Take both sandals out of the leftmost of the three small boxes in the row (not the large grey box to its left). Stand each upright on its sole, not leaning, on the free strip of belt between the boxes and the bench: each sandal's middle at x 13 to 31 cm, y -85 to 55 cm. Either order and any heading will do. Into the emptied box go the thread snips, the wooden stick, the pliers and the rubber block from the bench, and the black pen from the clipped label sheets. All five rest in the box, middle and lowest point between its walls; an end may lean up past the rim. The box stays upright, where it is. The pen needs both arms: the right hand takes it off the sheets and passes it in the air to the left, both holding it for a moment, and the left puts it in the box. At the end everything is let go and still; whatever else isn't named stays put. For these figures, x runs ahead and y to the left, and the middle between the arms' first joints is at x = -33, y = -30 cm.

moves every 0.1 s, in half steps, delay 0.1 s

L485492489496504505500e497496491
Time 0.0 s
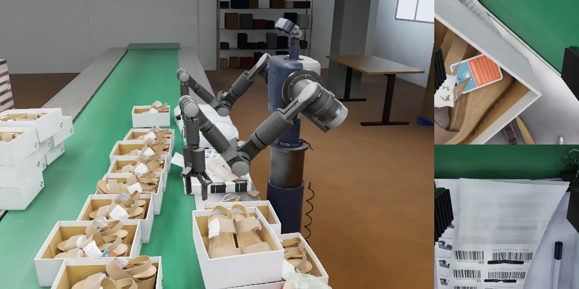C520 R456692799501600501494499600074e509658828 L481680590505600500427504568074e521655615

R503502497 L441462455485516516500e484484464
R503502497 L392424414470530529500e470468428
L356378384457542539500e463450395
L338334368445552542500e463430367
L335300363433556540500e469410350
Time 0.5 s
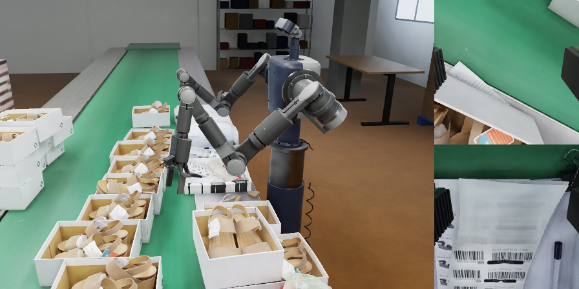C520 R456692800501600501494499600074e509658828 L456662573480596479447507585074e517647599

L348278369425558533500e482392342
L371270383421558524500e498374338
L401286392422550514500e518366347
L431314399425544504500e537368359
L456346405434536496500e551374375
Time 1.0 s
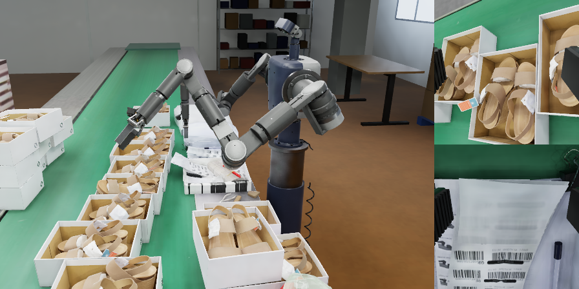C520 R456692800501600501494499600074e509658828 L418605542437558448495563577074e517617559

L478382409444526491500e558388399
L492412418455518490500e558408422
L502442434469512492500e549434444
L505466458482506497500e533460466
L503482484492502500500e512482487
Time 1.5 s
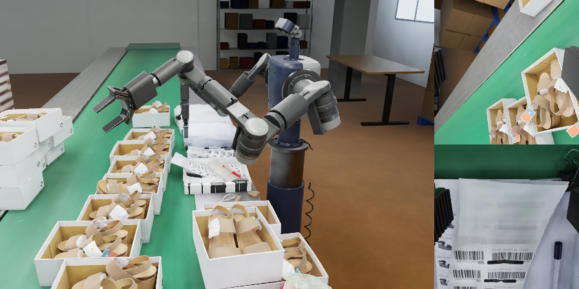C520 R456692800501600501494499600074e509658828 L415586526431544442512585551074e528597539

L501490498
L497494503
L497494503
L497494503
L499496502
L499498502
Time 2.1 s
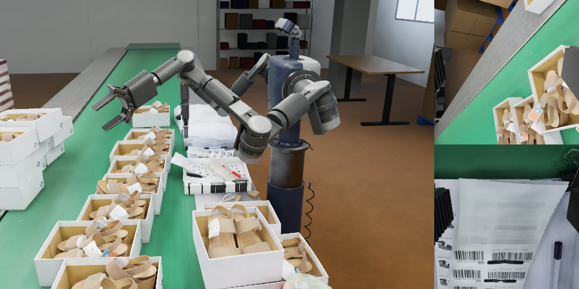C520 R456692800501600501494499600074e509658828 L415585524431543442512586549074e532596535

hold
L501496498496508499500
L504492495492518498500
L515484484480536496500e567526452
L524480478472552496500e605526432
L527494473466552500500
L531502468459552504500
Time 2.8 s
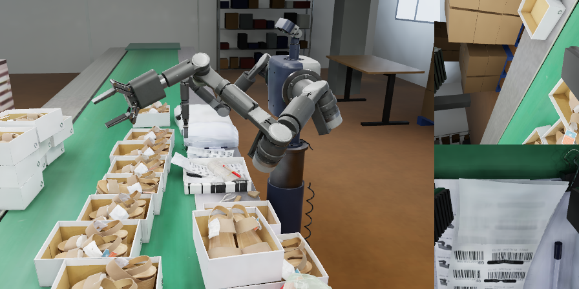C520 R456692800501600501494499600074e509658828 L416580524415536462527593526074e546598527

L523512467456544507500
L513512471455534511500
L503528490450532512500
L497536503446532511500
L499558518450530507500e545484495
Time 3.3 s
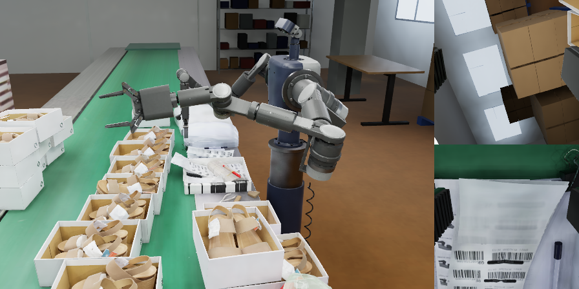C520 R456692800501600501494499600074e509658828 L417580524401511493512594467074e578595515

L501564525454528507500
L509582538455528503500
L519594546457528503500
L530588545461526503500
L536588538466522500500
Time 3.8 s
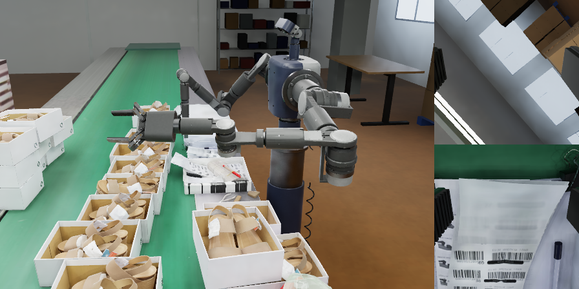C520 R456692800501600501494499600074e509658828 L420593534401505515493574433074e586599515

L543580536466520500500
L550576534468518501500
L558570530468514503500
L564560530465514504500
L573546529459512504500
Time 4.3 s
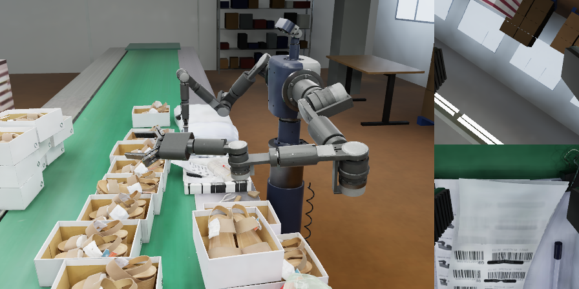C520 R456692800501600501494499600074e509658828 L433610544405509530478547415074e596607516

L576542524455510503500
L572538524448510501500
L566532524441510501500
L543530530440512496500e524480503
L522532532444512493500
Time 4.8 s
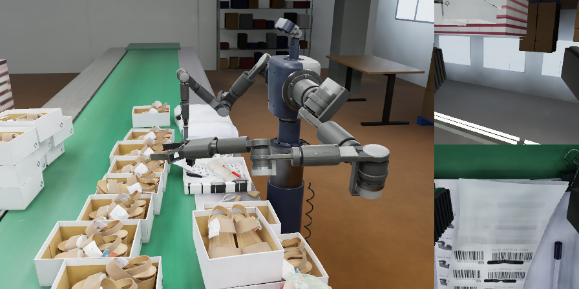C520 R456692800501600501494499600074e509658828 L451619551408523532467501406074e610609519

L500532535449514490500
L486538540454514486500
L479538535460514486500
L477530535470512489500
L466542542465514485500
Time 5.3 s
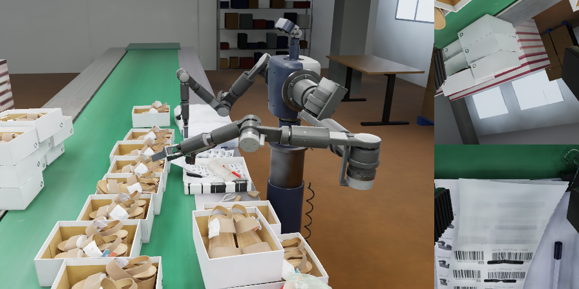C520 R456692800501600501494499600074e509658828 L450629560416546528454467418074e599598517

L456556549458516481500
L440570565451518476500
L430584577444522472500
L423582585441520473500
L422578589440518477500
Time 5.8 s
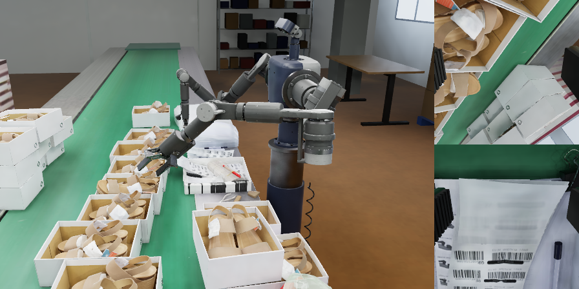C520 R456692800501600501494499600074e509658828 L436647574432572513435448444074e565581523

L430566591443518482500
L439558584450514485500
L458542562466510489500
L474526542478508495500
L488514517490504497500
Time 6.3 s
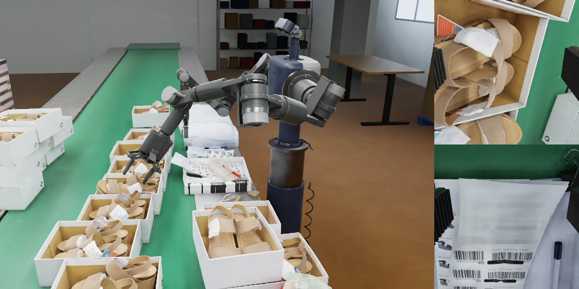C520 R456692800501600501494499600074e509658828 L421662591443581487423441476074e527565550

L498506508e491490516
Le498490508
hold
hold
hold
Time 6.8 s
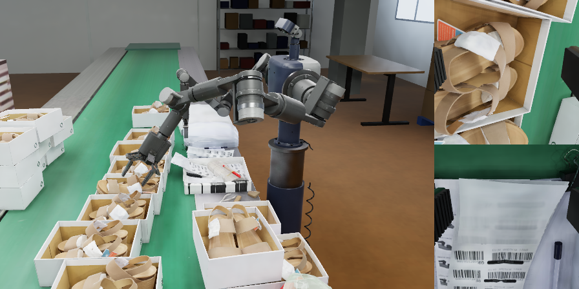C520 R456692800501600501494499600074e509658828 L420664591444581485422442478074e523564555

hold
L496504505499500504460
L492510512500498506460
L486524525499498510467
L479536533498498514487
L481538536496500513500
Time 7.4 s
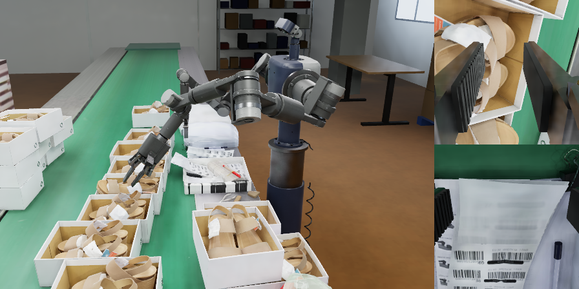C520 R456692800501600501494499600074e509658828 L416667595437576483428435475027e520566558

L484536533496500511500
L482542532499500510500
L479548529499500510500
L473554519498500508500e467532544
L471560514498500506500e469534545
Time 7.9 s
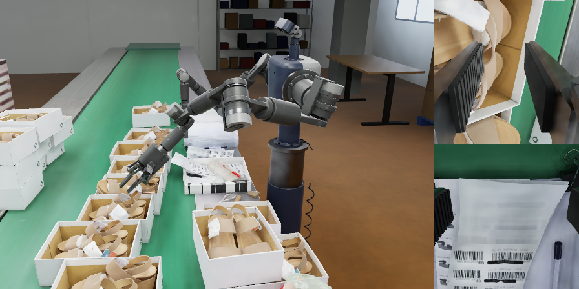C520 R456692800501600501494499600074e509658828 L411676602430569481435428476029e513572566

L477546506
L487534502
L492516500
L498506499
hold
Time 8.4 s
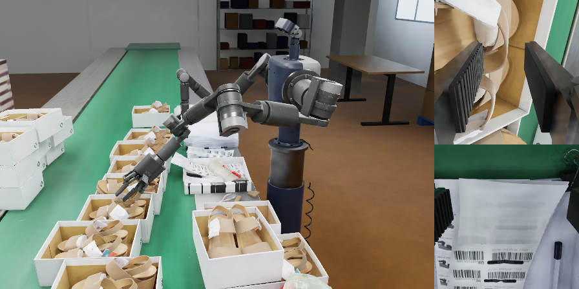C520 R456692800501600501494499600074e509658828 L406685603429567481437426476029e509578572

hold
L489510495
L478520489500504500500
L467532486
L461540484
L466534487
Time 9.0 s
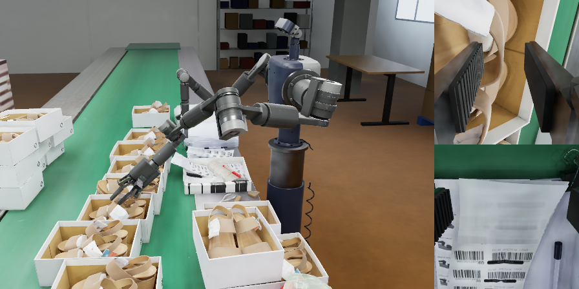C520 R456692800501600501494499600074e509658828 L400689601428567482437426477029e508581572

L473530492
L487516496500500500471
L498506499500500500471
L500500500500500500483e498494508
L500500500500500500492e498494508
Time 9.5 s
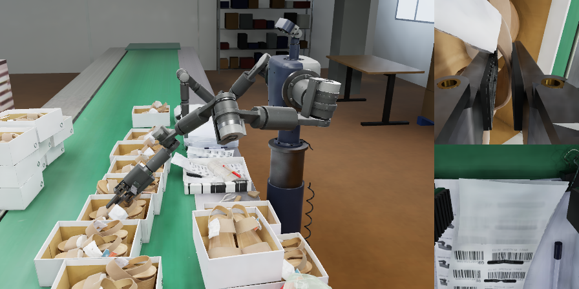C520 R456692800501600501494499600074e509658828 L396694599428567482437426477009e506586575

L498498499498500499493
L500500500500500500493
hold
hold
hold
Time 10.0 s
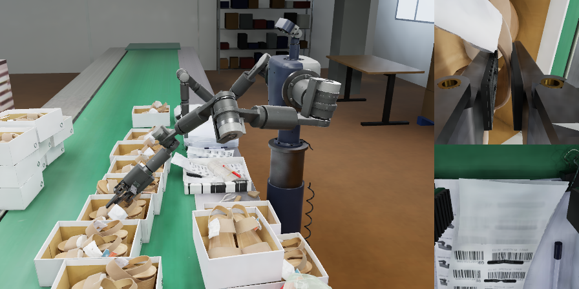C520 R456692800501600501494499600074e509658828 L395694600428567482437426477008e506585576

hold
L500486500
L500472500
L499446497
L497426497
L495404496
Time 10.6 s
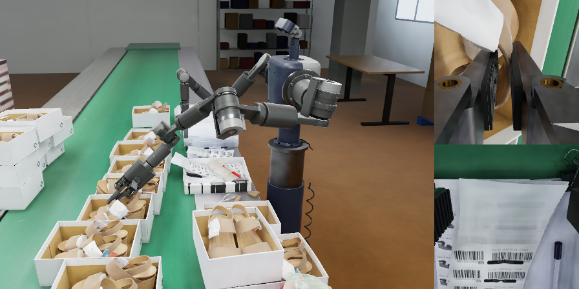C520 R456692800501600501494499600074e509658828 L397688600429568482436427478008e507579575

L497392497e521416500
L499382496499498502493e524408505
L503376490497496503493
L522406484501482504493
L541436475501470503493
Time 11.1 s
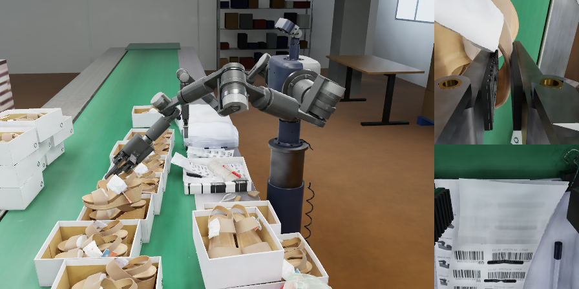C520 R456692800501600501494499600074e509658828 L398661598429567479437426475008e512561575

L558466470501460503493e506452542
L569484465501452504493e497460556
L589492454499440504493
L606496447501428503493
L608496448501426503493
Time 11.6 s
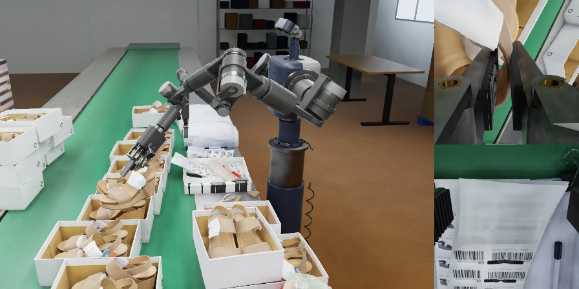C520 R456692800501600501494499600074e509658828 L419655586447567448460426446008e513552585

L606496447501426504493e490490560
L599506451501434503493e492494548
L586508451499442502493
L558538468501460503493
L533566481499478502493
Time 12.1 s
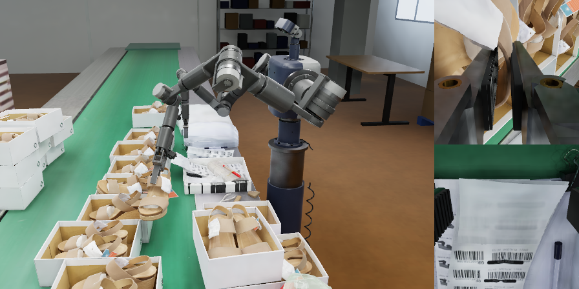C520 R456692800501600501494499600074e509658828 L446657573485567427501427432008e510553595

L518598491500490500493e473552527
L505622497e469566539
L503612497
L505600497
L504574499
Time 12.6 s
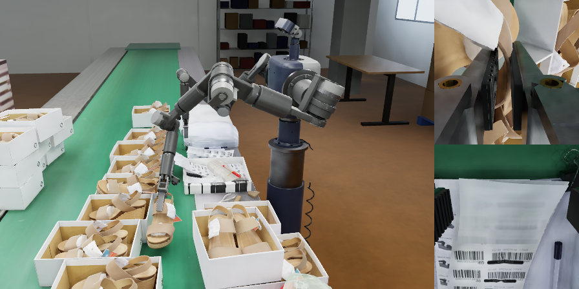C520 R456692800501600501494499600074e509658828 L449683571490568427507427432008e503567601

L502550501e489534522
L502536501e494522521
L501526498
L500514500498500499523
L500504500500500500523
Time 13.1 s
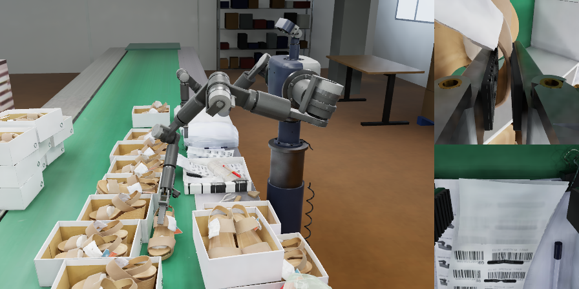C520 R456692800501600501494499600074e509658828 L449694571490567426506427432010e501575605

L501502498500500500519
hold
hold
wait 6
L503490511
L504480522
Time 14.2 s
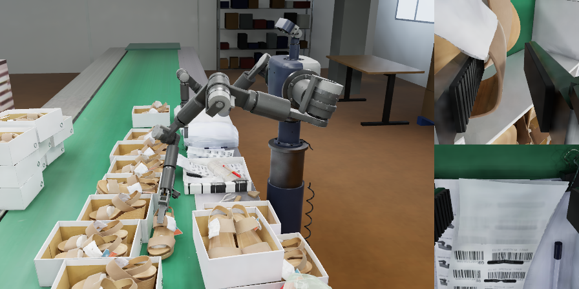C520 R456692800501600501494499600074e509658828 L449694571491567426506427432029e501575605

L503460545
L503444564501502498500
L494448559500518492500
L485458548500530485500
L479468535502544473500
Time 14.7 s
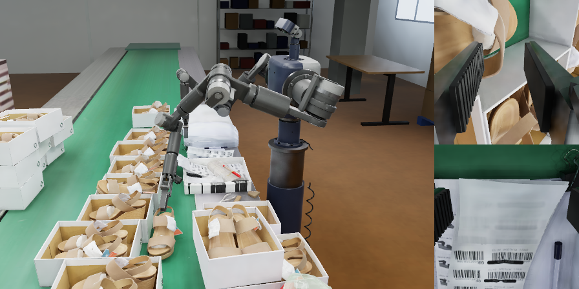C520 R456692800501600501494499600074e509658828 L450684582489567427497426432029e503567609

L472478529502558465500
L471478525504564461500e520448477
L471476525504566459500e521448471
L469472520500564465500
L471478520500562466500
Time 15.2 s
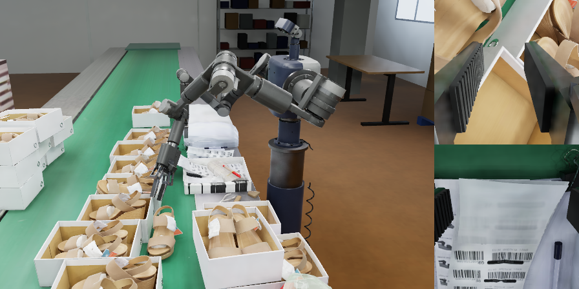C520 R456692800501600501494499600074e509658828 L442678591474576440436440452029e507557604

L471484525497564468500
L468486528495566469500
L466492529489570476500e512480487
L463496531485576481500e512478495
L466496527480578483500
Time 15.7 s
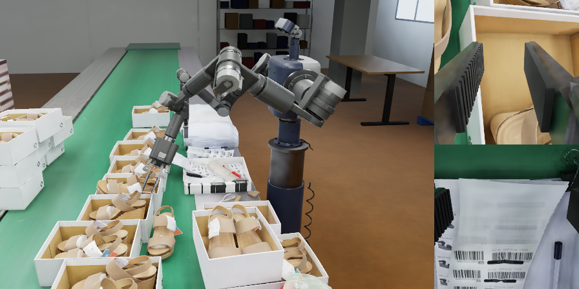C520 R456692800501600501494499600074e509658828 L433675599462582457408463512029e510552594

L466502529481576486500
L468504528481576486500
L469504526481574486500e510492474
L473504525483568488500e510494476
L473500519484560491500
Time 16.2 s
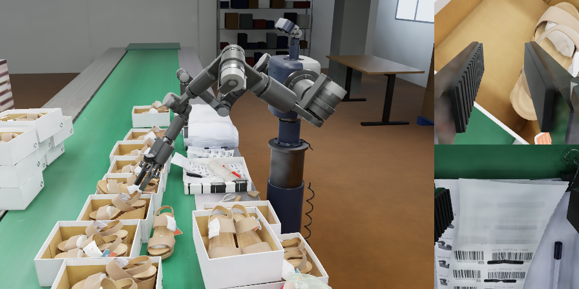C520 R456692800501600501494499600074e509658828 L423675608447581477441484579029e512550588

L476504516488552490500
L478506516490546493500
L482510511494532494500e498518479
L483516507495522494500e495520488
L478530504495518496500
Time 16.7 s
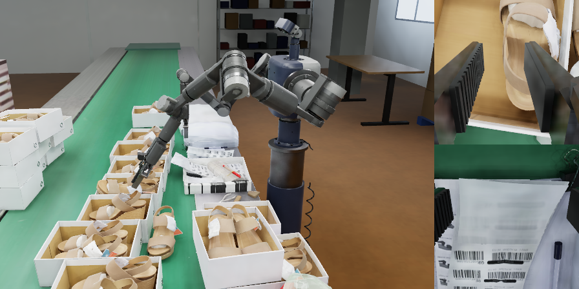C520 R456692800501600501494499600074e509658828 L418677613446584492481497598029e513554580

L476546503497514497500
L482544503498508499500
L489538501
L494520498
L500508500
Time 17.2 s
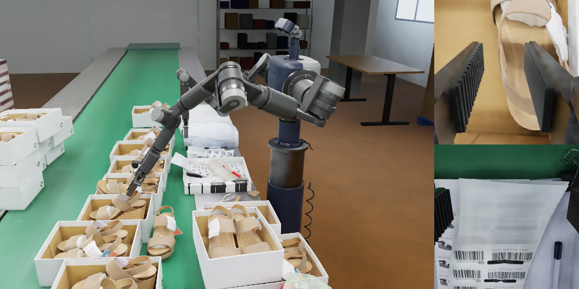C520 R456692800501600501494499600074e509658828 L413685613446584495489499599029e510562579

hold
hold
L494508498
L489518495
L481532494
L475542494
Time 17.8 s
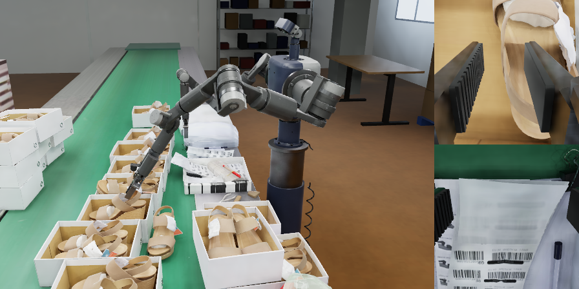C520 R456692800501600501494499600074e509658828 L411688612446584494489499599029e508566580

L476546497
L478546497
L482536499
L488528498
L494514500501500498471
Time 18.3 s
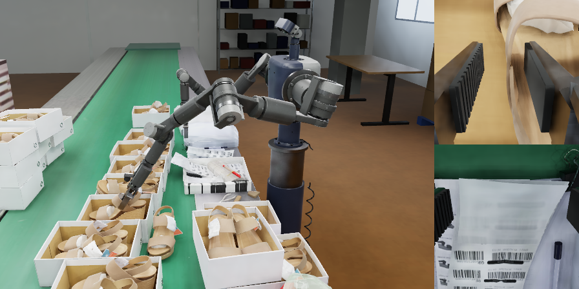C520 R456692800501600501494499600074e509658828 L405698610446584494489500599029e505576581

L499504502501500498471
L499500502500500500484e498494508
L500500500500500500494e498494508
L501500498500500500494
L500500500500500500494
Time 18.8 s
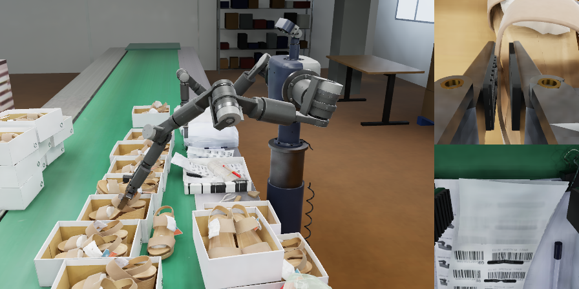C520 R456692800501600501494499600074e509658828 L404699611446584495489499599007e505577582

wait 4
L501486496
L500472492
L498446487
L498424480
L498402480
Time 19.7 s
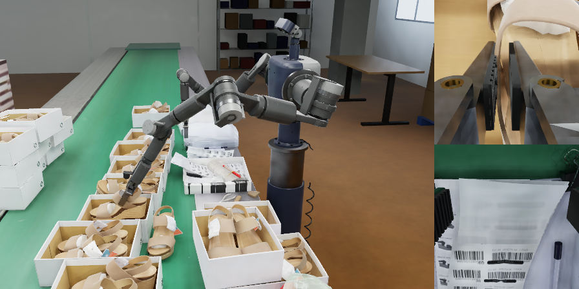C520 R456692800501600501494499600074e509658828 L405692609447585495490500599007e507572580

L497388482e529430480
L500386487501496503494e530426490
L504388489499494502494
L510418501499492502494
L518448510501486503494
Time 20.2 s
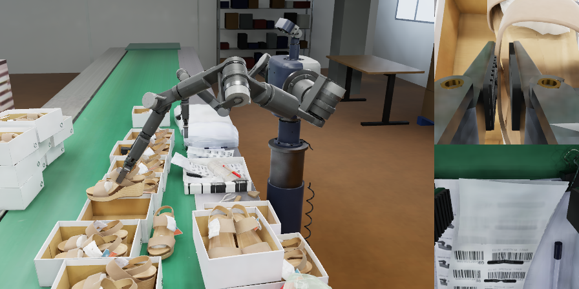C520 R456692800501600501494499600074e509658828 L406664606447584493484499599007e514555577

L530470520499484502494
L535480523497482501494
L547490531498476499494
L555498538498470499494
L558500543497470501494e507452605
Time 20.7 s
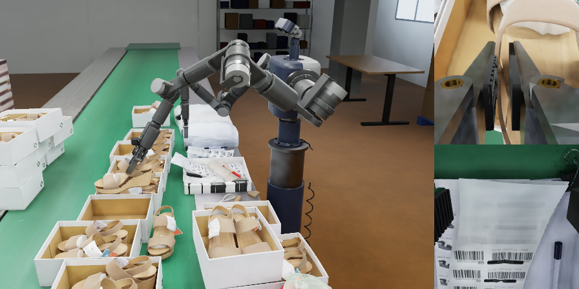C520 R456692800501600501494499600074e509658828 L416661611450585483464498593007e516545587

L556498542497470501494e511458606
L562498542496466499494
L569500548498460499494
L588504561497450501494
L603504572497442501494
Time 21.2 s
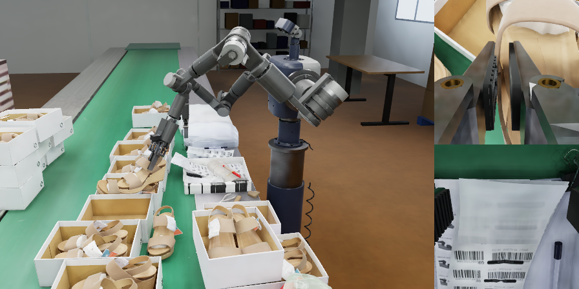C520 R456692800501600501494499600074e509658828 L435662622461585465432499573007e518538614

L604504576498444499494
L604506576498444499494
L580526560498458499494
L555544544498472499494
L533582523498484499494e467564519
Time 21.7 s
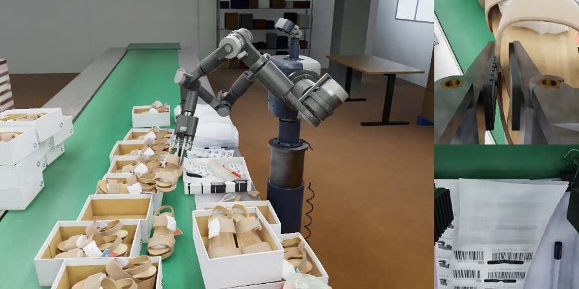C520 R456692800501600501494499600074e509658828 L461666640483585450405499531007e520542639

L512610508498494499494e453580504
L514620509
L508612502
L504582499
L506558500e474550484
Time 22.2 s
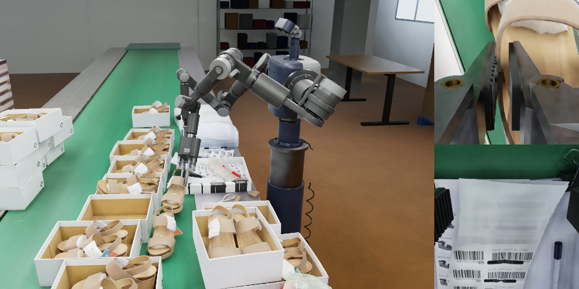C520 R456692800501600501494499600074e509658828 L464692642487585449403500525007e512560643

L503538499e475540473
L507536504
L504518501502500501524
L502506501500500500524e494506492
L500500500500500500521e494506492
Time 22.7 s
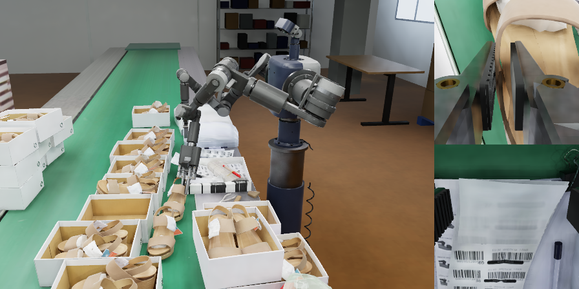C520 R456692800501600501494499600074e509658828 L464699642486585448403500526017e509568641

L501502503502500501505
hold
hold
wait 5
L501488509
L504474516
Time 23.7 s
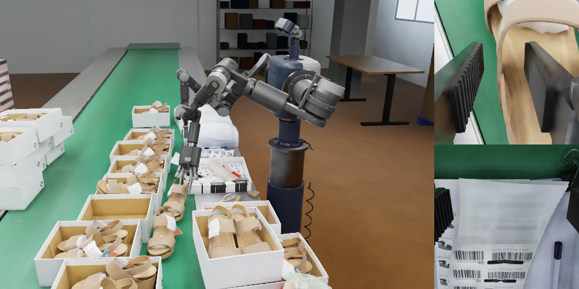C520 R456692800501600501494499600074e509658828 L464699642486585449403499526029e508567640

L506446533e504482493
L511424547e508474494
L527436548503502499519
L540448533503502497519
L574478517504504495513
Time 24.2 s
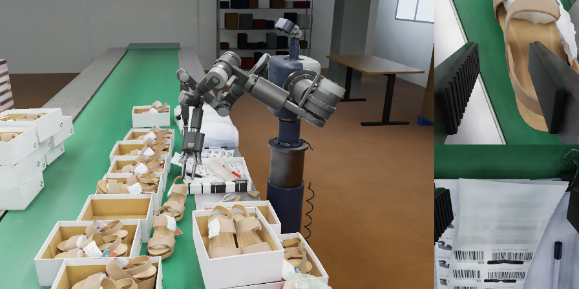C520 R456692800501600501494499600074e509658828 L469685651487585449403500526040e510561639

L602504500506504494500e502472467
L616534492507506490500e492492464
L621558493508506488500
L622566490506506487500
L622568492506506487500
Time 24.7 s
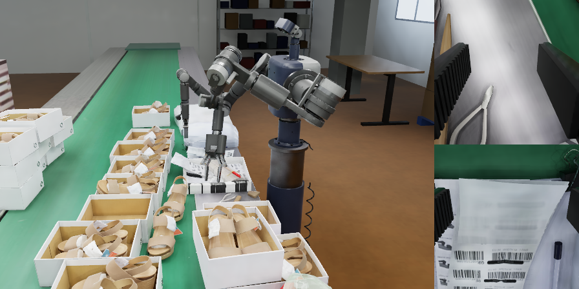C520 R456692800501600501494499600074e509658828 L497692651491589455404506529047e511557635

L605566493505506489500e481544494
L585562491505506491500e477554493
L555552498504502493500
L523540499
L506522500e488532492
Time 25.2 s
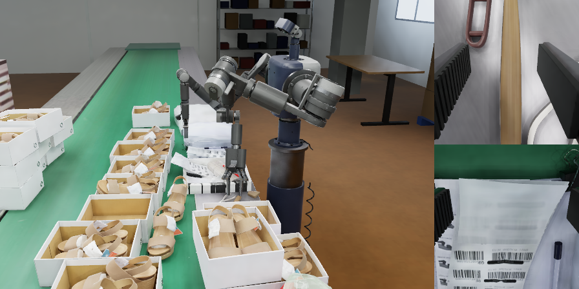C520 R456692800501600501494499600074e509658828 L518707649496591459406511533047e507566634

L503506499e490522486
L506502502
hold
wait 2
L497508503500502500492
L496516507500502500492
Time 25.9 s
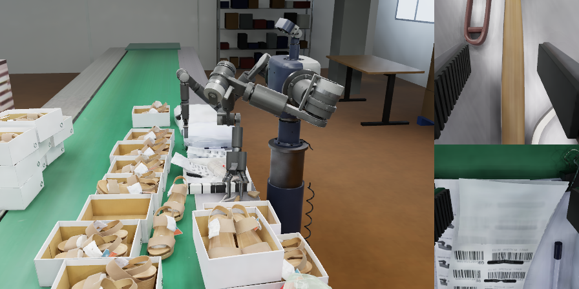C520 R456692800501600501494499600074e509658828 L519709649496591459406511533046e506570634

L498528506500502500495e487546488
L499536502e483560482
L509534505
L506524502
L502512501500500500462e492530485
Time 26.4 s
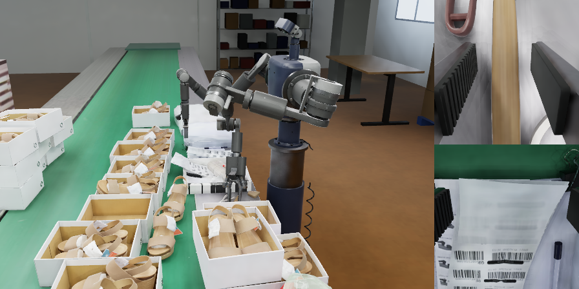C520 R456692800501600501494499600074e509658828 L518716650496591459407511534038e504579633

L502504501500500500462e493522483
L506504502501500498475
L503502499500500500483
L502502501500500500483
L503500499500498500483
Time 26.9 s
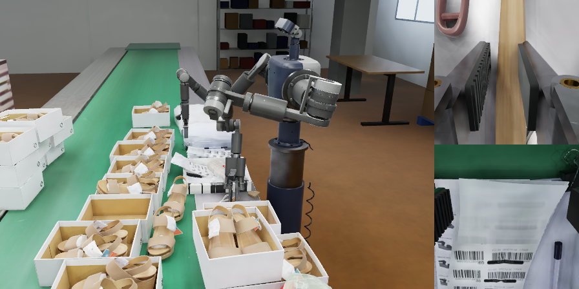C520 R456692800501600501494499600074e509658828 L517717651495591459407510535019e503582631

L503492499
L500484500
L498466499e494496471
L498452499e495492463
L503464505
L501476503
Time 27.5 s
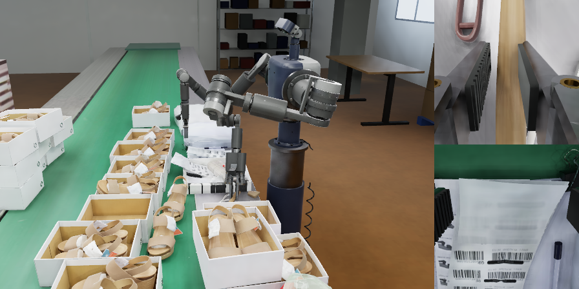C520 R456692800501600501494499600074e509658828 L518710650495591459407511534019e502581627

L498488499
Le497510489
Le497512489
L504502501
hold
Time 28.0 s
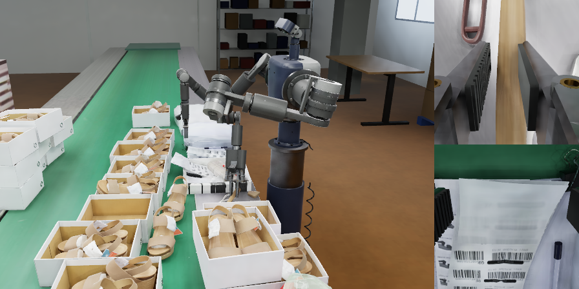C520 R456692800501600501494499600074e509658828 L518707650495591459407511534019e502579624

hold
L498484499
L496468499500502500490
L468446490503512499490
L441428482504520499490e504452434
L417416472504524501490e508442419
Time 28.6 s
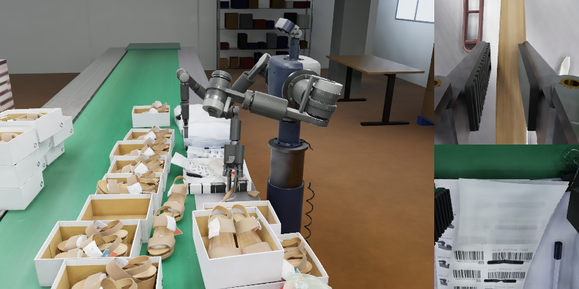C520 R456692800501600501494499600074e509658828 L512697648493592461410511542019e503573617

L404412466506528500490
L389424459506530500490
L379438457504530501490
L374464453501528503490e520460443
L370482452501528503490e518468455
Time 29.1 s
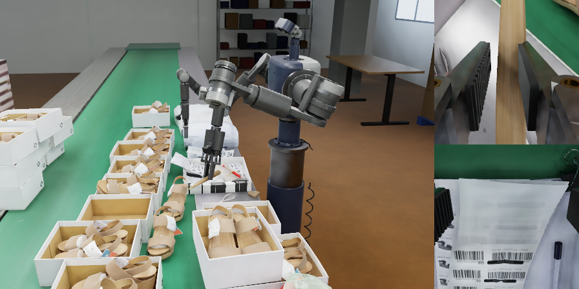C520 R456692800501600501494499600074e509658828 L486681640483593467427511567019e506563598

L370490445499528504490
L372498448499528504490
L371502450499530502490
L373504450499528502490e503504478
L374504448499528502490e502502486
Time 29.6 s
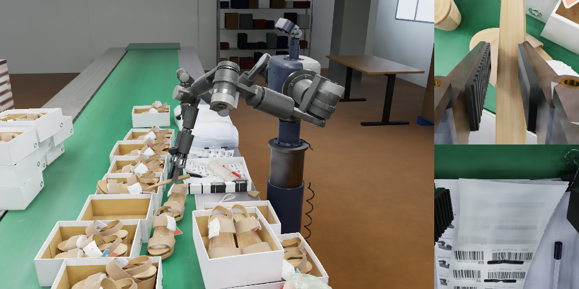C520 R456692800501600501494499600074e509658828 L451679628472592474451509587019e508563587

L371498443497528503490
L376502447499526504490
L379508450501528503490
L396522457500524500490e487544500
L411532462499518502490e485546514
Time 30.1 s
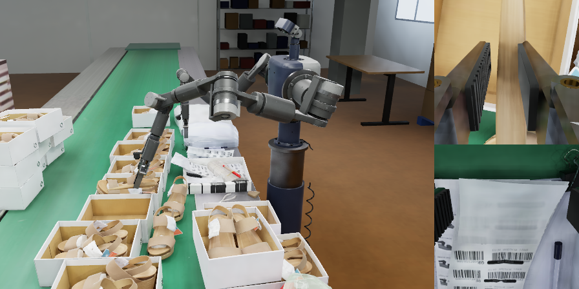C520 R456692800501600501494499600074e509658828 L414680614463591484480509598019e506573583

L438566470499512502490
L462600480500506500490
L486620491
L503626499
L508600500e491552529
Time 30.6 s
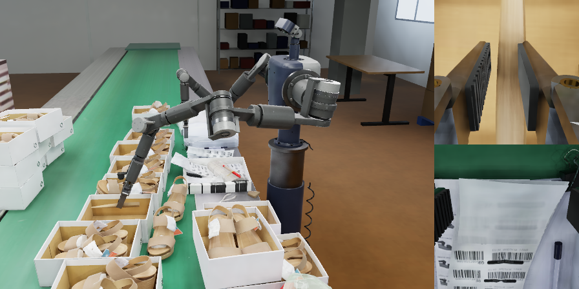C520 R456692800501600501494499600074e509658828 L403700610460591486487509599019e503587586

L508574500e494536525
L503548497
L504538499
L504522499501500498514
L504508499501500498514
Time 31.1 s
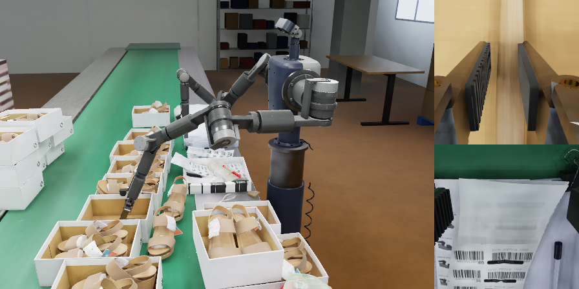C520 R456692800501600501494499600074e509658828 L404715610461591486487509599019e501597591

L502502501500500500512
hold
hold
hold
hold
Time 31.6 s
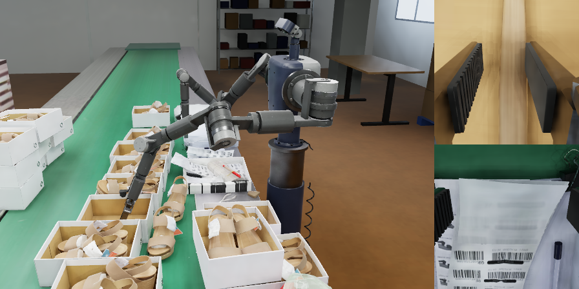C520 R456692800501600501494499600074e509658828 L404716610461591486487509599030e501597591

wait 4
L500486500
L500470500
L498434499
L496404499
L496378499
L502366501
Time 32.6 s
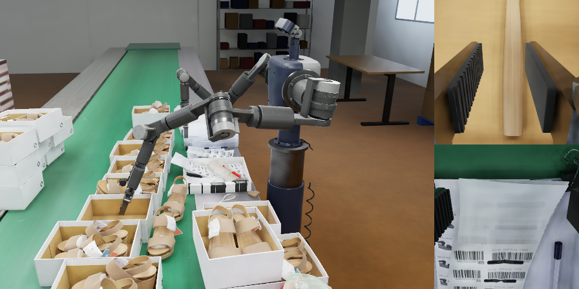C520 R456692800501600501494499600074e509658828 L405701611461591486487510599030e502587589

L520388504499494502524e519394500
L540416506499488504524e520398508
L550448501495488503516
L550470507497488501500
L572486512497484501500
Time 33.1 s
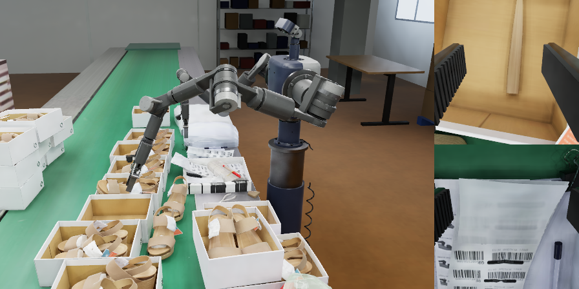C520 R456692800501600501494499600074e509658828 L416680612462591482476509597052e507562589

L590494515495478503500
L609498519495476503500e522422563
L619496520495474503500e526420577
L624492517493472502500
L628494521493472502500
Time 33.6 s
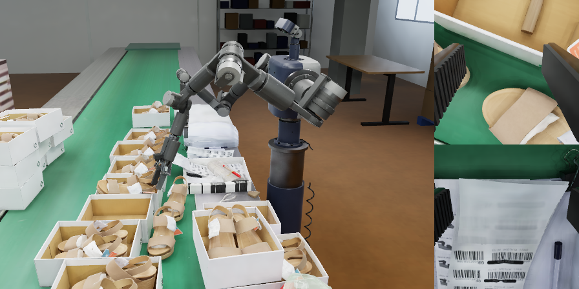C520 R456692800501600501494499600074e509658828 L442680617466590471453510588052e512547600

L630496521493472502500
L630498521493470502500e534458594
L630500521493470502500e532468592
L632500520492472504500
L621512521492474504500
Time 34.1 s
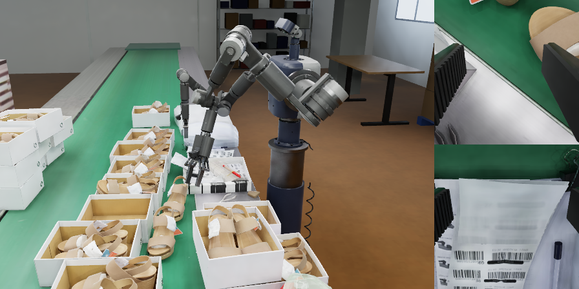C520 R456692800501600501494499600074e509658828 L482681623476587457426512566052e517540620

L614524518492474504500e459556490
L598536516492478504500e418604435
L594556529500482500500
L596568521497478503500
L600578521494476505500e472596565
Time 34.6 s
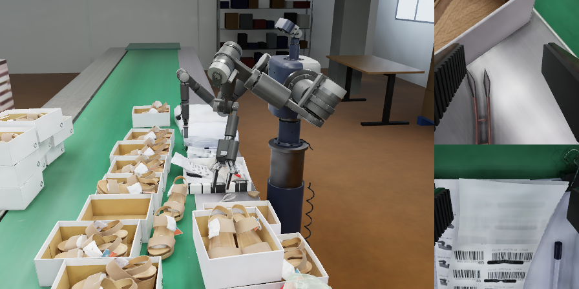C520 R456692800501600501494499600074e509658828 L505688626482583447412511546052e510553622

L569586513496486501500
L539592508496496499500
L520568502
L510544501e483564488
L504520499e483544474
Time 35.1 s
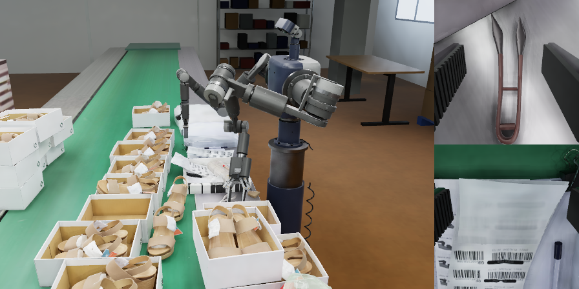C520 R456692800501600501494499600074e509658828 L517707628486580442408511538052e505573635

L510510503
hold
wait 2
L503516505502502501493
L506530508502504501493
L505534504501504498495e489554488
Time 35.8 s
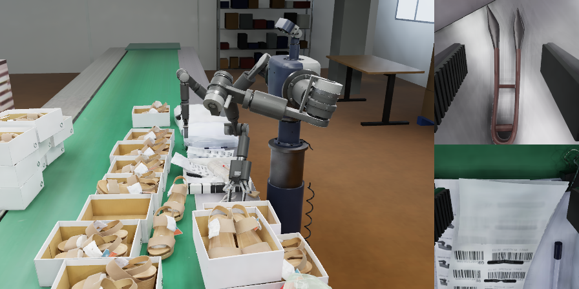C520 R456692800501600501494499600074e509658828 L518711628486581443408510538048e503580632

L504536501e487564475
L510526501501498498460
L506508502500500500460
L502500501500500500468
L497500501500500500474
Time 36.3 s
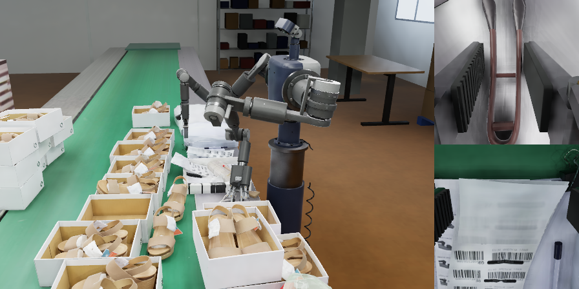C520 R456692800501600501494499600074e509658828 L518716629485581444409510539028e502588631

L499498502500500500474
L500498500500500500474
L500490500
L500482500
L498466499e494500465
L498452499e493496456
L503466503
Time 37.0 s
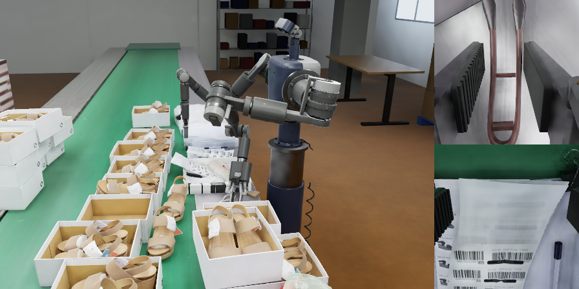C520 R456692800501600501494499600074e509658828 L518710629485581443409510539028e502586627

L501478503
L500488500e496506484
Le496514486
hold
hold
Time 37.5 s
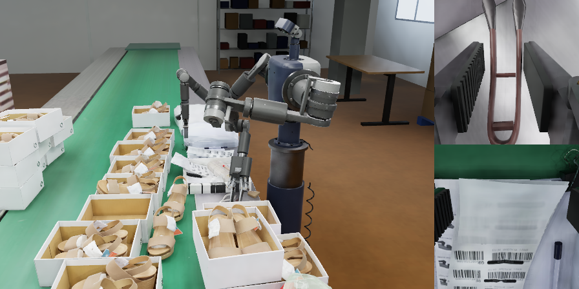C520 R456692800501600501494499600074e509658828 L518706629485581443408510539028e501586623

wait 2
L500486500
L500470500
L494446500
L490428499500502500490e502460467
L480426496502504501490e502458459
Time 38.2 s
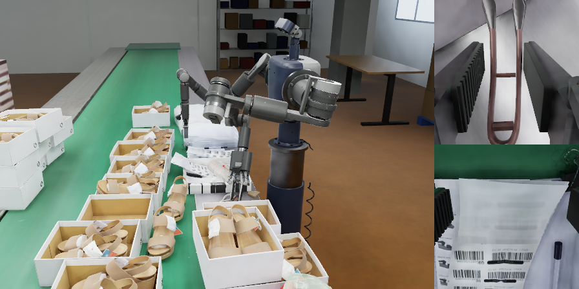C520 R456692800501600501494499600074e509658828 L518698629485581443409511539028e501581620

L476434495502506501490
L459426491502510501490
L447418488502512501490
L426424481504514499490e511470411
L401426474504518499490e523448413
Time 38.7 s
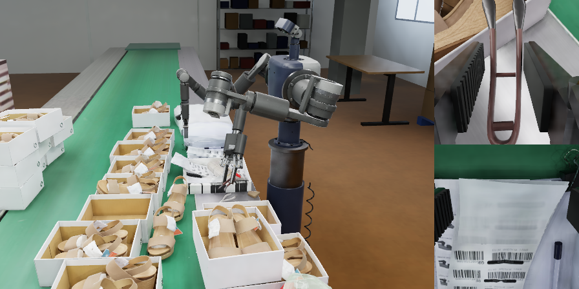C520 R456692800501600501494499600074e509658828 L508678627480582446414512549028e502572605

L385454467503516503490
L373480463501514504490
L376496462499514502490
L374500461501516503490e517472465
L374500459500516500490e518466476
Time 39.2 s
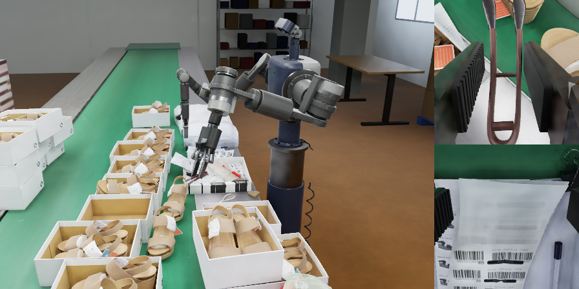C520 R456692800501600501494499600074e509658828 L476671619470582452425511565028e506566588

L372492454497514501490
L373498459499514504490
L374502459499516502490
L376504460500516500490e502492501
L376502460501514503490e498490512
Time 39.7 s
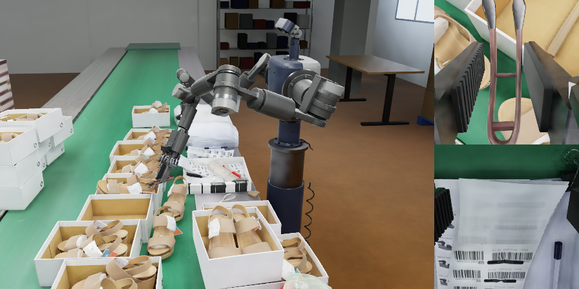C520 R456692800501600501494499600074e509658828 L441671610461582458438510577028e508565583

L370492454499516504490
L373500459497516501490
L388512463500512500490e484532518
L401518469500512500490e485532522
L432544477499508502490
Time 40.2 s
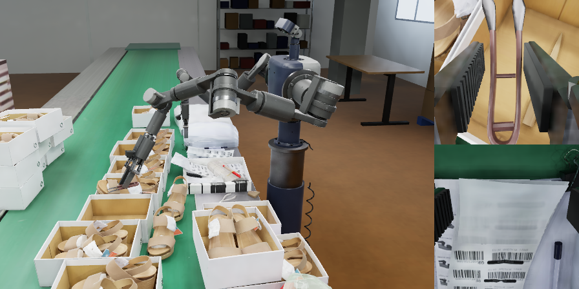C520 R456692800501600501494499600074e509658828 L408671600454582465451510586028e506570585

L460572486499504502490
L487608494
L501630498
L506632500e483566541
L506622502e486562546
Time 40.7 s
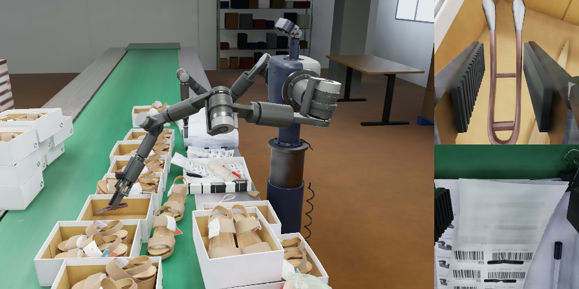C520 R456692800501600501494499600074e509658828 L400699597452581467453509588027e502586591

L503588497
L504566499
L504546501
L504536501
L502518501500500500514
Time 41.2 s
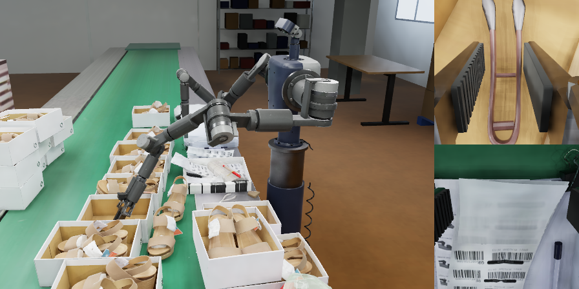C520 R456692800501600501494499600074e509658828 L400715597452581466453510588027e500597597

L502506501500500500514
L500500500500500500513
L500500500500500500505
hold
hold
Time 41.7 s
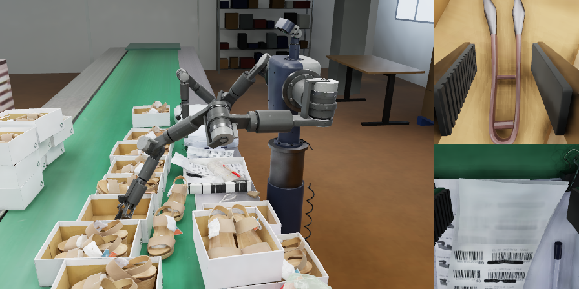C520 R456692800501600501494499600074e509658828 L401716597452581466453510588039e500598597

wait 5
L500486500
L500472500
L496438499
L496410499
L497384501502498501500
L497368501
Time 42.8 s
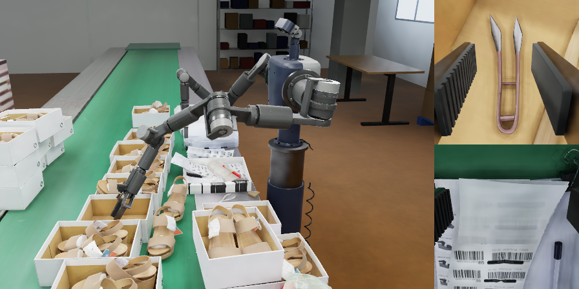C520 R456692800501600501494499600074e509658828 L401702598453581466454510588039e501588595

L514386510510484503500e515404500
L531408520516470503500e515414511
L550438528521456500500
L566470543531442501500
L575490550535436502500
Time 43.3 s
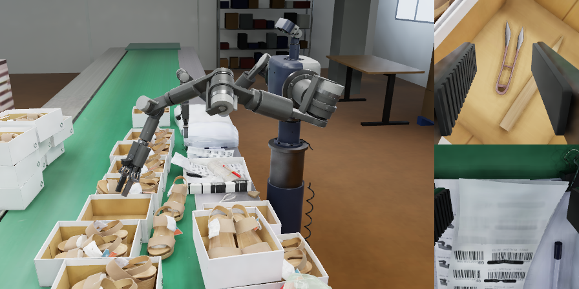C520 R456692800501600501494499600074e509658828 L410679602463586466429497571039e504568593

L580496552537432501500
L581498550539432502500e516458490
L580498548539432502500e520454483
L583496544536432499500
L580496546535434500500
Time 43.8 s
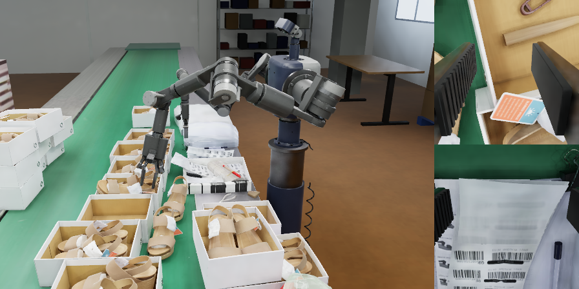C520 R456692800501600501494499600074e509658828 L433679617480596482402481507039e508560591

L568498538529446501500
L558496530521456498500
L563498534514450490500e510472514
L570498538510442482500e504472535
L574498544508432480500
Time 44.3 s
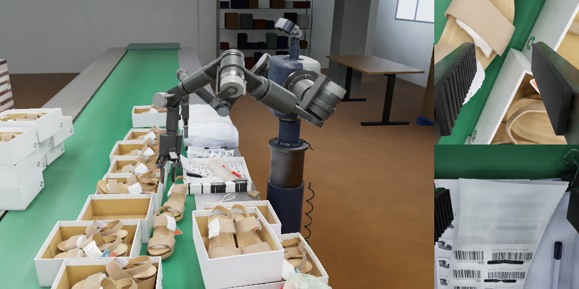C520 R456692800501600501494499600074e509658828 L451679628491600496414490450039e512553586

L581500548511428478500
L583500549511426478500
L583500549511426476500
L583500549511426476500
L584500547511424476500e516474496
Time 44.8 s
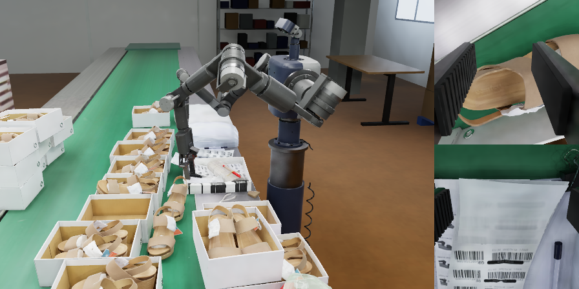C520 R456692800501600501494499600074e509658828 L474679642513599509469512406039e512549590

L582510546508426475500e510478501
L583522542504426472500
L577542541502428467500
L570556536499428462500
L560566531497440463500
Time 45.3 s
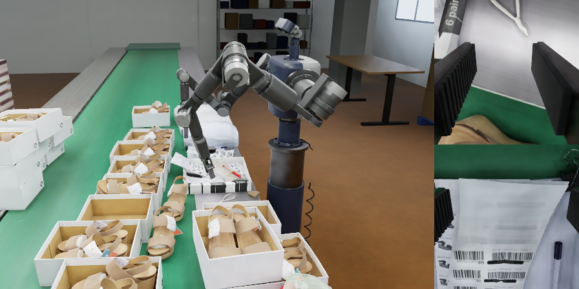C520 R456692800501600501494499600074e509658828 L496687656527591530551513415039e512551588

L549568524496450465500
L533578514498468479500
L521588506499484489500
L513566504500492494500
L508544500
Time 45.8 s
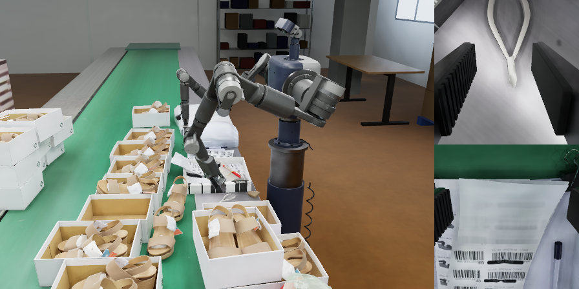C520 R456692800501600501494499600074e509658828 L503704660534587537573501432039e506564589

L504520501
L504506501
hold
hold
L503508499498498499496
L505518497498494499500
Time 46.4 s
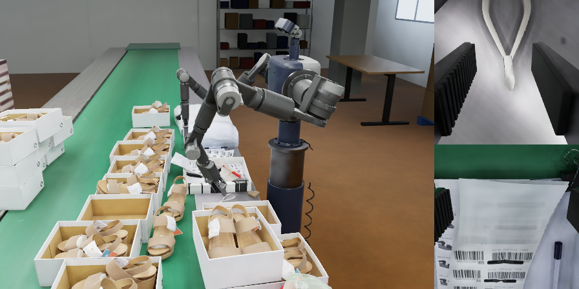C520 R456692800501600501494499600074e509658828 L504709660533587537574501433039e504569589

L508530496
L507536498501496498500
L504532499
L503526499
L501514498500500500465
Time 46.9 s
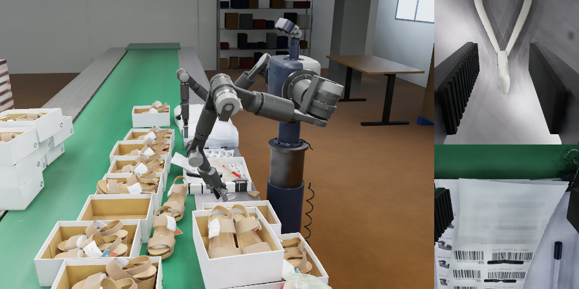C520 R456692800501600501494499600074e509658828 L505716660533586538576500435035e503574589

L500504500500500500465
L500500500500500500478
L500500500500500500481
L500500500500500500481
L500500500500500500481
L500490500
L500482500
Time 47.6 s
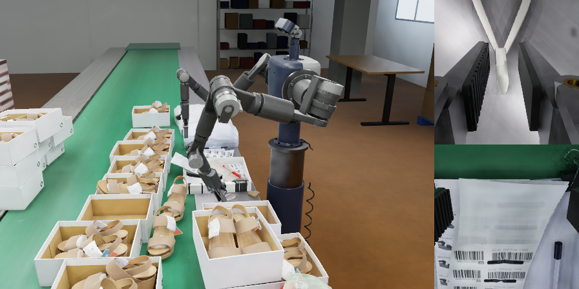C520 R456692800501600501494499600074e509658828 L505717659533586538576500435020e503574589

L499466502
L500452500
L496460499e511472485
L496472501e509484486
L497486501
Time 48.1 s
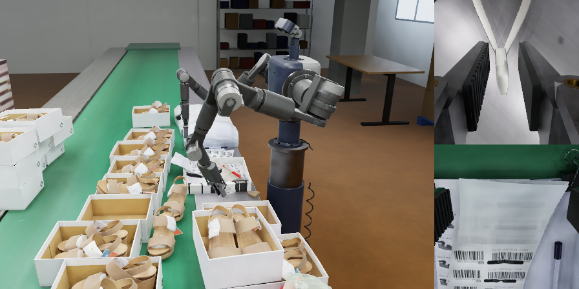C520 R456692800501600501494499600074e509658828 L505709659533587538576500435020e505569588

L498496499
hold
hold
L500484500
L500470500
L496436499501506504490
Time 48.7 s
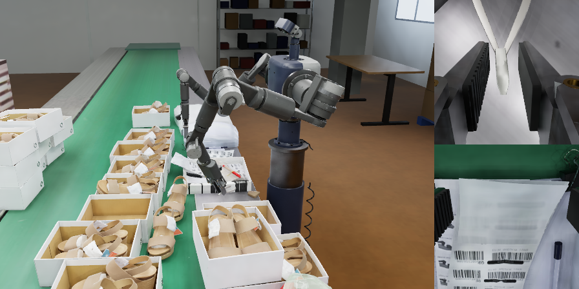C520 R456692800501600501494499600074e509658828 L505706659533587538576500435020e506565587

L494406498501512509490
L485392495504534522490
L478388491506554535490
L466398487506564542490
L460404481506572542490
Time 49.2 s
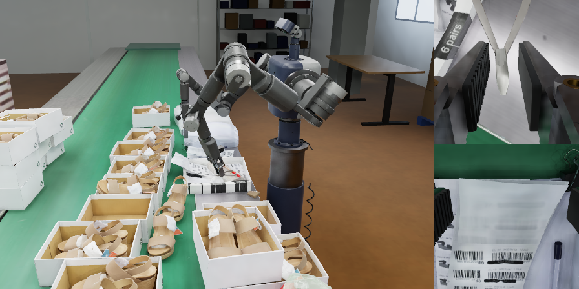C520 R456692800501600501494499600074e509658828 L502681657527591531550514415020e515547585

L437436468501574536490
L415466457498574533490
L404486452494576532490
L401498447491576529490
L403500447492576527490
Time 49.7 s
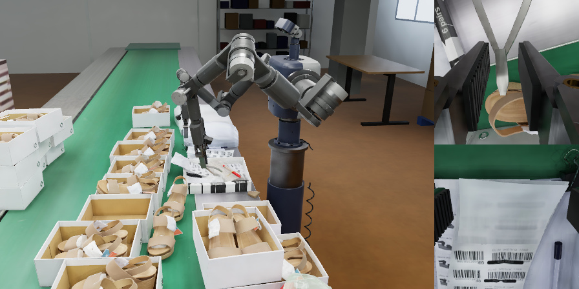C520 R456692800501600501494499600074e509658828 L481669644511599513465516408020e519542583

L405502450491578529490
L405502448491576529490
L404502445492576527490
L404502445491572522490
L408502446488568519490e491520487
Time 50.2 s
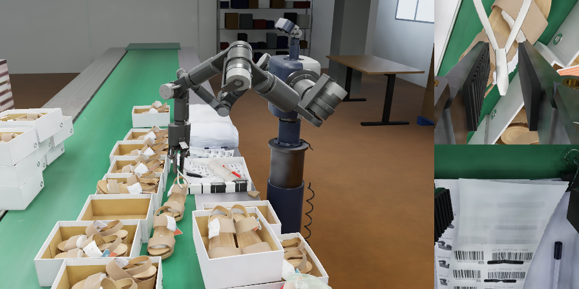C520 R456692800501600501494499600074e509658828 L455670629490600502409492459020e516548581

L408504444477568512490e481520519
L407502442469568507490
L405504448466570508490
L407504448466572508490
L407504448465572506490
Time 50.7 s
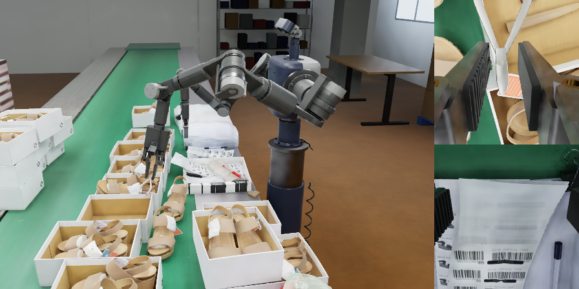C520 R456692800501600501494499600074e509658828 L431670615478597488405481523020e512554584

L407506448465572506490e482522524
L414504453469566507490e488518513
L423502451471558506490
L442508463480544504490
L458514474486530504490
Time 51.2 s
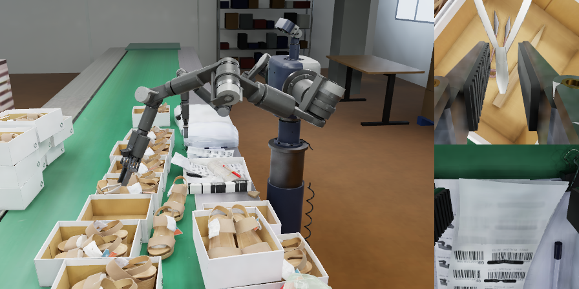C520 R456692800501600501494499600074e509658828 L408670602461590479440493580019e508561587

L467538479489526503490
L470562480489522501490
L487600488494510500490e480554519
L499628496e477564528
L507628498
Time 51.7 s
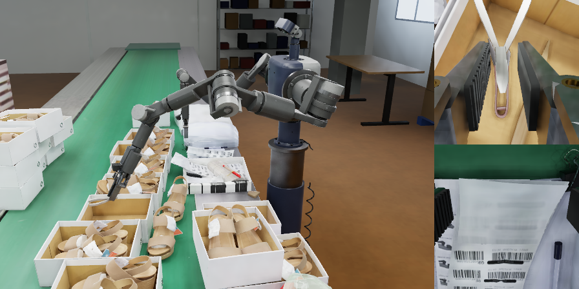C520 R456692800501600501494499600074e509658828 L400689597454586479456498590019e504574587

L506622500
L506596502
L508572502
L504548501
L503536499
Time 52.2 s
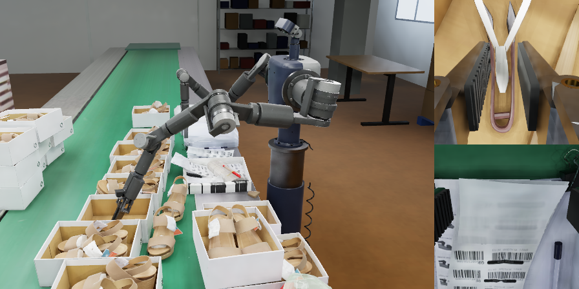C520 R456692800501600501494499600074e509658828 L400710597455587479455498590019e501588592

L502520501501502498515
L502508501500502500515
L500502500500500500513e497494510
Le499494510
hold
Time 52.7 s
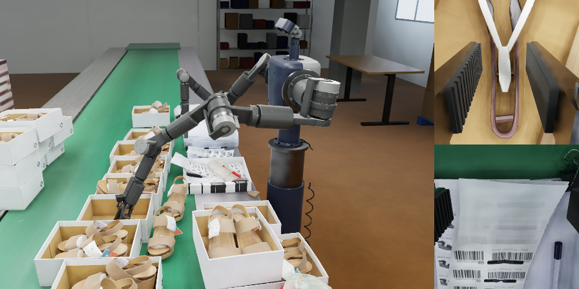C520 R456692800501600501494499600074e509658828 L401714597455587479456499590031e500591593

hold
hold
hold
hold
hold
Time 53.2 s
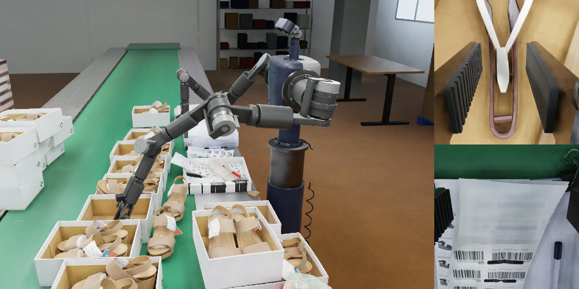C520 R456692800501600501494499600074e509658828 L401714597455587479456499590031e500590593

hold
hold
L500486500
L500470500
L500434500
L498404499
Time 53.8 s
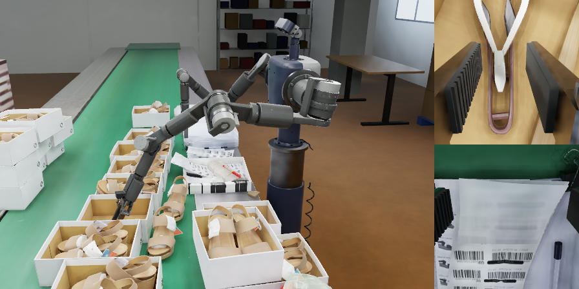C520 R456692800501600501494499600074e509658828 L401708598455587479457499590031e501584592

L506386506500502500500
L523382513499504497500
L551408532497510491540e527402502
L574436546496518486540e527410508
L594466554495522484531
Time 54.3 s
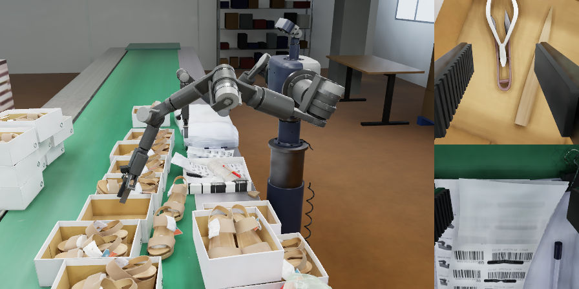C520 R456692800501600501494499600074e509658828 L409685603459589481462503592052e506565590

L608486563493524481512
L613496566493524481500
L613498566494524479500
L615498567492526479500
L615500569494526479500e515460540
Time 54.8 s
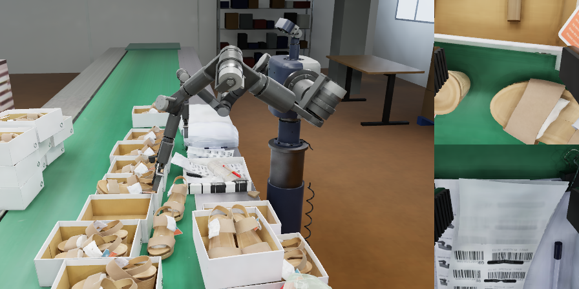C520 R456692800501600501494499600074e509658828 L440683619473595482485514598072e511551594

L617500569494526477500e514464544
L615498567492526479500
L613502566493526481500
L615504567494526479500
L615508567494526477500
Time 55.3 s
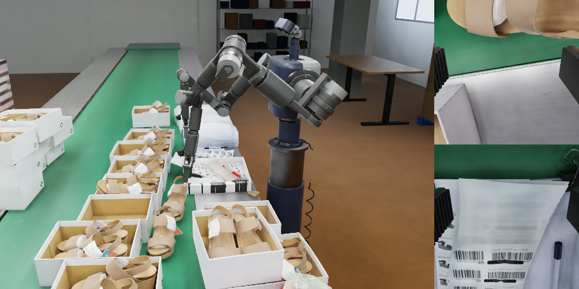C520 R456692800501600501494499600074e509658828 L474684639489598481515520597072e513544605

L615514569496524480500
L615522567498526479500
L616528565501528477500
L614534564503526478500
L616538565503526478500
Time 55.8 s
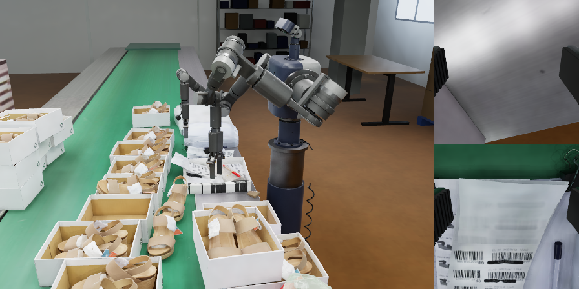C520 R456692800501600501494499600074e509658828 L501688655503598481539517591072e512547616

L617540563501526477500
L617542563501526477500
L613540562503526478500
L611538561502524480500e483574549
L584550547503518484500e481582540
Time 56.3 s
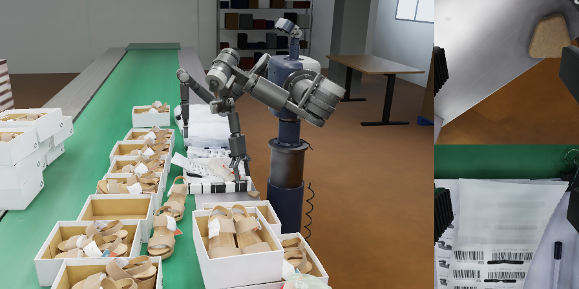C520 R456692800501600501494499600074e509658828 L531698671518596480562505579072e509559629

L563562534504512487500
L533552514500506494500
L513540504
L504520501e488540490
L503506499e489528482
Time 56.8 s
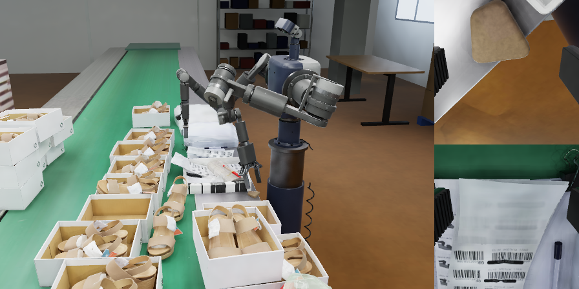C520 R456692800501600501494499600074e509658828 L542710677523595479568500573072e506573637

L505500504
L500500500
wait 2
L501514498
L501528496500504500500
L503534497
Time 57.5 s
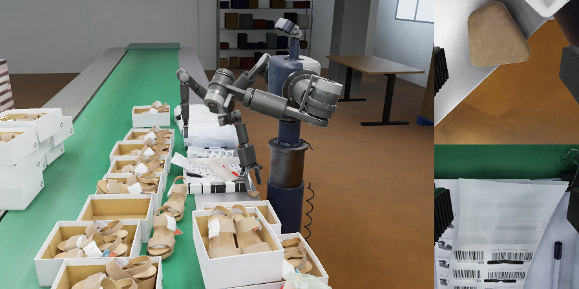C520 R456692800501600501494499600074e509658828 L542713676523595479569499573072e505578635

L503536499e488556486
L502520501501500498460e489546480
L510508503501498496460
L500502500500498500460
L500500500500500500460
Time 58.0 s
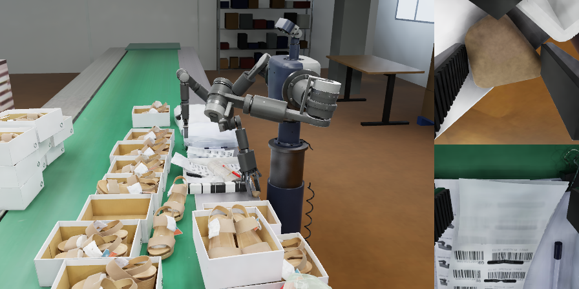C520 R456692800501600501494499600074e509658828 L543718676523595479569499572049e503585634

L500500500500500500460
L500500500500500500460
L500490500
L500482500
L498466499e495496475
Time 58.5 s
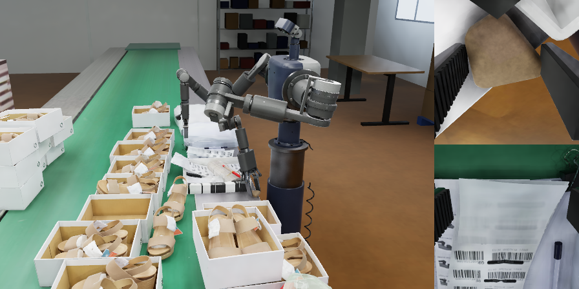C520 R456692800501600501494499600074e509658828 L542717677523595479569499572049e503585634

L498452499e495492469
L501462504
L499474502
L499486502
L499496502e497510491
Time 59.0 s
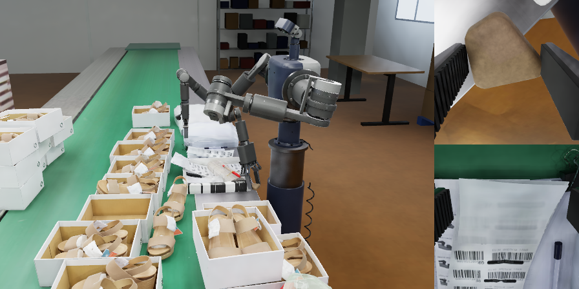C520 R456692800501600501494499600074e509658828 L542708677523595479569499572049e503582630

Le497512491
hold
hold
hold
L499486497
L495474496499496502490
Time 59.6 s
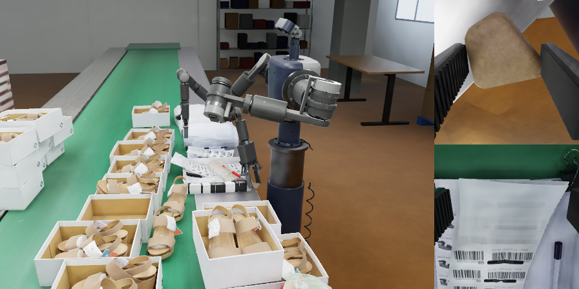C520 R456692800501600501494499600074e509658828 L542707676523595479569499572049e502582628

L476464489498480508490
L458458479496466511490e498468447
L435458465495446517490e498458430
Re500492515 L423460457495430524490
Re499492516 L414458453492426527490
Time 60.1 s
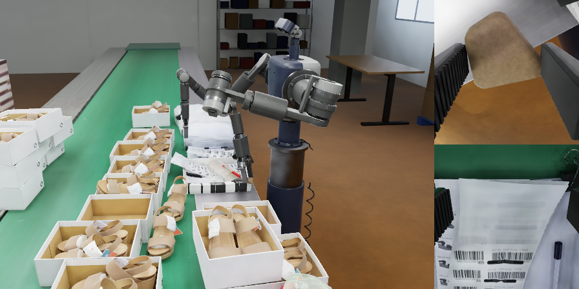C520 R456692799501600500494500600074e509658828 L532698671520597483540508591049e503574618

R501500504 L414456453492424525490
L414458453492424525490
L415458451492422527490
L415456451492422527490e533424483
L415454451492424527490e536428492
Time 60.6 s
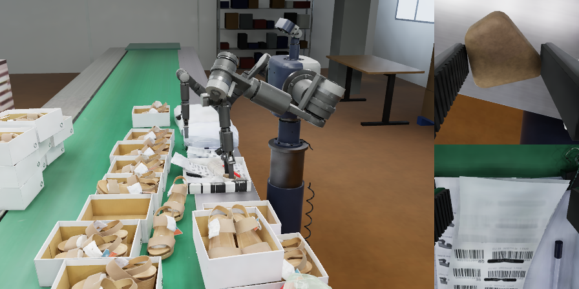C520 R456692799502600501494499600074e509657830 L511687659508599485464517592049e507556606

L408460444492424527490
Re500492515 L406464446494422525490
Re499490516 L402474445499422525490
L402482445502424526490
L406490444505422525490
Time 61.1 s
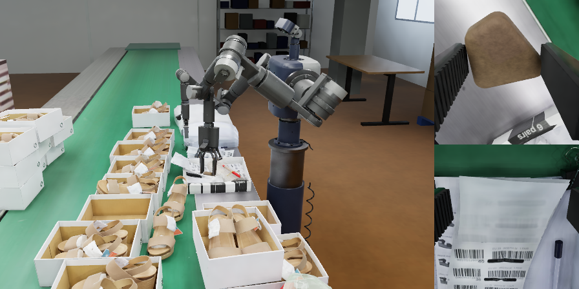C520 R456692799502600501494499600074e509656831 L485679644496598483406502534050e514543603

L408496444507422525490e513480498
L410500445509422526490e510480507
L411498443507424525490
L411500443507424525490
Re500490515 L411500443507424525490
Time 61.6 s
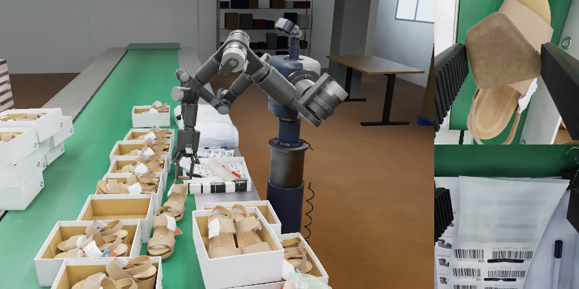C520 R456692799502600501494499600074e509656832 L462679631486598485408482465050e516540602

Re499490516 L409500443512424523490
R499500504 L404500443514424523490
L407504442518424522490e485518508
L408504444522426524490
L413502442522426524490
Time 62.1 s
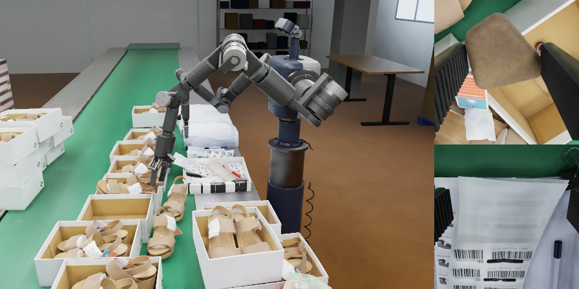C520 R456692800502600501494499600074e509655834 L437678617476596485462477410050e513543604

L415504444522428524490
R512502508501500496460 L415504444522426524490
R525504514500498492460e506492523 L414504446522426524490
R548510527501496484469e511494533 L423516451519436520490
R571514543503496478488 L431528458516446517490
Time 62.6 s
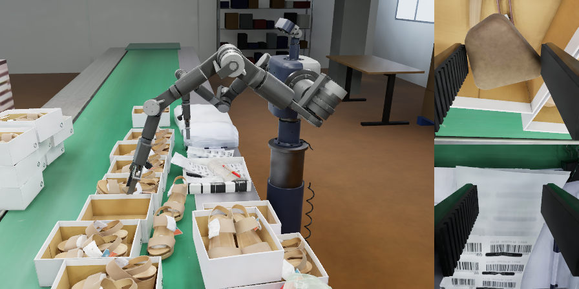C520 R460692801506600501493500600036e509654836 L413679603465592485535498406050e508553604

R580516548504496474500 L453566471511462512490
R583518551504496472500 L469596480506476506490
R581524548503496476500 L490614491504490501490
R580528548502498480500e542502553 L503618499
R572532543502498486500e549500557 L508592500e486566512
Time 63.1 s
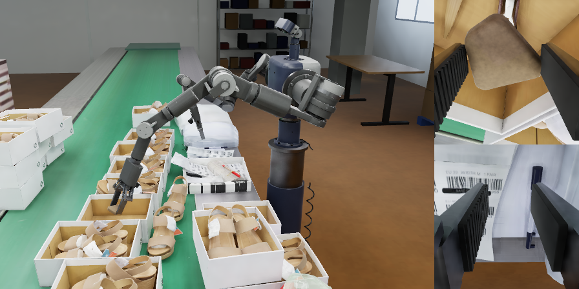C520 R481697813529596503489500599030e516656845 L402698597461590483558510419050e501571606

R566536543502498492500 L508568500e490550514
R549530530 L504546499
R533522521 L502534501
R516512509 L502518501500500500514
R505504504e503492511 L504508499500500500513
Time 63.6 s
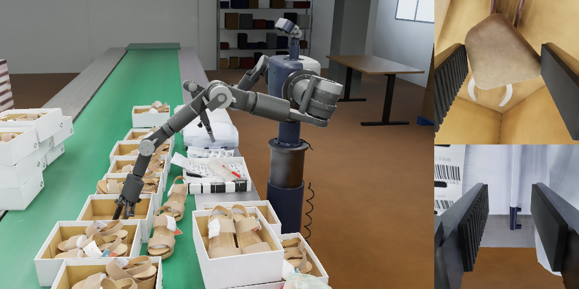C520 R494704820534594505487500599030e527657854 L403712597462591483558509419050e499582608

Re499490510 L502502501500500500512
L500502500501500498506
hold
hold
hold
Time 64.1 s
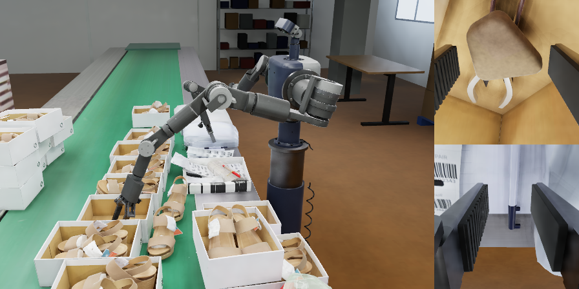C520 R494704821534594505487500599030e528656856 L403712597462591483558509419060e499583608

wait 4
R497510503502502501495
R496522507502502501495
R498534506500500500495
R501544503
R504540501
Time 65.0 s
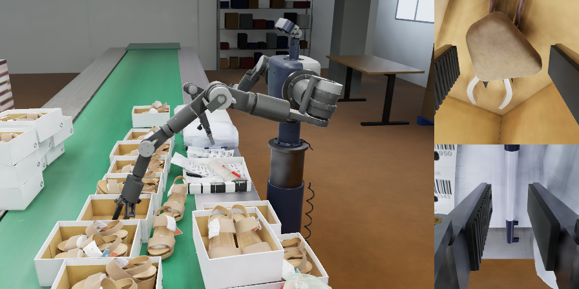C520 R493709821533594505488499599025e529657856 L403713597462591483558509419060e499583608

R504532499
R504516501501500498475
R504504499501500498475e498492506
R501500498500500500487e498492508
R499500502500498500491
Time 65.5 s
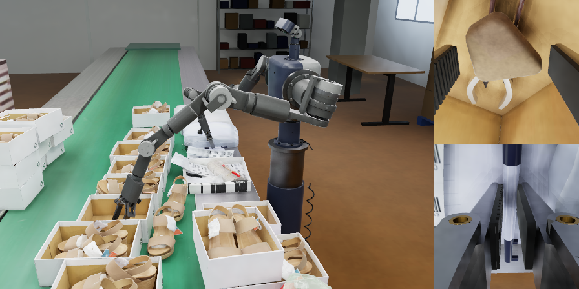C520 R493715822533594505489498599010e531657857 L403713597462591483558509419060e499583608

R499500502500500500491
R500500500500500500491
R500492500
R500484500
R500466500
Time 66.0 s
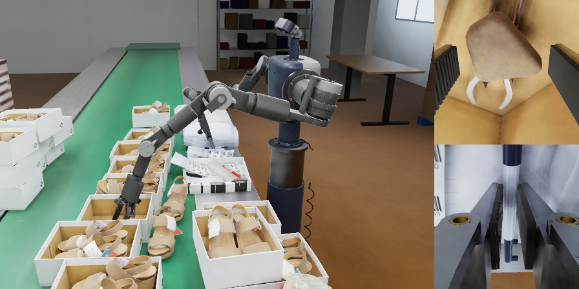C520 R494714822534594505488499599010e530657857 L403713597462591483558509419060e499583608

R498452499
R496462501
R496474501
R496488501
R497496501e498490508
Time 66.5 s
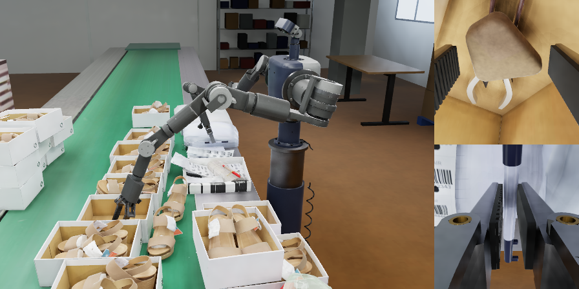C520 R494706821534594505488499599010e528655857 L403713597462591483558509419060e499583608

R500498500e498492508
hold
hold
hold
R499488496 L500486500
R499474491 L500474500
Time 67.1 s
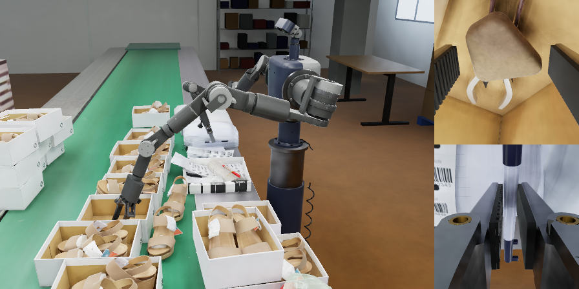C520 R494705822534594505489499599010e527654857 L403712597462591483558509419060e499582608

R493452469496502501491 L500440500
R487436446491506501491 L499412502
R477428418488508505491 L505388512501502503500
R473424397486510506491e440486450 L516378524501506503500
R470428388481510507491e439480448 L538392547504514501484
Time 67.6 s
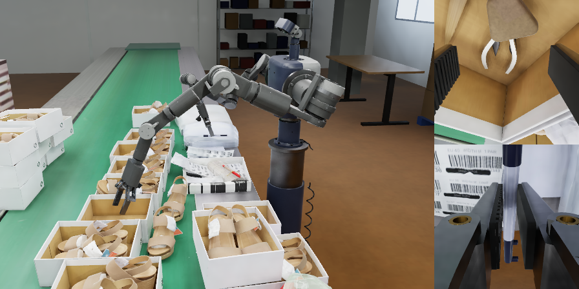C520 R491690808534594498495504600010e518653849 L405694599462591484557509418060e503566608

R470430392484510505491 L555414565508520500484
R471440384484510504491 L572438579511524499489
R469448375482510505491e450486430 L580452587511526499500
R472462374482510503491e462486440 L583460590511526499500e545434483
R473474379484508504491 L583462590511526499500e544442480
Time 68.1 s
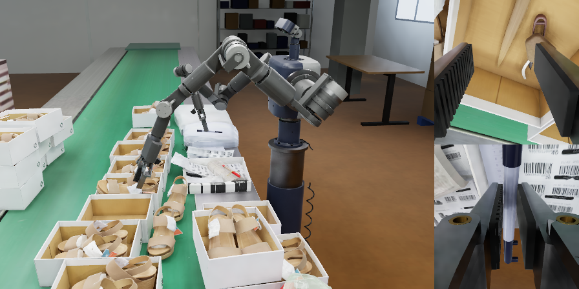C520 R484675778528594480506520598010e504651832 L423677619461592499539515409043e514543603

R473484370483510501491 L587466590509526497500
R476490369483510501491 L585464591511528497500
R477492370483510501491 L583464590511528499500
R477492370484510499491 L583464590511526499500
R477494370484508499491 L583464590511528499500
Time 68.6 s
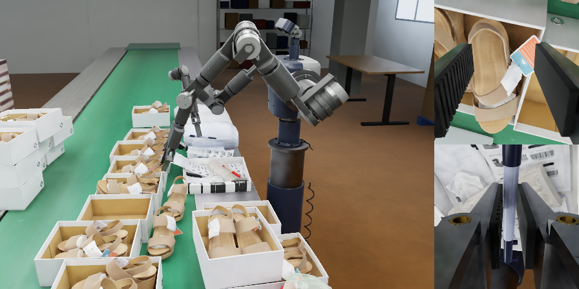C520 R476671744523590463516534593010e499652813 L446668643465592517514523404043e523531596

R477494370483508501491 L583464590511528499500
R479494370483510501491 L585464591511526497500
R477492370484510499491 L586466594511528497500
R481494385485508500491 L577474595511528499500
R485494399487508500491 L572482600513528500500
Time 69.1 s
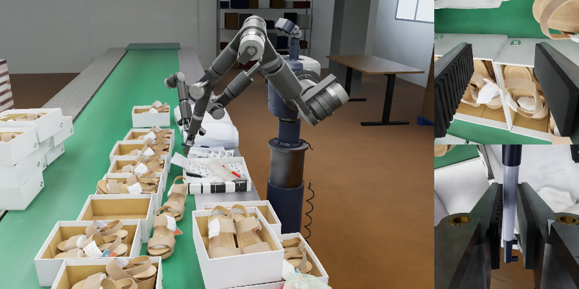C520 R468670711518583447525548584010e499653795 L468659668472590534490532406043e528529589

R492496431492504500491 L551504593512526502500e464550482
R498496458494502498491 L527522588511522504500
R500498481 L515526559508514500500
R500500494 L508522534504508499500
L503510518
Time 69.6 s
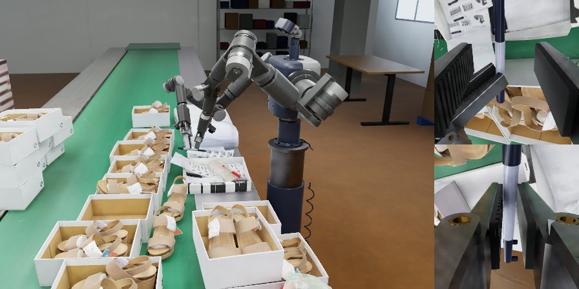C520 R466669697516580442528553580010e500652787 L478661687479586547472540413043e521539586

L503504505
hold
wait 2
L497510503
L494520506
L491534514500500500487
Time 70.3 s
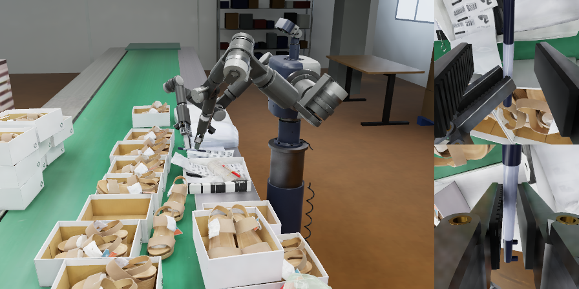C520 R466669697516580442528553580010e500652786 L478663690479585548471541414043e518541588

L490544520500500500487
L495538517498502499492
L498528514
L498514508500500500472
L502506501501500498471e495510496
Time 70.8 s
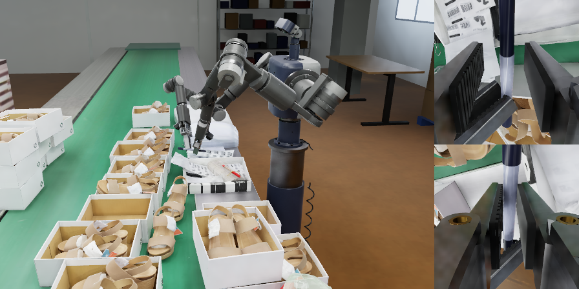C520 R466670697516580442528553580010e500652786 L475670694479586547471541414023e514546593

L501502498500500500483e498508493
L500500500500500500487
L501500503500500500487
L499500502500500500487
hold
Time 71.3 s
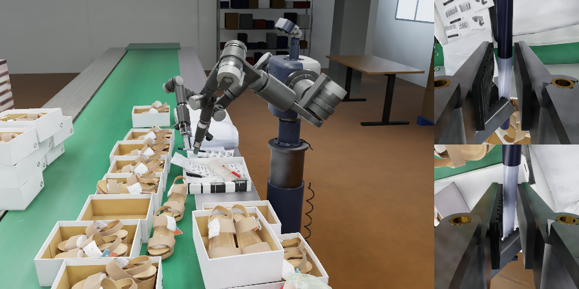C520 R466670697516580442528552580010e500652786 L475671694479586547471541413014e513547593

hold
hold
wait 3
R500500500500500500521
R500500500500500500521
R500500500500500500518
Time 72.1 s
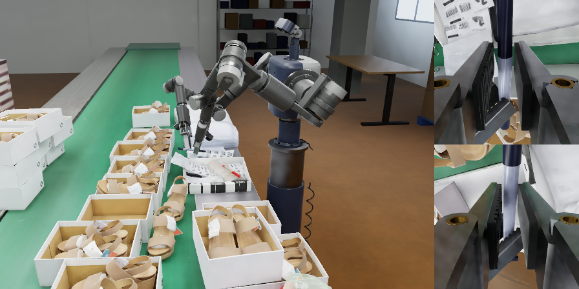C520 R466670697516580442528552580018e500652786 L475671694480586547471541413014e513547593

R502500501500500500505
hold
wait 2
R497486510
R494474521
R485448550499500502531 L500500485
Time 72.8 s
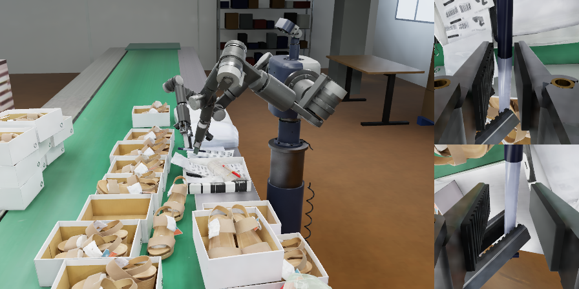C520 R466668698517580442528552580028e500651787 L475671694480586547471541413014e514547592

R481428576501500503531 L500500473
R474432592501502503521 L476500449496496501490
R474440599499502502506 L453502429493494502490
R480460573 L430502416491492503490e504516453
R484476545 L414502406487490502490
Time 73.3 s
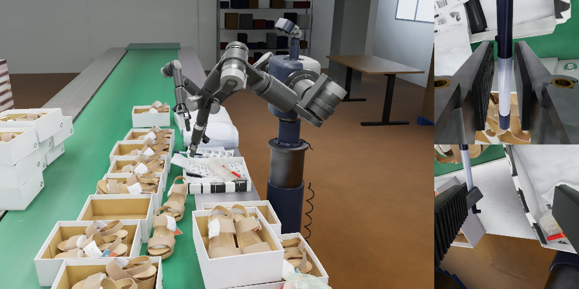C520 R462653719517580442528553580058e493645796 L469672682478587543472537411014e515548586

R493490523 L411502408487490502490
R498498508 L409502407488490505490
L410504405486490504490
L410504405487490502490
L408504405486490504490
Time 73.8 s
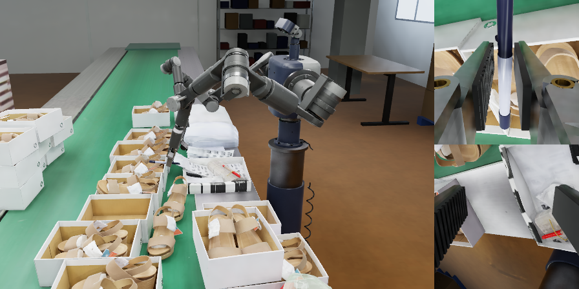C520 R461650723516580442528553580058e492643799 L445673656472592529479524405014e515552579

L408506405486488504490e490508514
L412506406487490502490e486510519
L408504405484490504490
L410506405484488504490
L411508408486490504490
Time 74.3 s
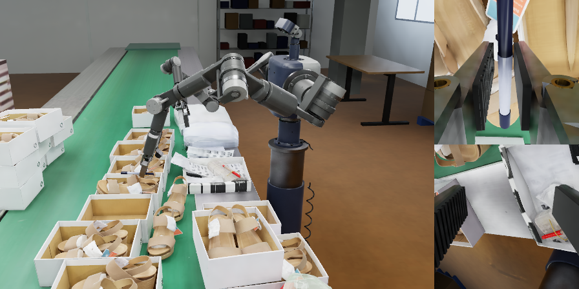C520 R461650723516580442528553580058e492643799 L421674630467594514488510401014e511557581

L426530423489492503490
L438550435491494501490
L464584460494496500490
L484614478
L498618493
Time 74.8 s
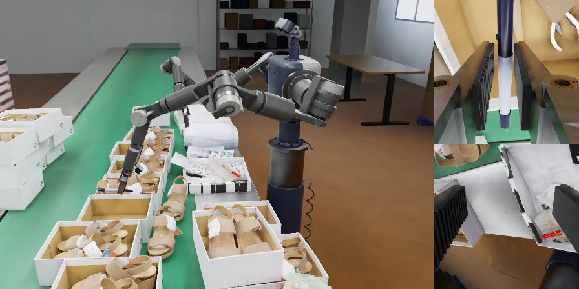C520 R461650723516580442528553580058e492643799 L405687613465594504493501400014e505572585

L504614499e482566524
L506588500e487548523
L505562497
L502544501
L504534501
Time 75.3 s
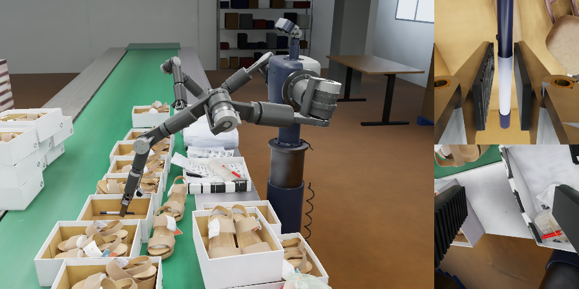C520 R461650723516580442528553580058e492643799 L405710613466594503494501400014e501587589

L502518501500500500514
L500506500500500500514
L500500500500500500512
hold
hold
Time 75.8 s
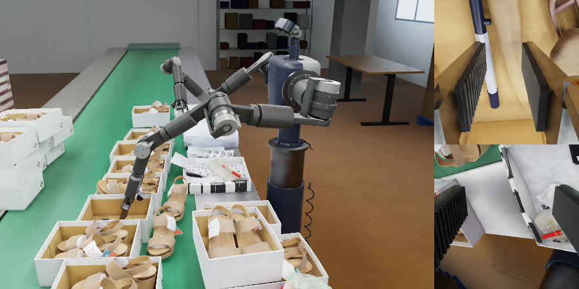C520 R461650723516580442528553580058e492643799 L405713613466594503494501400025e501589590

hold
hold
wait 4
L500488500
L500476500
L498446499
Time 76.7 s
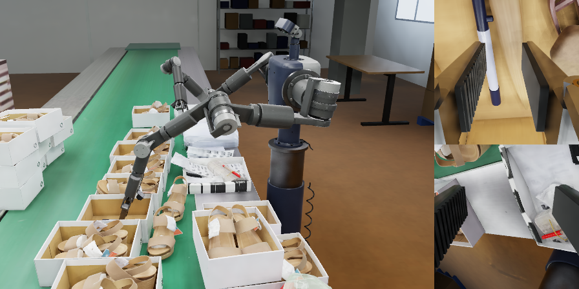C520 R461650723516580442528553580058e492643799 L405711613465594504493501400025e501587590

L498422499
L496394499499500502530
L496378499499500502530
L494384500499500502520
L494400500e517432507
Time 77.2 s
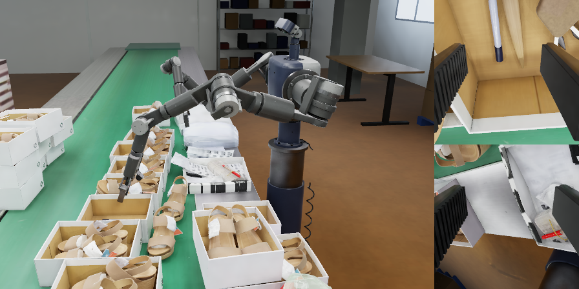C520 R461650723516580442528553580058e492643799 L405688613466594503493501400052e504572588

L496434501e512452508
L497458497
L500482500
L498494499
hold
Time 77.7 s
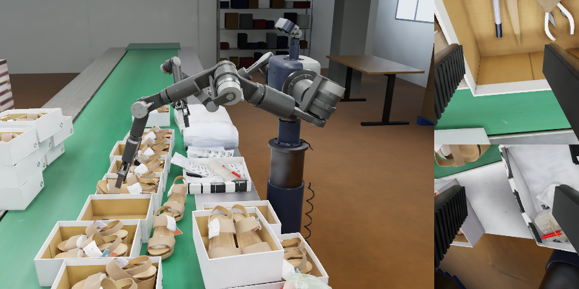C520 R461650723516580442528553580058e492643799 L405675613465594503494501400054e506563589

hold
hold
hold
hold
hold
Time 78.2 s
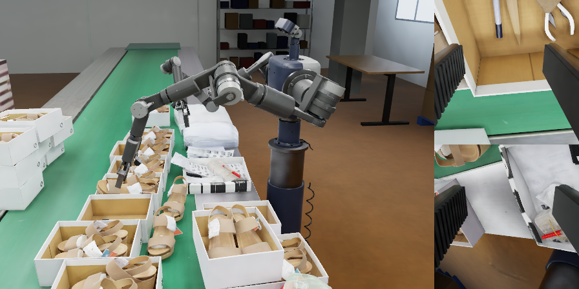C520 R461650723516580442528553580058e492643799 L405675613465594503493501400054e506563589

hold
hold
hold
hold
hold
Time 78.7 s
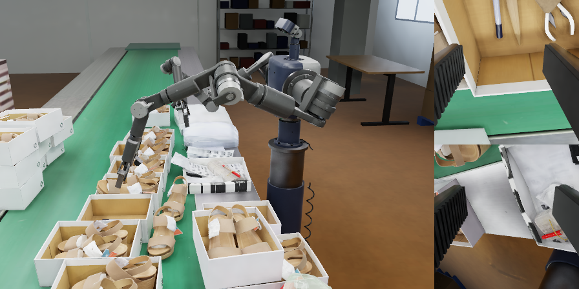C520 R461650723516580442528553580058e492643799 L405675613465594503493501400054e506563589

hold
hold
hold
hold
hold
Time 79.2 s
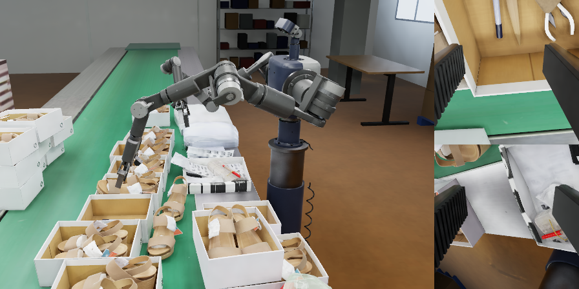C520 R461650723516580442528553580058e492643799 L405675613465594503493501400054e506563589

done
